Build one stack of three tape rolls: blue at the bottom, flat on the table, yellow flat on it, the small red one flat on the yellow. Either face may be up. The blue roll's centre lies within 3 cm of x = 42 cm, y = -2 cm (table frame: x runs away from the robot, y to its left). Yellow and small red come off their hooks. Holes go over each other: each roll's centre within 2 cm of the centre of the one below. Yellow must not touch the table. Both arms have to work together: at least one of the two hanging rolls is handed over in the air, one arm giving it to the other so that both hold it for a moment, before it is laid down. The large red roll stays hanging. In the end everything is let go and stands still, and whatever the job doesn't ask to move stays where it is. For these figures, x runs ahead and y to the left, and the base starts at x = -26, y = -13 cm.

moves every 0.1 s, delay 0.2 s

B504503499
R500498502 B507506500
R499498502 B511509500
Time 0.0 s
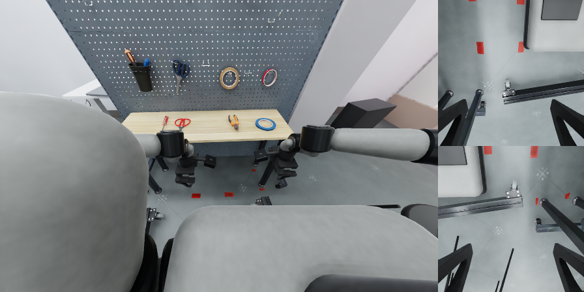C545 R561613327501600504500496600089e616527272 L471616320501600496501496400089e416528269

R499498502 B513511500
R500498502 B514512500
B515512500
B515512500
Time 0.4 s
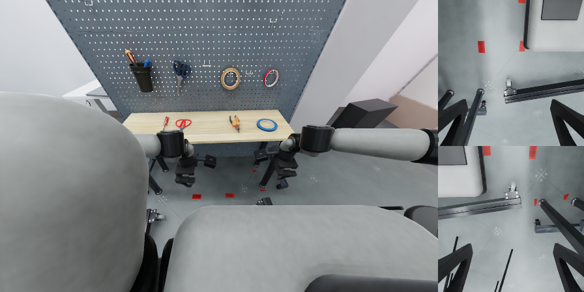C545 R560613328501600504500496600089e615527272 L470616320501600496502496400089e415527269

B515512500
B515511500
B514511500
B514511500
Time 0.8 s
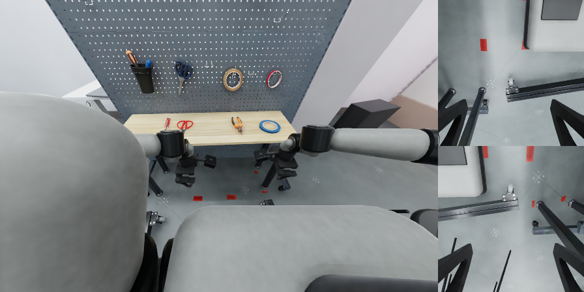C546 R561614326501600504500496600089e615528270 L470617319501600496501496400089e416528268

B514512500
B515512500
B515512500
B515512500
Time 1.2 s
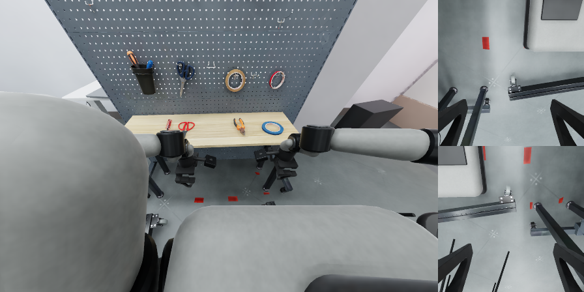C546 R560612325501600504500496600089e614526269 L469615318500600496501496400089e414526268

B514511500
B514511500
B514511500
B515512500
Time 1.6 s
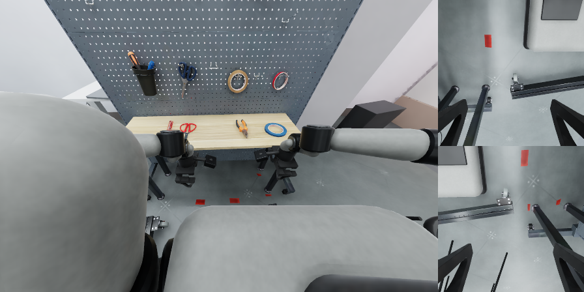C545 R560613325501600504500496600089e614527270 L469616319501600496501496400089e414528268

B511509500
B507506500
hold
hold
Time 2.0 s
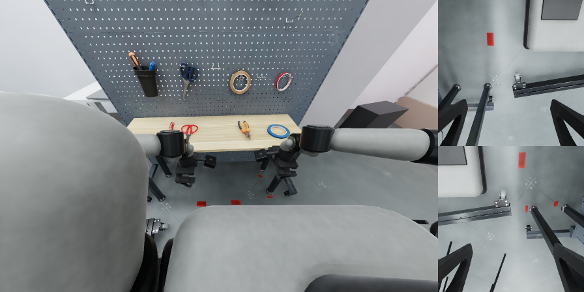C546 R558613324501600504500496600089e613527268 L467616316501600496501496400089e413528265

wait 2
R501494502500498500500
R502488503500497500500
R504474508500493500500
R507462512500490499500
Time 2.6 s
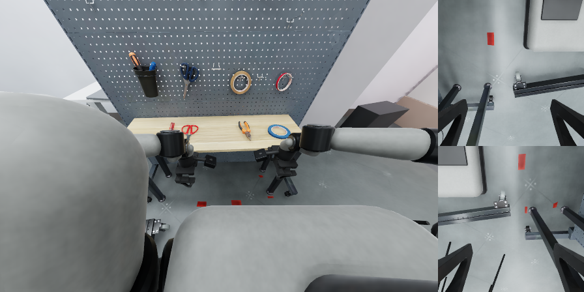C546 R559614325500600503497497600089e615527269 L469618316501600496502496400089e415529265

R513456522501486499460e496467485
R517458526500484499460e495471487
R523470530500487499471
R519482530500488500491
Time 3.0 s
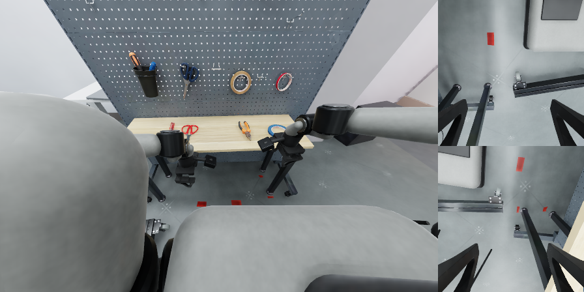C546 R561600331499600503479497598065e614519266 L469618316501600496502496400089e415529265

R519491528498489499500
R518496528498489499500
R516499529499489500500
R518501529498489500500
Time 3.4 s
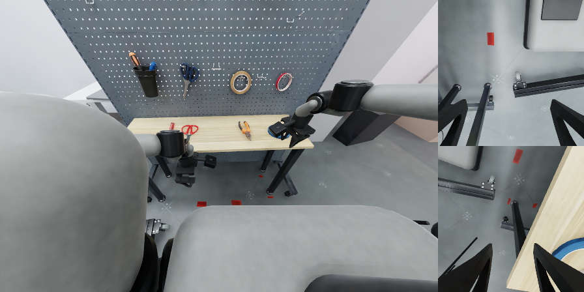C546 R569592342500600503464497593045e614515265 L469618316501600496502496400089e415529265

R512502520498492500500
R512504521498492500500
R513506525498490500500
R518506530499491500500
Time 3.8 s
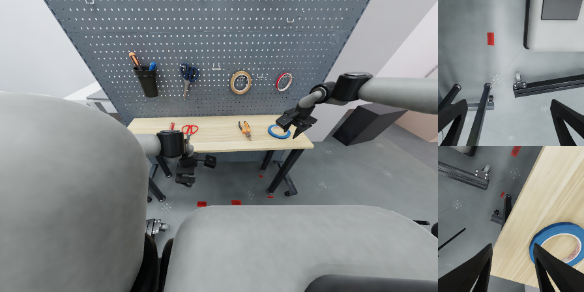C546 R576590355500600502450498587045e613520272 L469618316501600496502496400089e415529265

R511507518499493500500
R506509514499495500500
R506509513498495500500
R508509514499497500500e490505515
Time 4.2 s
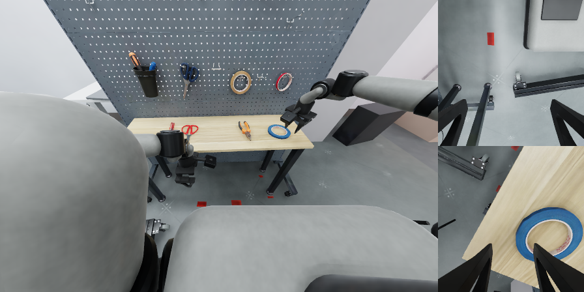C546 R582591364499600501441499580045e610525279 L469618316501600496502496400089e415529265

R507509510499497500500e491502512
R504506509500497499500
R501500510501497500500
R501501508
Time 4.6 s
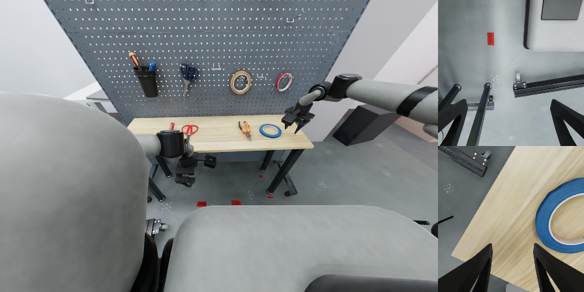C546 R585596368500600499437501578045e607527284 L469618316501600496502496400089e415529265

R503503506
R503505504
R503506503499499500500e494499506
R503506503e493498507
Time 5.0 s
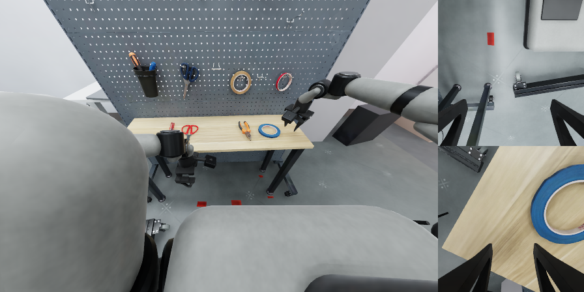C546 R585595372499600501435499576045e606528286 L469618316501600496502496400089e415529265

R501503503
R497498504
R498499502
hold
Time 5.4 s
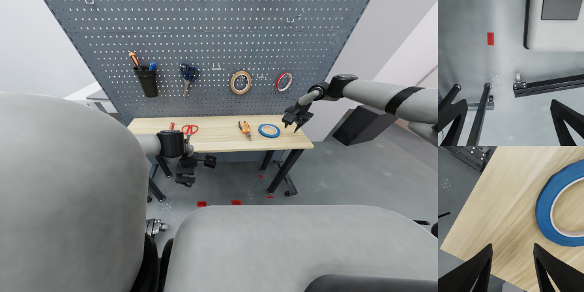C546 R587597372500600499435501576045e604529288 L469618316501600496502496400089e415529265

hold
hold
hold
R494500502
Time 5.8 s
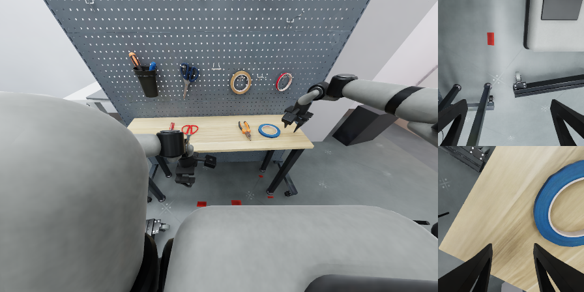C546 R587597373500600499435500576045e604529288 L469618316501600496502496400089e415529265

R490501503
R484502504
R484503504500499499500
R485503503
R488503502
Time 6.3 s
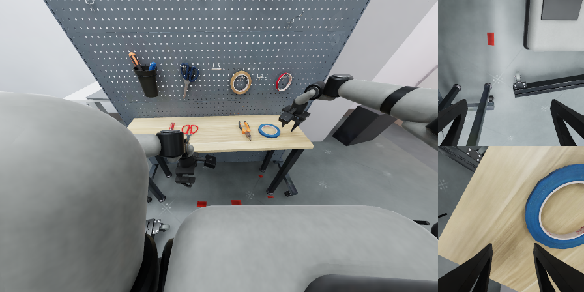C546 R583597374499600500435500576045e603529289 L469618316501600496502496400089e415529265

R491503501e494495504
R494502500e494494503
R495500501
R495499502
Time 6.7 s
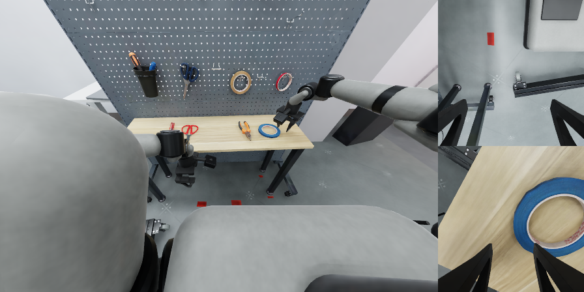C546 R579599375501600500433501575045e601529291 L469618316501600496502496400089e415529265

R494501501
R493502501
R494502500
R496502500
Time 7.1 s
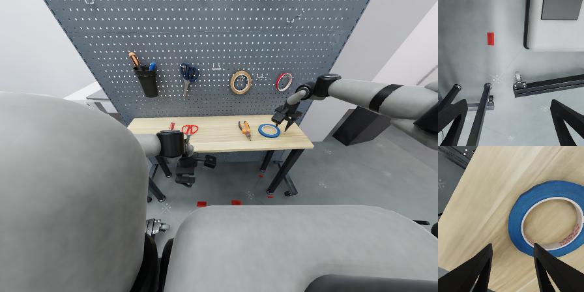C546 R577598376501600500434500575045e600528292 L469618316501600496502496400089e415529265

R499502499
R500502499
R500502498
R500502499
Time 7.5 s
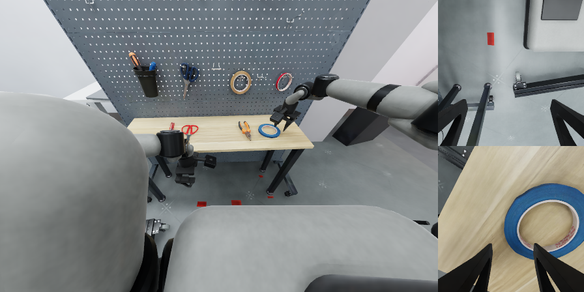C546 R575598376500600500434500575045e599529292 L469618316501600496502496400089e415529265

R501502499
R500501499
hold
R500504499
R499510499
R499516499
R499520498
R499520497
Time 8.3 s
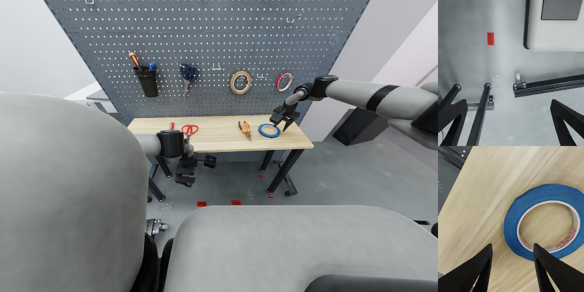C546 R575600376500600501434500575045e599529292 L469618316501600496502496400089e415529265

R501513499
R501511500
R501511500
R500513499
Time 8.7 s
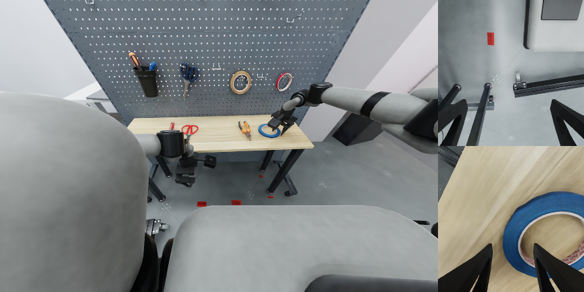C546 R575605376500600500434500575045e599532293 L469618316501600496502496400089e415529265

R501513499
R501512499
R501511499
R501511499
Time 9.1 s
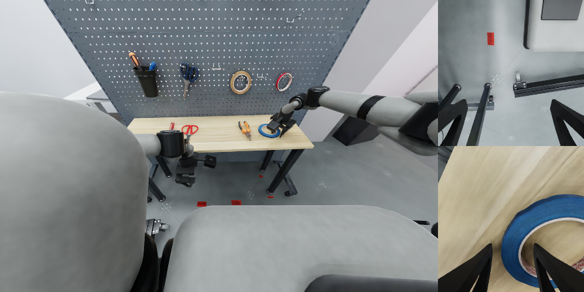C546 R575609376500600500434500575045e599533293 L469618316501600496502496400089e415529265

R501509499
R502507499
R502506499
R502506498
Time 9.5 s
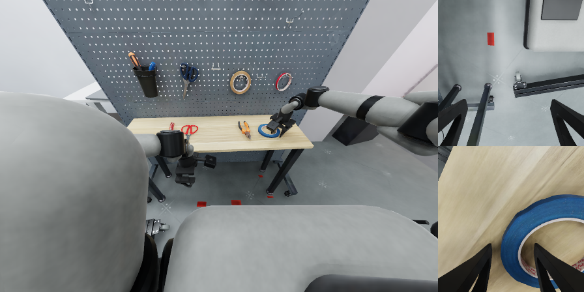C546 R574609376500600500434500575046e599533293 L469618316501600496502496400089e415529265

R502505498499500500460
R502504499499500500460
R501502498500500501468
R501503498500500500479
R501503498499500500479
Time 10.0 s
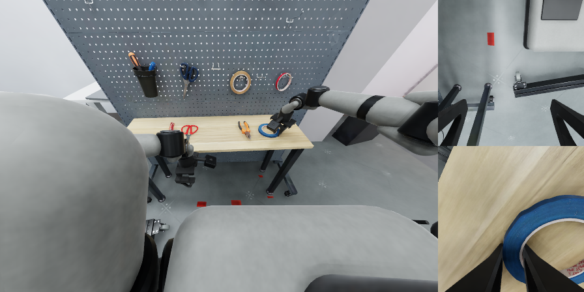C546 R575609376500600500434500575022e599533293 L469618316501600496502496400089e415529265

R499503497499500500479
R500503497
R501504497
R500504497
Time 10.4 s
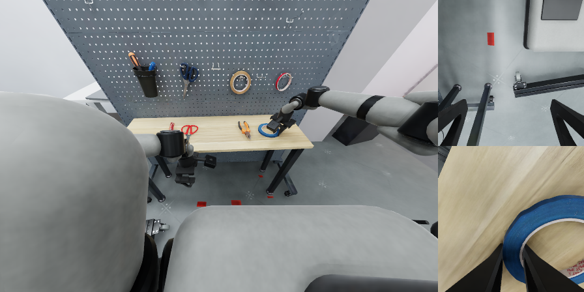C546 R575609376500600501434499575021e599533293 L469618316501600496502496400089e415529265

R500504497
R500500500
hold
hold
R502500500
R502500500
R502499500
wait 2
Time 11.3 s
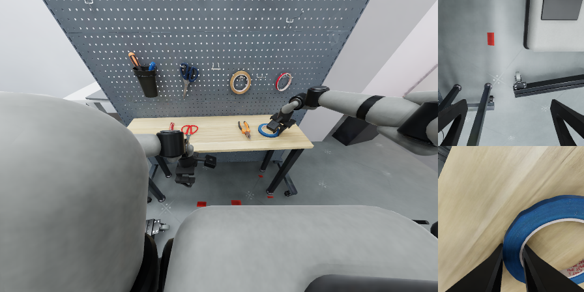C546 R575609376500600500434500575021e599533293 L469618316501600496502496400089e415529265

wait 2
R500493500
R500486500
R489472501
R481460503
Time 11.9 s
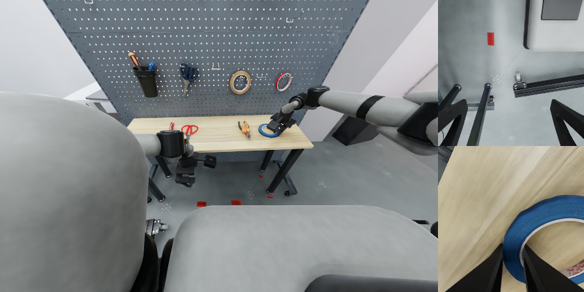C546 R575609376500600499434501575021e599533293 L469618316501600496502496400089e415529265

R468463506504498500490
R463476505503498500490
R458486502501497501490
R457490502501497501490
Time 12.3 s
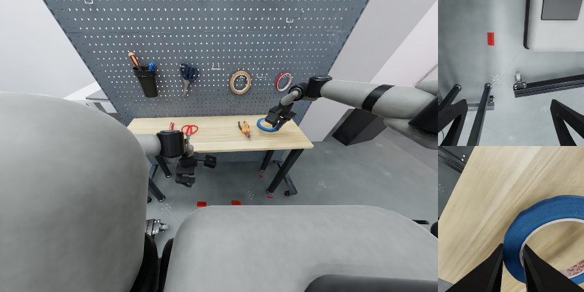C546 R569598376501600500435501576021e598529293 L469618316501600496502496400089e415529265

R458491503502497500490
R457491503502497500490e482491510
R468493502e485491508
R468491505
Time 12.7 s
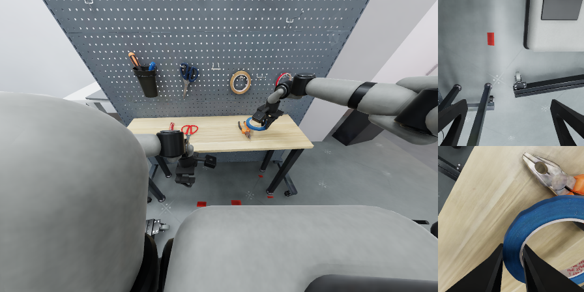C546 R554597375500600499433501574021e594528296 L469618316501600496502496400089e415529265

R465491506
R460492505502498501490
R467494503502497501490
R469494503501498500490
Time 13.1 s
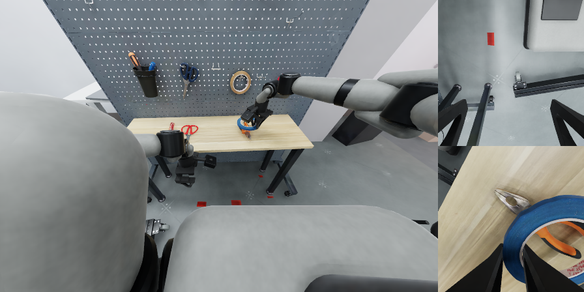C546 R542597376500600499432501573021e588527299 L469618316501600496502496400089e415529265

R468494504e479493508
R462493504502498499490e475492509
R468491502503497501490
R468493503503498502490
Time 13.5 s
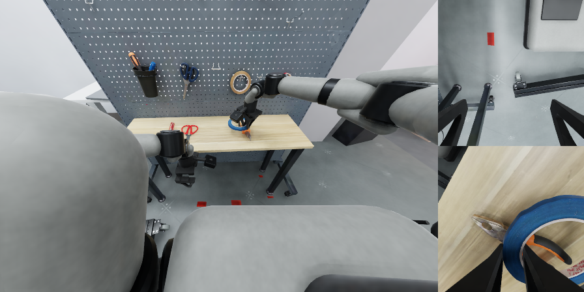C546 R530597376501600498431502572021e581528303 L469618316501600496502496400089e415529265

R467496505
R461499504502499500490
R468496501502497501490
R475503501e481498504
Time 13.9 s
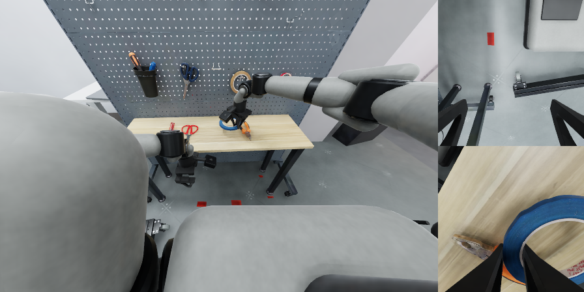C546 R518597376500600499429501571021e574528305 L469618316501600496502496400089e415529265

R482510504e481500504
R480512503
R477505502
R483506502
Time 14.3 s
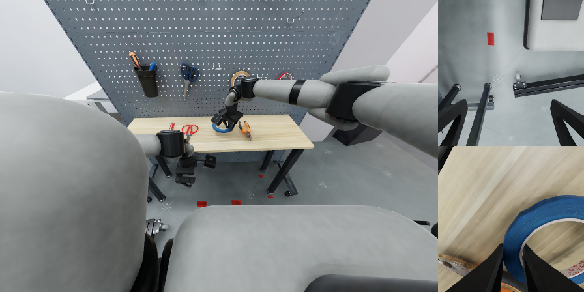C546 R511601376501600499429501570021e567529307 L469618316501600496502496400089e415529265

R493508503
R497507504
R497505504
R497504503
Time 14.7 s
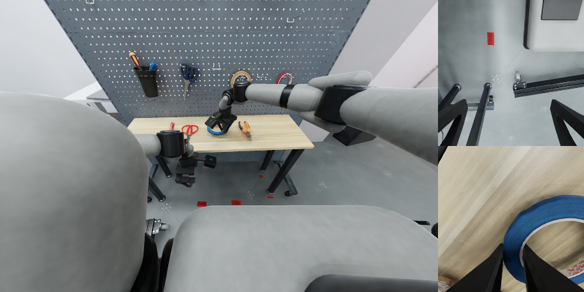C546 R505604375500600499428500569021e563531308 L469618316501600496502496400089e415529265

R494503502
R495502502
R497502503
R497503503e494497500
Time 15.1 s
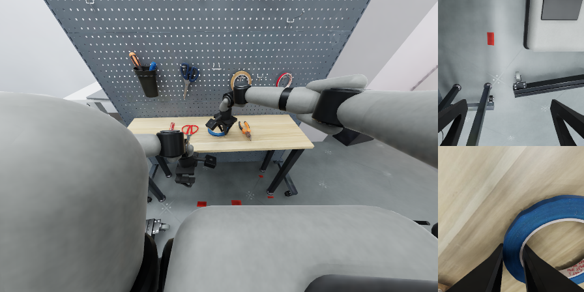C546 R505607376500600499428500569021e563533309 L469618316501600496502496400089e415529265

R497502502e494496500
R497499501
R497497502
R497498502
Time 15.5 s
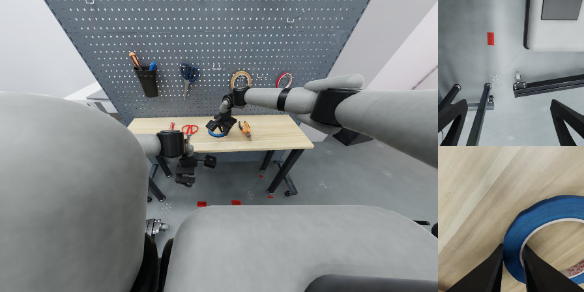C546 R505609376500600500429500570021e561533309 L469618316501600496502496400089e415529265

R497498501
R498498501
R498498501
hold
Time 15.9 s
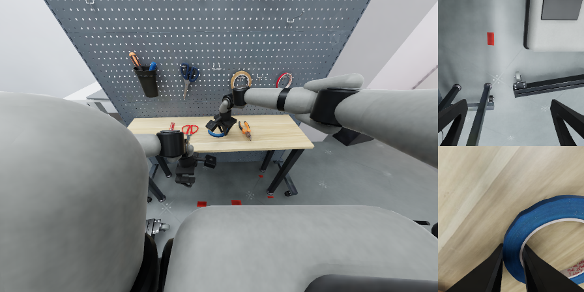C546 R505609377500600501429500570021e561532309 L469618316501600496502496400089e415529265

hold
hold
R500499500500500500519
R500499500500500500519
R500500500500500500517
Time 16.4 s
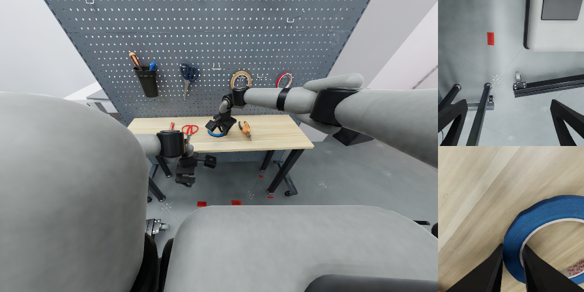C546 R505609377500600501428499570022e561532309 L469618316501600496502496400089e415529265

hold
hold
hold
hold
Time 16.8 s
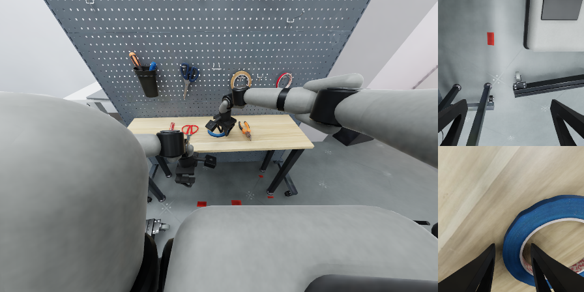C546 R505609377500600501428499570039e561532308 L469618316501600496502496400089e415529265

R500495500
R500491500
R502479500503501501500
R504470500505502502500
R511466504511504505505
R515467505515506507505
R517473505516507507500
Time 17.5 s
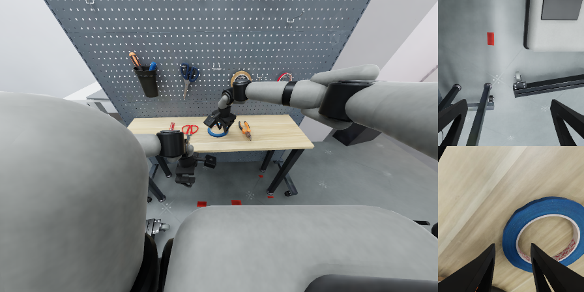C546 R503602375497600504428496569039e564529308 L469618316501600496502496400089e415529265

R517475508517507508500
R516482510517506508500
R516487511516507508500
R516489511517507508500
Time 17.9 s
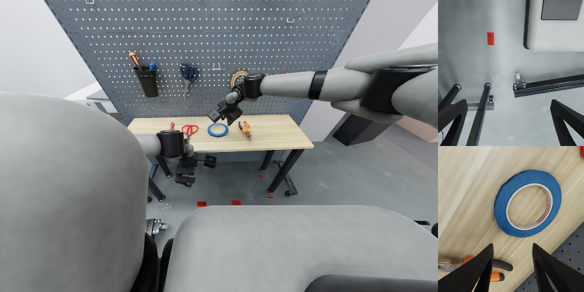C546 R507590378485594529437468571043e577521302 L469618316501600496502496400089e415529265

R515489510517506508500
R516490510517506508500
R516492511516507508500
R515494509515507508500
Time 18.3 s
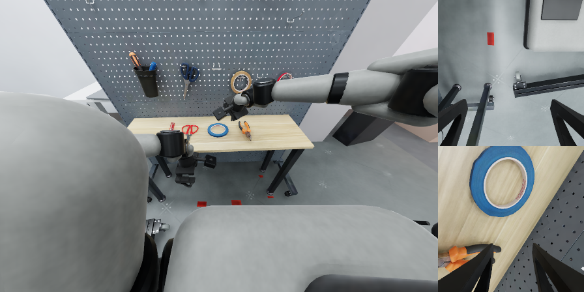C546 R511584383476582553449443564043e585520298 L469618316501600496502496400089e415529265

R513493509516506508500
R514492509516506508500
R515493509516506508500
R514493509516506508500
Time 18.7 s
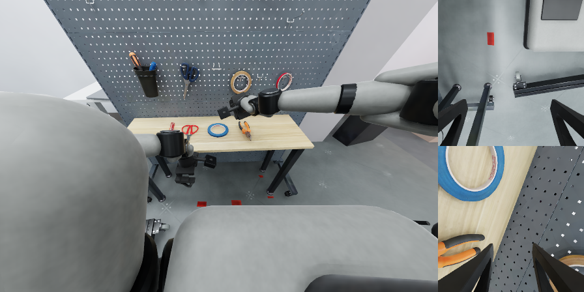C546 R515580387473566570461426554043e590523296 L469618316501600496502496400089e415529265

R513492509516506509500
R513490509517506509500
R514489510517507509500
R513491509516506509500
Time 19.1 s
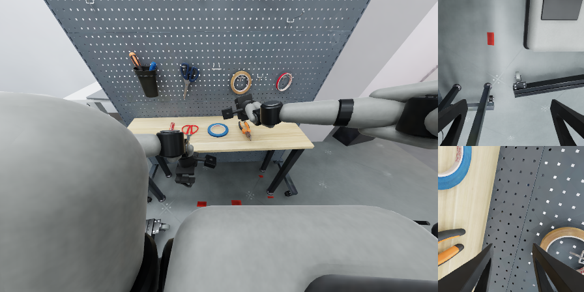C546 R520576391472541587477409535043e594530295 L469618316501600496502496400089e415529265

R512491509516506509500
R513492509515506508500e503538499
R513493510515506508500e502542499
R508499505510504506500
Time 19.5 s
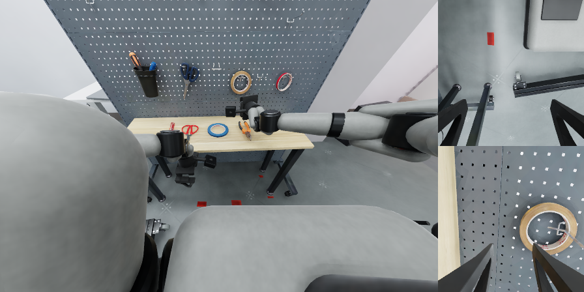C546 R526570395476515596492401513043e595539295 L469618316501600496502496400089e415529265

R504504502505503504500
R504500502503502501500e500515498
R503497502e501511498
R501503500
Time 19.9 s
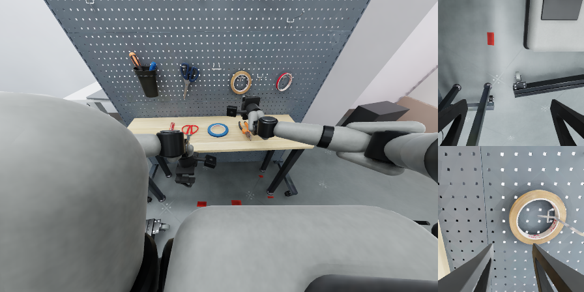C546 R528569397480502598500400502043e595549295 L469618316501600496502496400089e415529265

R501503500
R502502500
R501502500
hold
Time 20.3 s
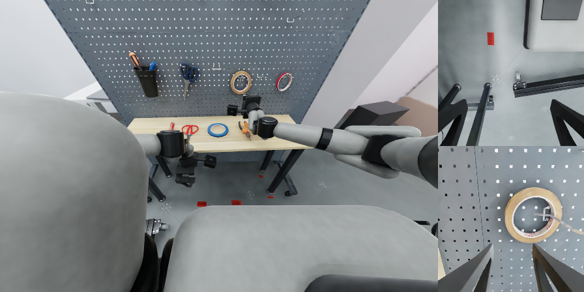C546 R529568398481499598500400499043e596552294 L469618316501600496502496400089e415529265

hold
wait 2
R500500508500501500500
R499500516500503500500
R498501528500505501500
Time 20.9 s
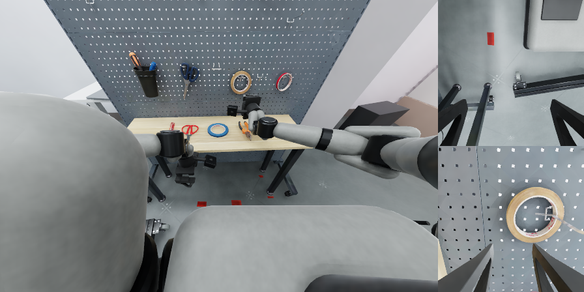C546 R529568398481500598500400499043e596552294 L469618316501600496502496400089e415529265

R495500532500505501500e475521513
R494499527500504501500e478522509
R493504520
R495507518
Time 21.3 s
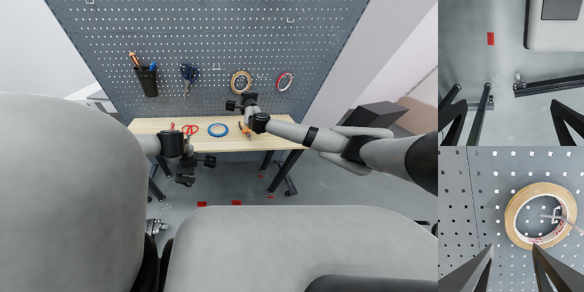C546 R529568409489499599499400499043e588557299 L469618316501600496502496400089e415529265

R499501518500501500500
R498497515
R495499507e492509502
R497496507e494509501
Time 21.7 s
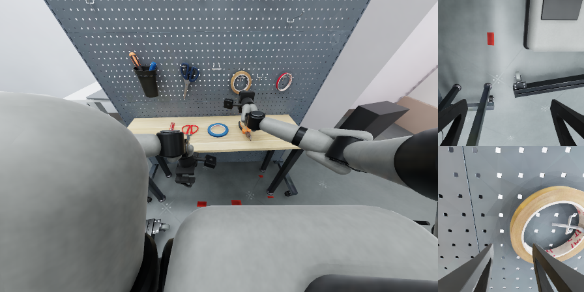C546 R528571415490500600500400500043e582560301 L469618316501600496502496400089e415529265

R499499507
R497503507
R500501507
R500499507
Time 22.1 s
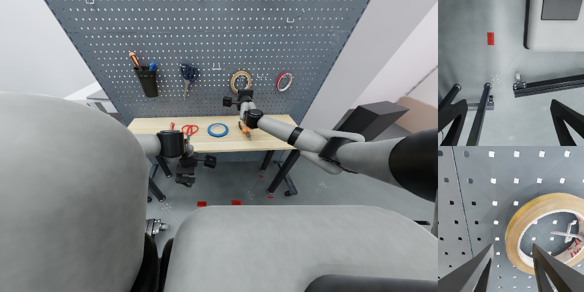C546 R526569418490499599500400499043e580562302 L469618316501600496502496400089e415529265

R499498505
R499498505e494506501
R500498506e494507501
R499501504
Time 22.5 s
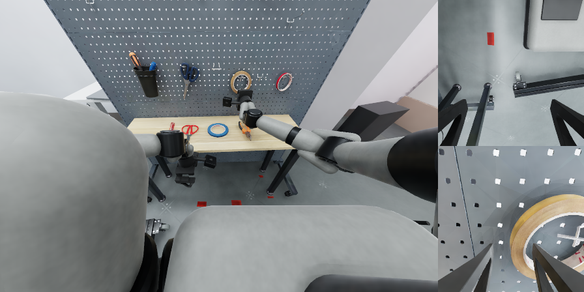C546 R526570420490500599500400500043e578562303 L469618316501600496502496400089e415529265

R498504501
R499502500499500500460
R499501500500500500460
R500500501500500500472
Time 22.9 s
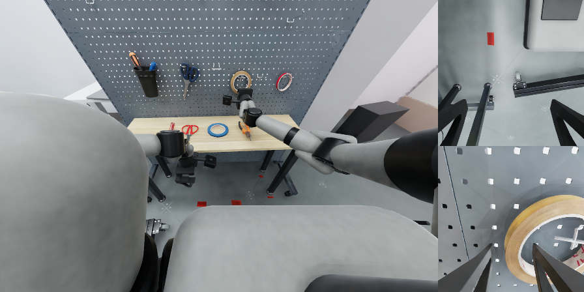C546 R527569421490499599500400499036e577564303 L469618316501600496502496400089e415529265

R500501501500500500481
R501501500500500500482
R501501500500500500482
hold
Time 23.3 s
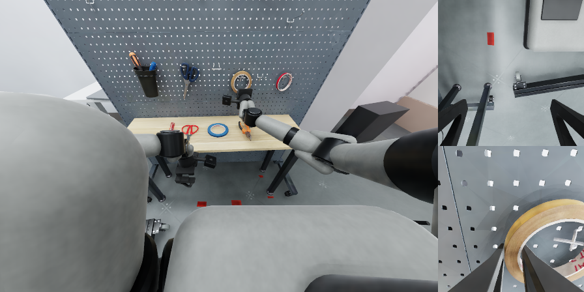C546 R526569421490499599500400499019e577564302 L469618316501600496502496400089e415529265

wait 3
R500498500
R500495499
R500489493
R500485486
R500483475 Le504490502
R501483469 Le505488503
R501488480 L499497504
R502493479 L500494504501500498500
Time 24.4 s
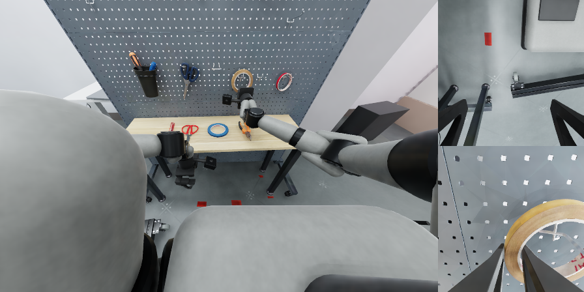C546 R526566416489500599501400500019e581563301 L469619315501600494503494400089e416528265

R502495470 L500494498500500497500
R499495473 L499495497500499497500
R501498474499499500490 L499487496499499493500
R502501468499498500490 L500478498499499489500e500471477
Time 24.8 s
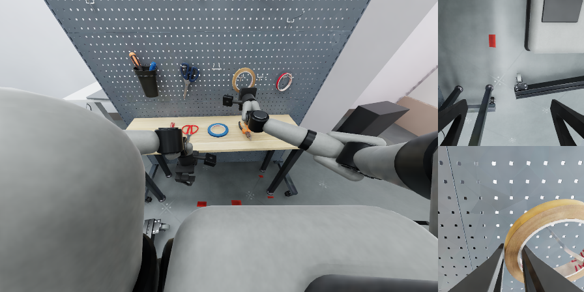C546 R526561404489498599500400499019e589561297 L469616317503600497502497400089e416525264

R499500472500497500490 L497482498500499492500e502473481
R499500479500493500490 L496476504501498489460
R497498479501488501490 L500468503501498484460
R498498484501490501490 L495478501500496489469
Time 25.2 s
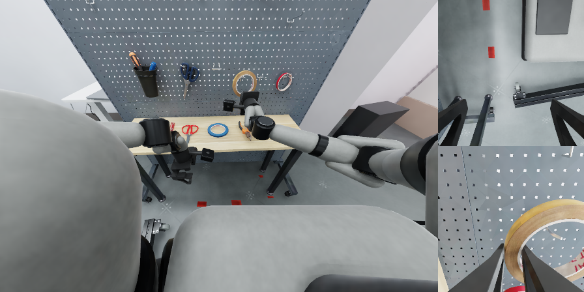C546 R526562394486500599500400500019e595560293 L471610316514599496500495400089e415519258

R499497487502489501490 L499479503500496488490
R494496483502483501490 L509472505499498482500
R493496478502481502490 L510469510500497480500
R496498480501482501490e518497480 L510472512500496480500
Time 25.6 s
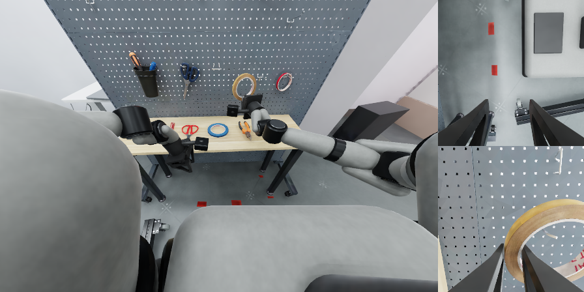C546 R524562387467499594501400500019e603559287 L473599317535593497499497400043e415513250

R494498479501481501490e515498482 L515473512500497479500
R493499478501480501490 L515473513500497479500
R493500477501480502490 L515472513499497479500
R495496480502481502490 L516471514500497478500
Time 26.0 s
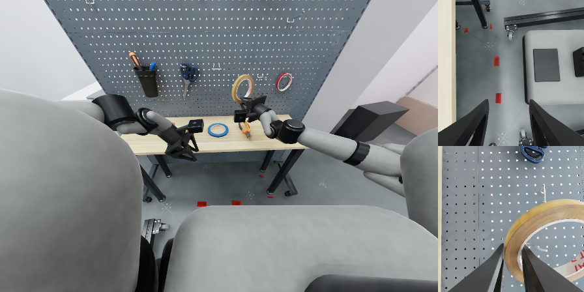C546 R521562378442497581503400499019e610556280 L479587322559580498499498400043e415511247

R496498481502481501490 L516471515500497478500
R495498481502481501490e502507496 L516472515499497479500
R494496481502481502490e500512498 L517471515500497479500
R493500480500481501490 L518470515500497478500
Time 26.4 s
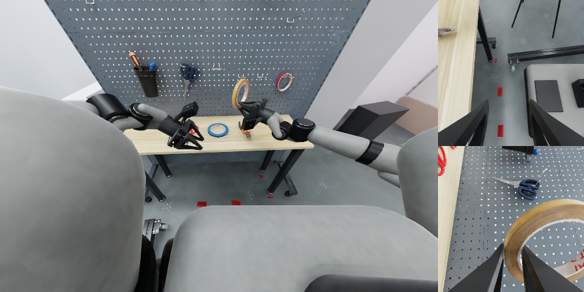C546 R518562369421495561505400498019e612554277 L485577326579561499500498400043e415513249

R491503478500481501490 L517470516500497478500
R492497480502481501490e493514506 L517470517500497478500
R495493490502489501490e494516504 L510480512499498486500
R494496490501490501490 L508483511499498488500
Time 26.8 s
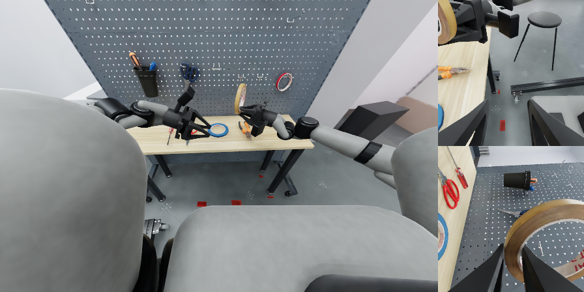C546 R516563361407494537507400500019e612557278 L492566331593536500500500400043e414516253

R492502485500487501490 L508479513500497486500
R494499487501488501490 L510479512500497485500
R495496493502493501490e493512504 L505487509499497491500
R495494493502493501490e493513504 L503489510499497493500
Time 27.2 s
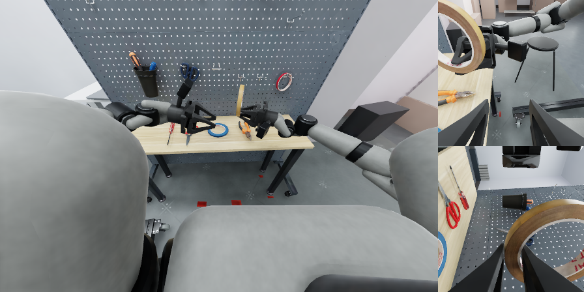C546 R515563356403492523509400501019e609561280 L496560334598522500500500400043e414519256

R495497492501493501490 L502487511499496492500
R495501491500493500490 L504487510499497491500
R496499493500494500490 L503489509499497493500
R496498495500495500490e494508504 L502490509500497494500
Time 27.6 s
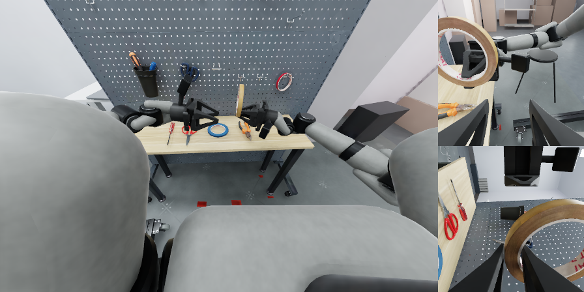C546 R514562353401490511510400500019e606565282 L499556335599511500500500400043e413521258

R496496495501495500490e493508504 L500491509500496495500
R498494498501497501490 L499493509499496496500
R498499497501497500490 L499493509499497496500
R497497495501496500490 L500492509499497495500
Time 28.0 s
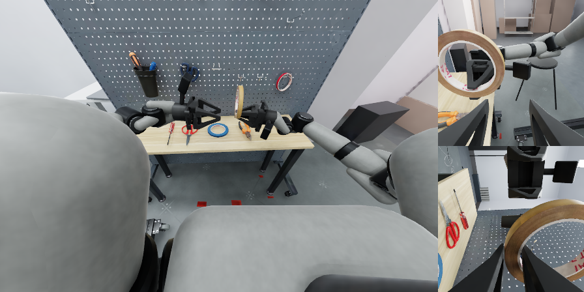C546 R513562351400491504509400501019e605567283 L500554336600506499499500400043e413523259

R496497495501496501490 L501491509499497494500
R497497497501497500490 L500493508499497496500
R498496498 L499494508499497497500
R498496499 L498495508499496498500
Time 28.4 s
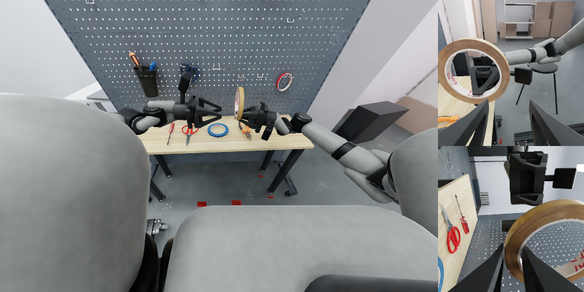C546 R513563350401490500510401502019e604568284 L501552337600503500500500400043e413523260

R498497499 L498496507499496498500
R498497499 L498496507499497498500
R498498498 L497496507499497498500
R498498498 L498497505
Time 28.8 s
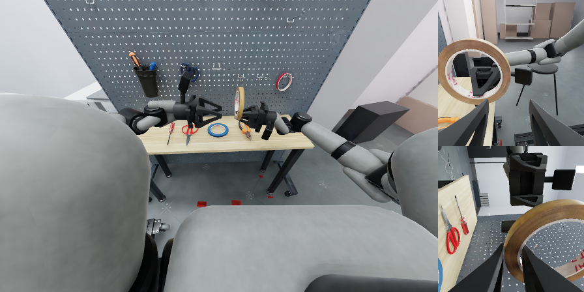C546 R513562350401490500510401501019e603568284 L501552337600502500500500400043e413524260

L500497502
L500498502
hold
hold
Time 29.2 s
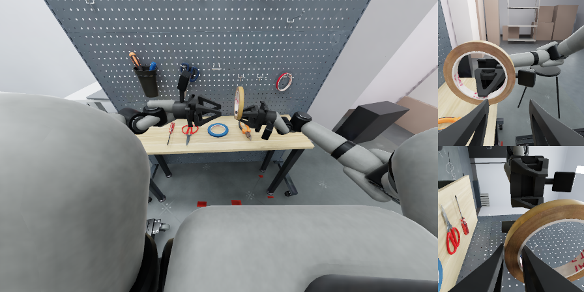C546 R513562350400490499510400501019e603567284 L500551338600500502502499400043e414523261

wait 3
L507500499
L515500499500500501500
L523500497
L526500494500501503500
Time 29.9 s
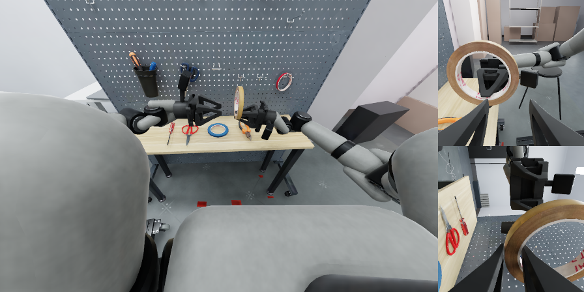C546 R513562349400490499510400501019e603567284 L501551339600500504504499400043e414524261

L523502494500501503500
L516501496
L513502497
L513502496
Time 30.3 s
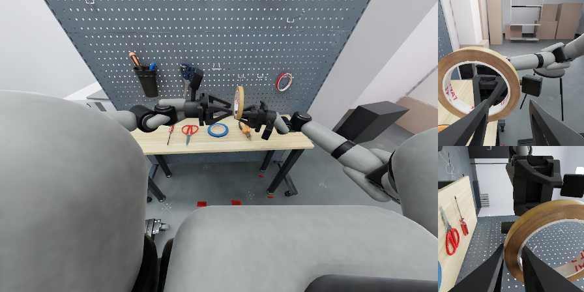C546 R513562349400490499510400501019e603567284 L509551339600502504504500400043e415525264

L512502496
L510501496
L508502497
L508502497
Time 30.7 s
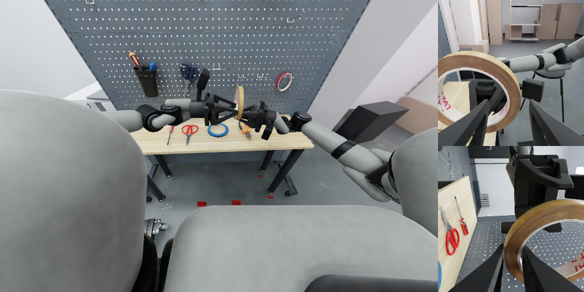C546 R513562349400490499510400501019e603567284 L513551339600502504504500400043e415526266

L507502497
L507502497
L507502496
L506502496
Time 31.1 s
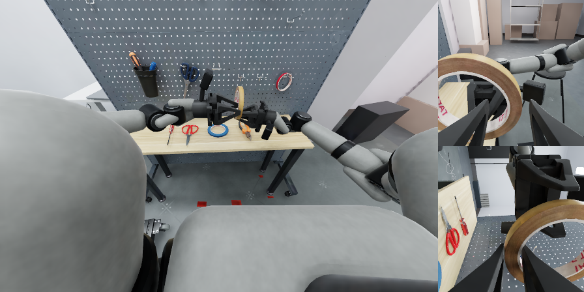C546 R513562349400490499510400501019e603567284 L515551339600502504504500400043e416526267

L504502496
L502502497
L502502497500501501460
L502502497500501501460
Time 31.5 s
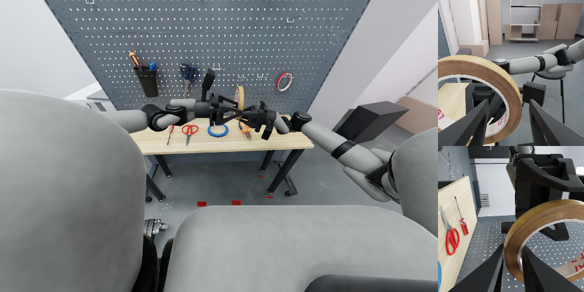C546 R513562349400490499510400501019e603567284 L516551339600502504504500400043e416527268

L502501498500501501472
L501501500500500501484
L501500499500500500484
L500500500500500500484
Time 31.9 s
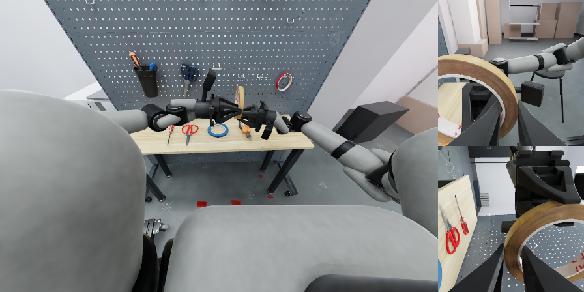C546 R513562350400491500509400501019e603567284 L517551339600502503503500400017e416527268

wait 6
R500500500500500501520
R500500500500500501520
R500499500500500501518
hold
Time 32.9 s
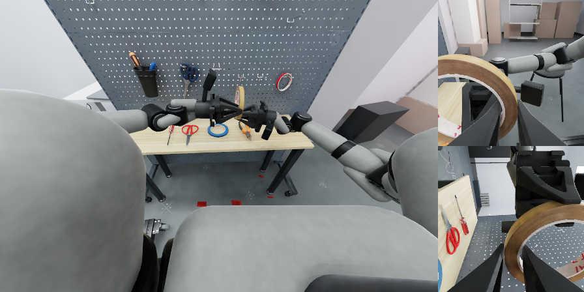C546 R513562349400490499510400501027e603567284 L517551338600503503503500400017e416527268

R501501502
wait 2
R506501501 L497500500
R512501501 L495500500
R524502505500504500500 L490503503500501503490
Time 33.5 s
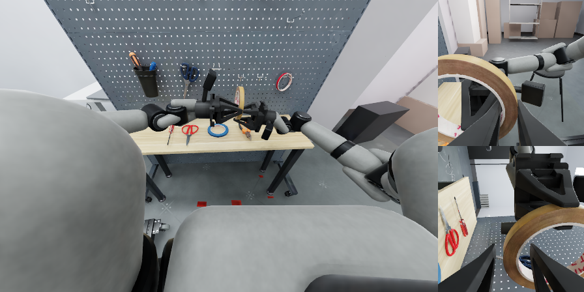C546 R512562349400490498510400501037e603567285 L517551338600503503503500400017e416527268

R533505510499507499500 L485506506500501506490
R536506516498513499500 L483513513501500512490
R533504520498516499500e514504480 L486517516502500517490
R523502514499512500500e508507484 L492510513502500512490
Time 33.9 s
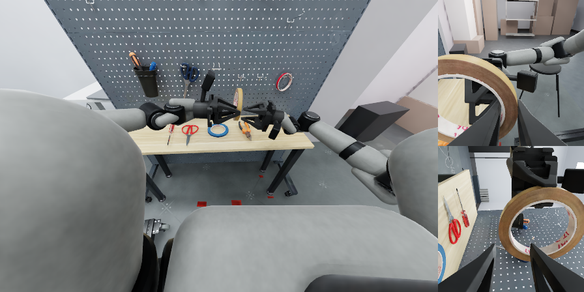C546 R520562351400491503509400500037e606566282 L515553338600505501501499400017e416526267

R521506514498512499500 L495509511502501512490
R525506518498515499500 L493516513502502516490
R524503517499513499500 L493511513502501512490
R524502516499513500500 L494509513502501512490
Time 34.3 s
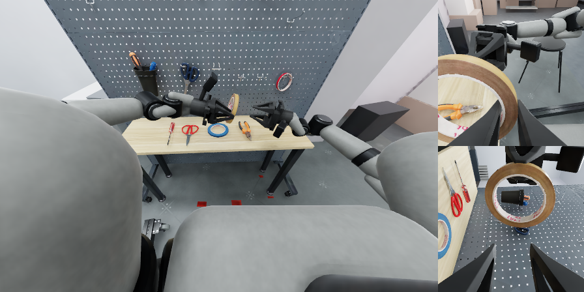C546 R531563359403492524508400499037e611567275 L511560343596529500500500400017e417524269

R526502519498516500500e507505484 L493516515502502517490
R521502514499512500500e504507487 L494510514502501512490
R521506514498512499500 L496508512502501511490
R525507517498515499500 L492515514502502516490
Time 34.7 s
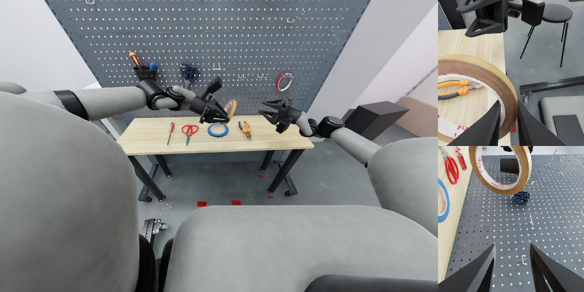C546 R541562367410492543507400497037e614566270 L508567349588547499498502400017e420523273

R523503515499513499500 L493511513501501513490
R522502515499513500500 L495510511501501512490
R526502519498516500500 L494514513502502515490
R523502515499513500500e500506493 L494511511501501512490
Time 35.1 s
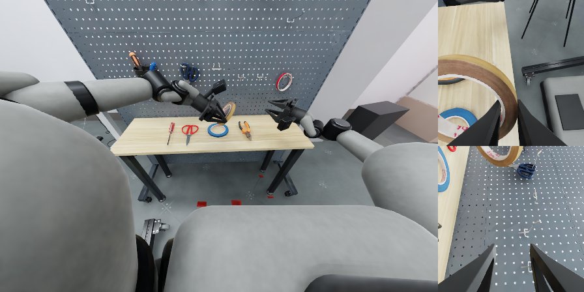C546 R549564373419495559505400498037e616566267 L505572353578562498495503400017e422522277

R522503514499512500500e499509494 L495512511501501512490
R526506519498515500500 L491517515501501516490
R520505514498512499500 L494512512501501512490
R520502514499512499500 L497510510501502512490
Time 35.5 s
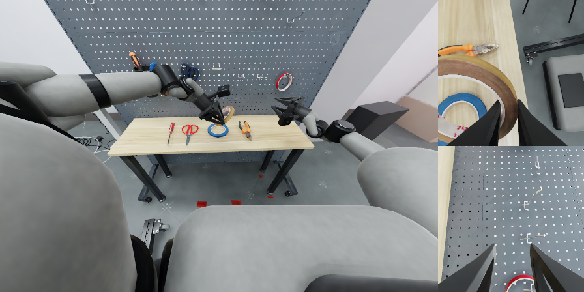C546 R559564381433495574504400498037e617568264 L503578358564577498493503400017e426521282

R525503518499515499500 L492515513501501516490
R522504515498513499500 L494512512501500513490
R522504515498513499500 L496511511501501512490
R527503519499516499500 L492514514501502516490
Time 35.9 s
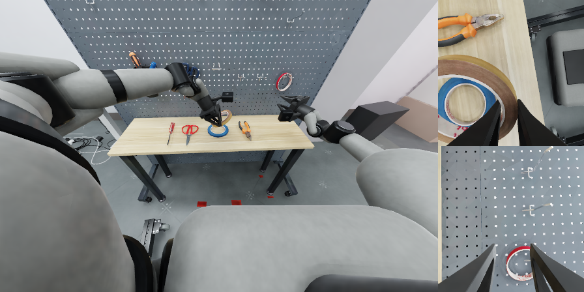C546 R568565388448497585503400498037e616569264 L500584363548588498490503401017e432521287

R522502516499512499500 L493512511501501513490
R519502514499511500500 L496512510501501512490
R520502515499512500500 L494513512501501513490
R519503515498511500500 L494514511501501512490
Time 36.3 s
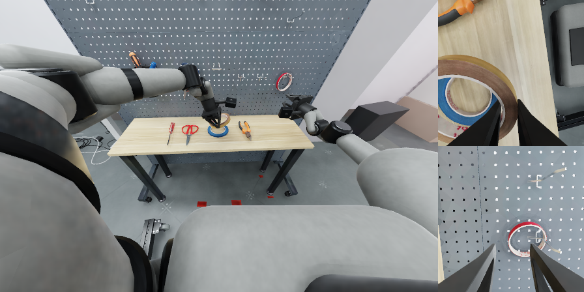C546 R576566393463498593501400499037e615571264 L498589366533594498488502401017e437521291

R513502510498507499500 L497512508501501511490
R509500507499505499500 L496510507501500510490
R506501505499504500500 L496508506500500508490
R505503504499503500500 L496507505500500506490
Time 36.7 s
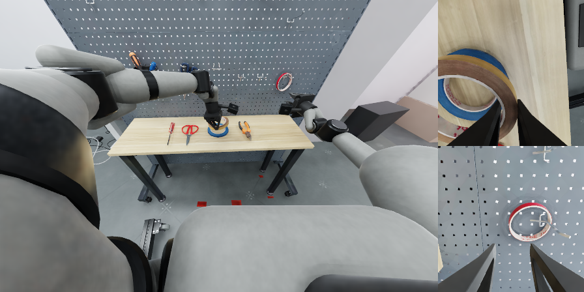C546 R583566398477499597500400499037e613573267 L495595371515599499486501401017e444521296

R504503503 L496506504500500505490
R504502503499502500500 L497504503500500504490
R502502502 L497503503500500504490
R501502502 L496503503501499504490
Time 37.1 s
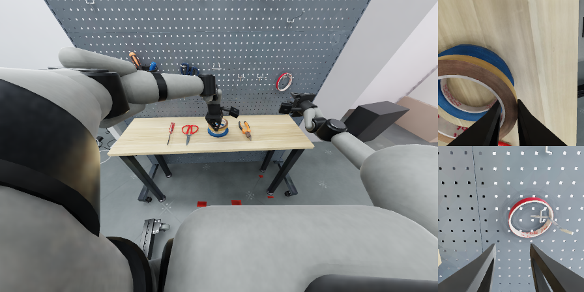C546 R585566400480499598500400499037e613573267 L495598372507600499484500401017e448522298

L496504503501499504490
R501502501 L496503504500500504490
L496502503
L497500501
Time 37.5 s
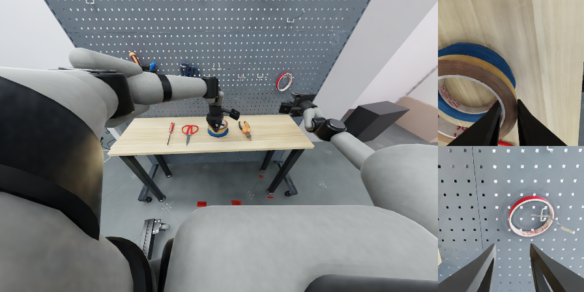C546 R585566400480500598500400500037e612573268 L494600373502600499484500401017e450522299

L497500501
L497500501
L497500501
L497500501
L498499500
hold
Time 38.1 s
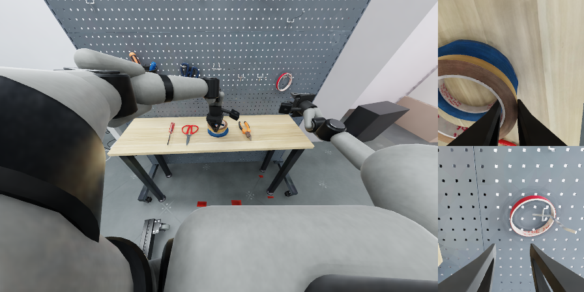C546 R585567400481500598500400500037e612573268 L494600373501600499484499401017e451522299

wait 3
R500500508500498500500 L501504501
R501500516500496500500 L503507501
R501498526501494500500 L504511501
R500495531502493500500 L504513500501500500490
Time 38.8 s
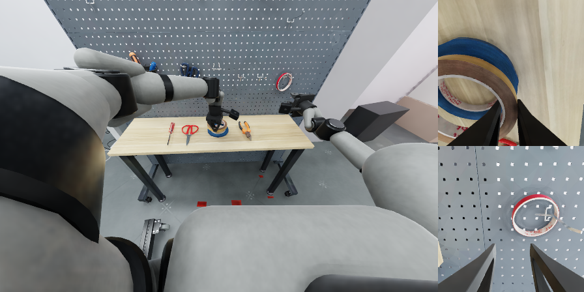C546 R586568401481501598500400501037e612573269 L493600373500600499485499401017e451522299

R499493526503494501500 L503511501
R496491521503495501500 L501507501
R494493518502497501500 L502504501
R494494517502498501500 L500504501
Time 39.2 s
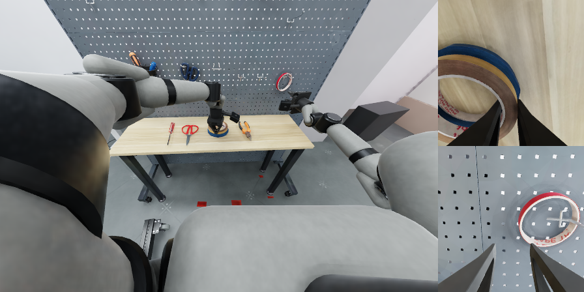C546 R587570413473502596499400502037e606571280 L495604374500600500484500401017e451524300

R494494513502497501500 L499504501
R495495510 L499503501
R495494508 L500502501
R495495506 L500502501
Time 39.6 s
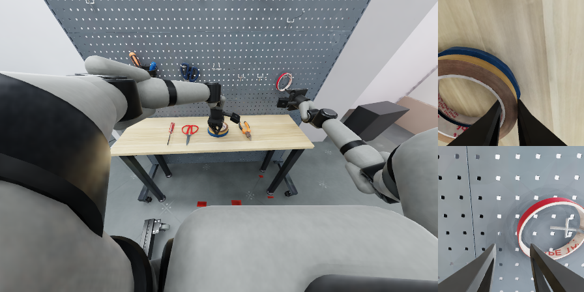C546 R586569419470501595500400501037e601568287 L495604374500600500484500401017e452525300

R495496505
R497497504
R496497504
R496497504
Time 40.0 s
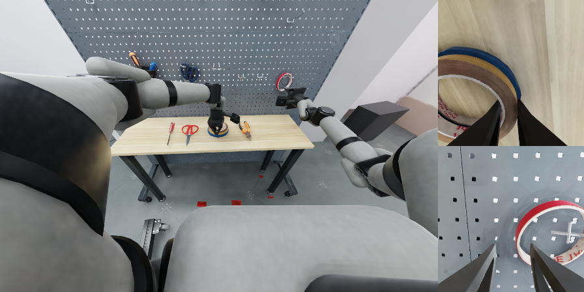C546 R585569422470501595500400501037e599567290 L495605374500600500484500401017e452525300

R496496504
R497496502
R498496500
R499497499501500500462
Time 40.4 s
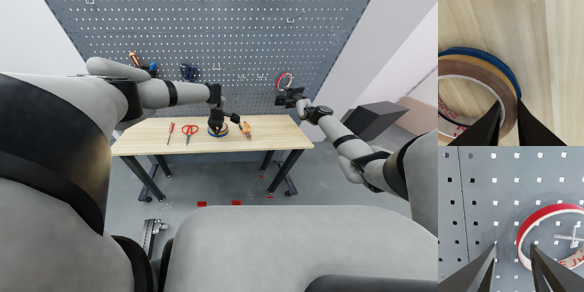C546 R584569424470501595500400501038e597566292 L495605374500600500484500401017e452525300

R499498499501500500462
R499499499501500500477
R500501500500500500495
R501502499500500500495
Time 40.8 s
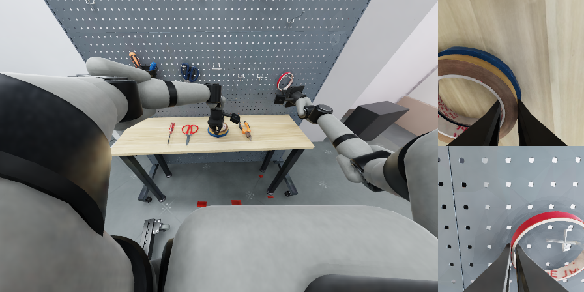C546 R583567424469499595500400499006e597566292 L495605374500600500484500401017e452525300

R501502500500500500495
hold
hold
hold
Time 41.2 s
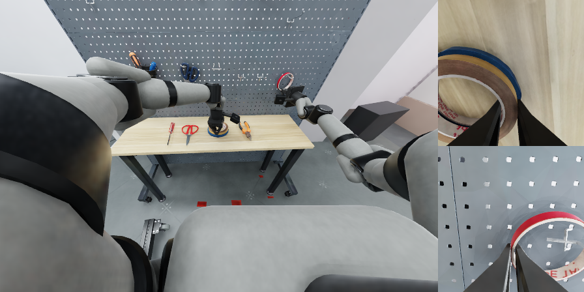C546 R583567424469499595500400499005e597566292 L495605374500600500484500401017e452525300

hold
R501498499 L500500500500500500522
R501496499 L500500500500500500522
R500490492 L500500500500500500519
R500485486
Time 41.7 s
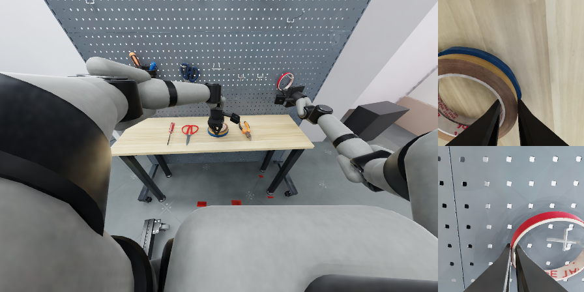C546 R583567424469499595500400499005e597566292 L495605374500600500484500401019e452525300

R501483476 L500495500
R502487469 L500491500
R504494478 L500492500
R504499477 L495485499
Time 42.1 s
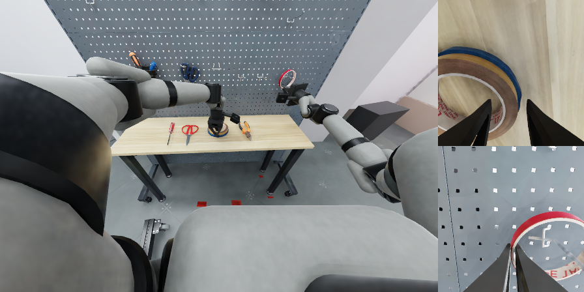C546 R582561417468499595500400499005e603568285 L495605374500600500484500401037e452525300

R503498469 L492478497
R499497471 L492477497
R500502476497500499495 L484476495
R495503476496500499495e517487478 L477476491
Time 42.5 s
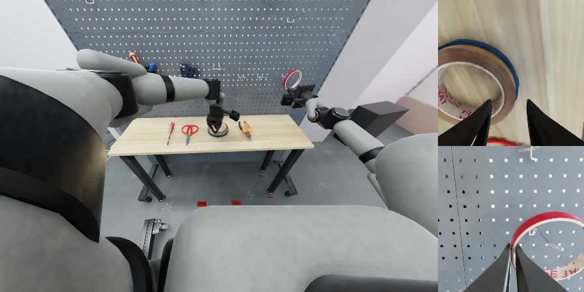C546 R583560407468498595501400498005e610569276 L494601374499600500484500401037e451523300

R491503476496499498495e516485480 L473476492
R487504484494498495495 L469481491
R480507489491497494495 L469487487
R476506491490497495495 L468490486
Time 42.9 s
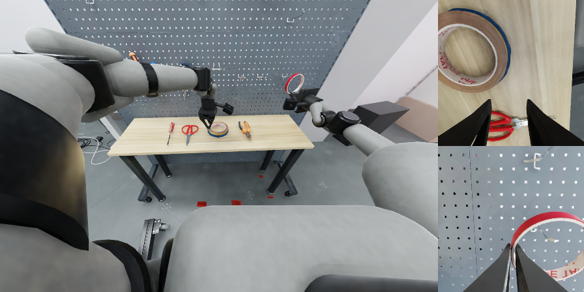C546 R582561397468505595497400504005e617564267 L485591372499600501485501401037e444517294

R474507493490496495495 L465492486499499500540
R474507494489496494495 L466493485499500500540
R473503495489496493495 L465494485499500499538
R481496497494497496495 L477495490499500499519
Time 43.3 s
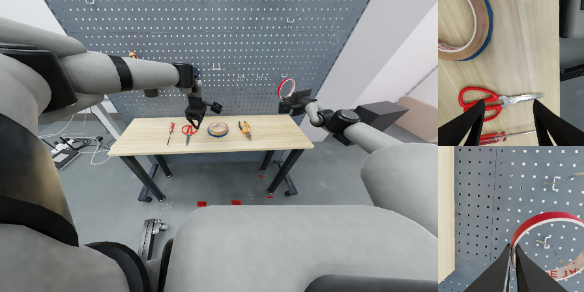C546 R574567394466521592489402519005e619561266 L472588367499600501485501401061e437513287

R482498497495498496495 L477494490499500499508
R478504496492497494495 L474493487
R471504494490496494495 L466492484
R467501495489496493495 L464485485
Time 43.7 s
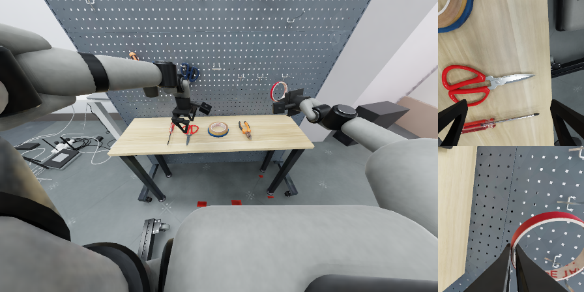C545 R570565393467533589483406528005e617554267 L464584367499600501483501401089e432508285

R462502494487495492495 L470478486
R471498496491495494495e494491515 L483480491
R473497497492496494495e492491516 L491483494
R470503496488496492495 L496484495
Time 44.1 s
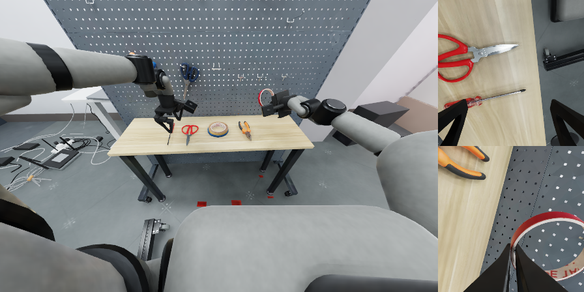C546 R555575389465554577469416545005e616556273 L448582358499600500486500401089e427508273

R475501496491497495495 L499487497
R474497497492497495495 L500492498
R472504496488497492495 L501497497
R471502495491496495495 L502497497
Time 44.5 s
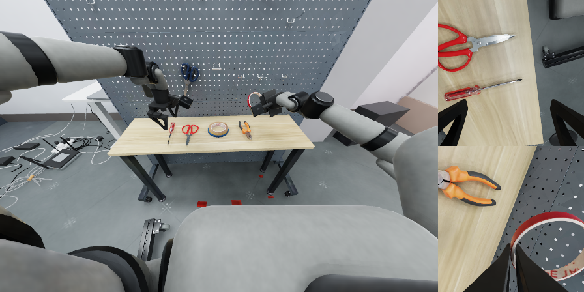C545 R547574389467566568461425554005e611551279 L447574361499600500483500401089e426503274

R470498496492496495495 L501497497
R471504495488496492495 L501497498
R473502496490496495495 L502498499
R470499495491495495495
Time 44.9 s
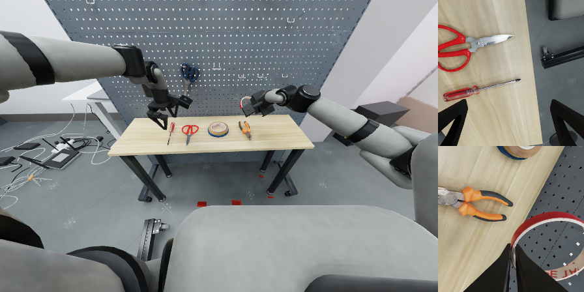C545 R538578387474581554451441565005e605550287 L447574360500600500483500401089e425503274

R469504494487496492495
R473502495491496494495
R469498495492495495495
R470504494488495492495e471480521
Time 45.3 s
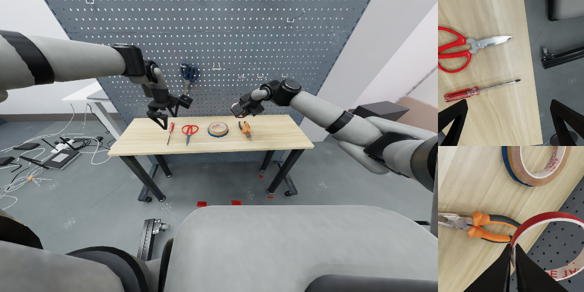C545 R527582385480590538444458571005e596549296 L447573360500600500483500401089e425503273

R474503495491496494495e476478517
R471500494491495495495
R475502496490496494495
R477507495490496495495
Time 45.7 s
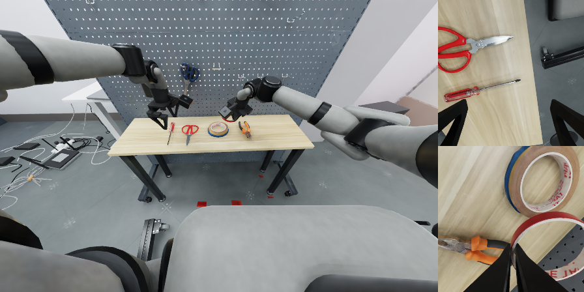C545 R518586383487596524437474573005e586544303 L447573360500600500483500401089e425503273

R477507492492495496495e475480510
R482504496494497496495e478475508
R486499500496498497495 Le504496500
R488497500497498499495 Le504496500
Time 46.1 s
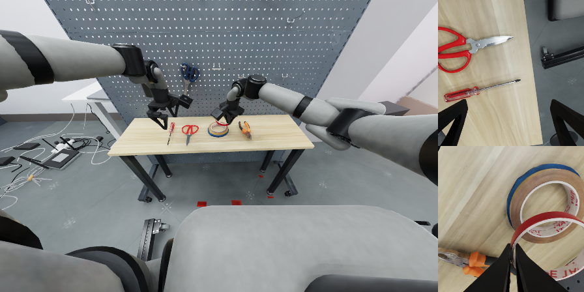C545 R511591381495599509432490573005e576541307 L447573360500600500483500401089e425503273

R488500497496497499495 L498499503
R491499498497498499495e487483502 L501501502
R493498498e488479501
R492495500500498499495
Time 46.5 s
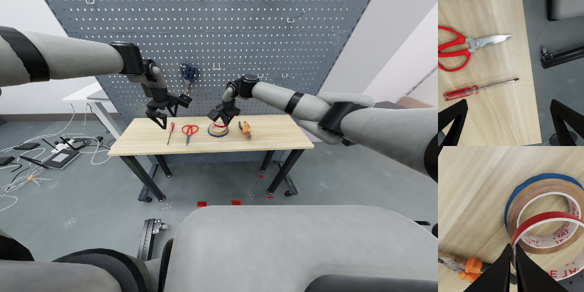C545 R509593381498600503431496572005e570537309 L447573360500600500483500401089e426502273

R491495500499498499495
R491499498498498499495
R493499498498499499495e487488501
R495497499e491488500
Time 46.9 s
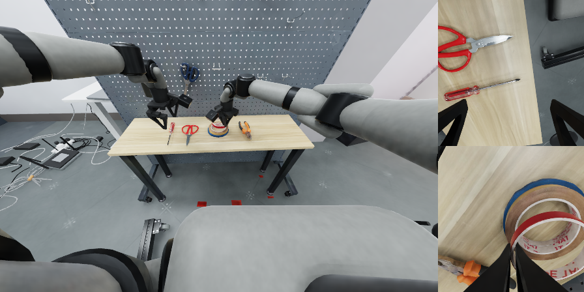C545 R507594380499600501430499572005e567533310 L447573360500600500483500401089e426502273

R495495500
R494494500
R494494500
R495494500
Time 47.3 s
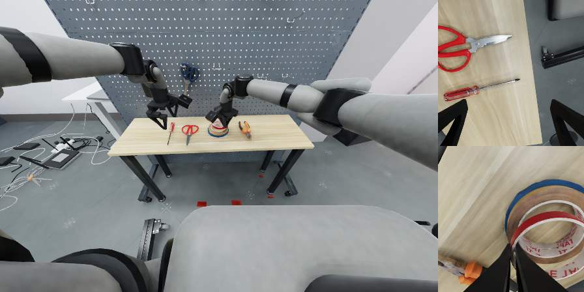C545 R507595380502600499431502572005e564531310 L447573360500600500483500401089e426502273

R495495500
R495496500
R496497500
R498498500
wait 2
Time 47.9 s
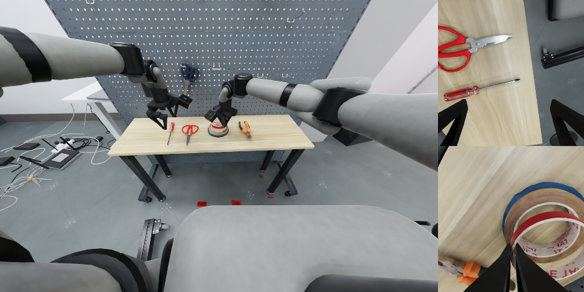C545 R506594380501600500430501571005e564530310 L447573360500600500483500401089e426502273

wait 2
R499503500
R498507500
R499509500
R499510499e494496500
R502511500e494495500
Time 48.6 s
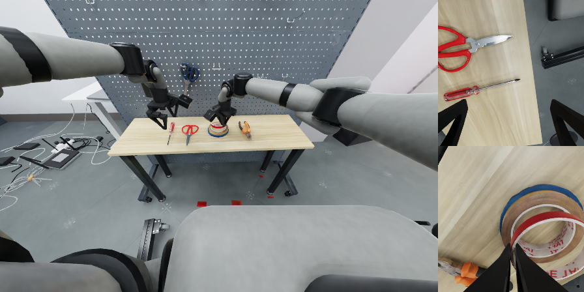C545 R505593380500600501429499571005e563530310 L447573360500600500483500401089e426502273

R503510500
R500503501500500500495
R501504500
R502506500
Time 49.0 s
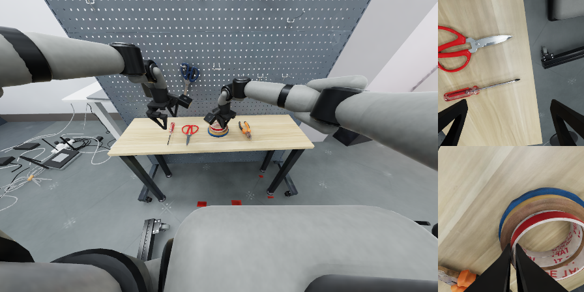C545 R505597380500600500430500571005e562530310 L447573360500600500483500401089e426502273

R502505500e496495500
R502504500e496495499
R502502500
hold
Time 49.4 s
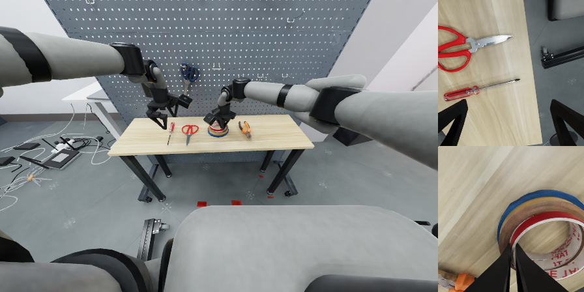C545 R504598380499600500430500571005e561529310 L447573360500600500483500401089e426502273

hold
hold
R502501501
hold
hold
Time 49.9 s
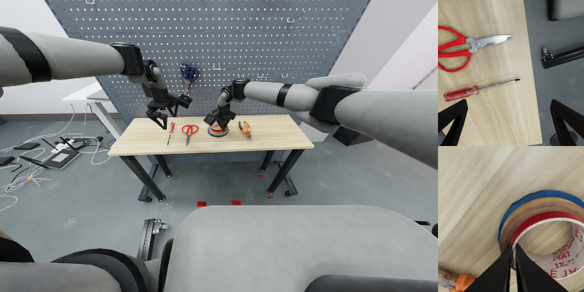C545 R505598380500600500430500571005e561529310 L447573360500600500483500401089e426502273

hold
R500500500500500500525
R500500500500500500525
R500499500500500500520
hold
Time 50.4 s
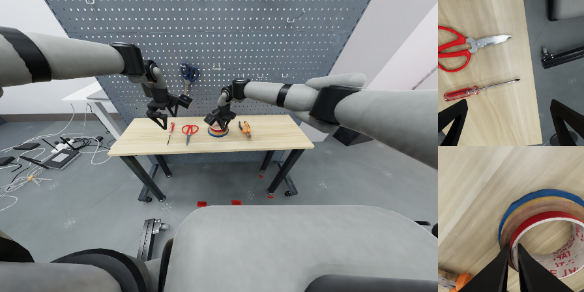C545 R505598380500600500430500571018e561529310 L447573360500600500483500401089e426502273

hold
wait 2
R500495500
R500489500
R502475498
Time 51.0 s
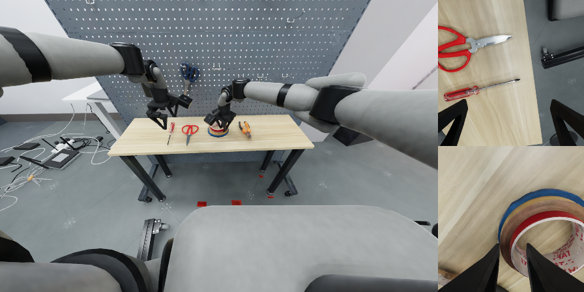C545 R505598380500600500430500571029e561528310 L447573360500600500483500401089e426502273

R504463496
R508453494500500500540
R513451492500501500540e512466489
R512463493500501500540e507470490
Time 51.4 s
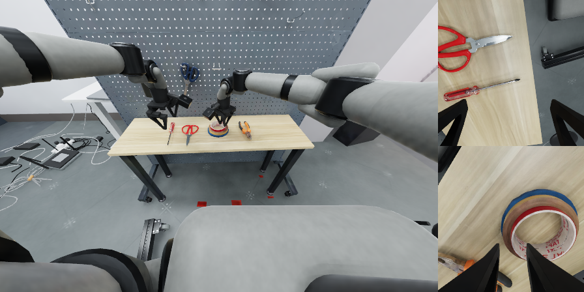C545 R504588379500600500428500570036e562523309 L447573360500600500483500401089e426502273

R509475497501500499527
R503491497500499499516
R501500496499499499505
R502502497
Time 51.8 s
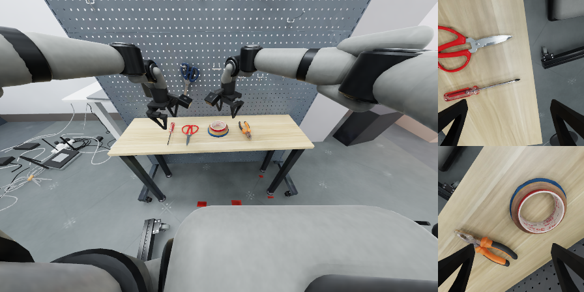C545 R508574378499600501430499571086e565514306 L447573360500600500483500401089e426502273

R502502497
R501502497
R502502497
R501502498
R501501499
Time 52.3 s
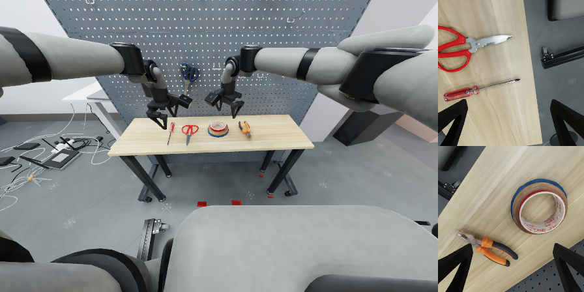C545 R508574377500600501429499571089e565514306 L447573360500600500483500401089e426502273

hold
hold
hold
hold
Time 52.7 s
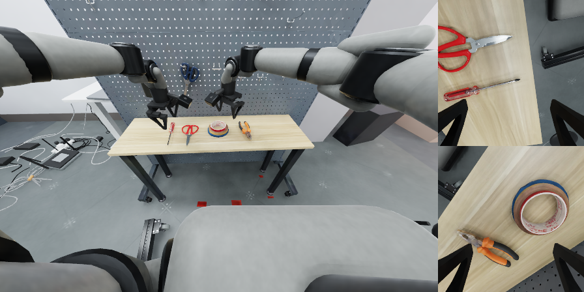C545 R508574377500600500429500571089e565514306 L447573360500600500483500401089e426502273

hold
hold
hold
hold
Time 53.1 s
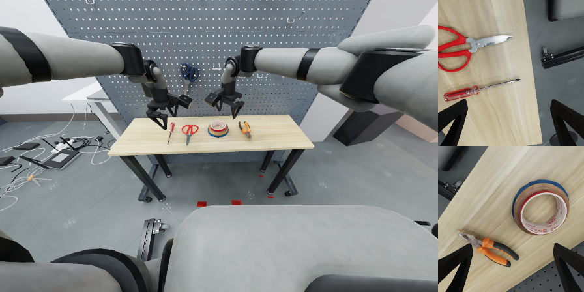C545 R508574377500600500429500570089e565514306 L447573360500600500483500401089e426502273

hold
hold
hold
hold
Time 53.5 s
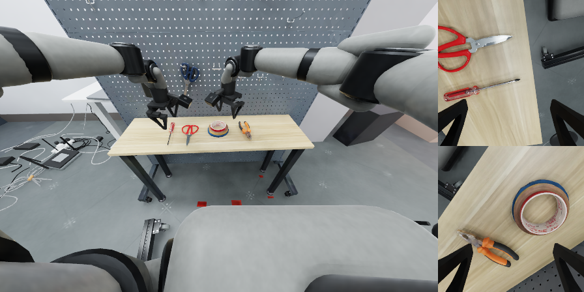C545 R508574377500600500429500570089e565514306 L447573360500600500483500401089e426502273

done
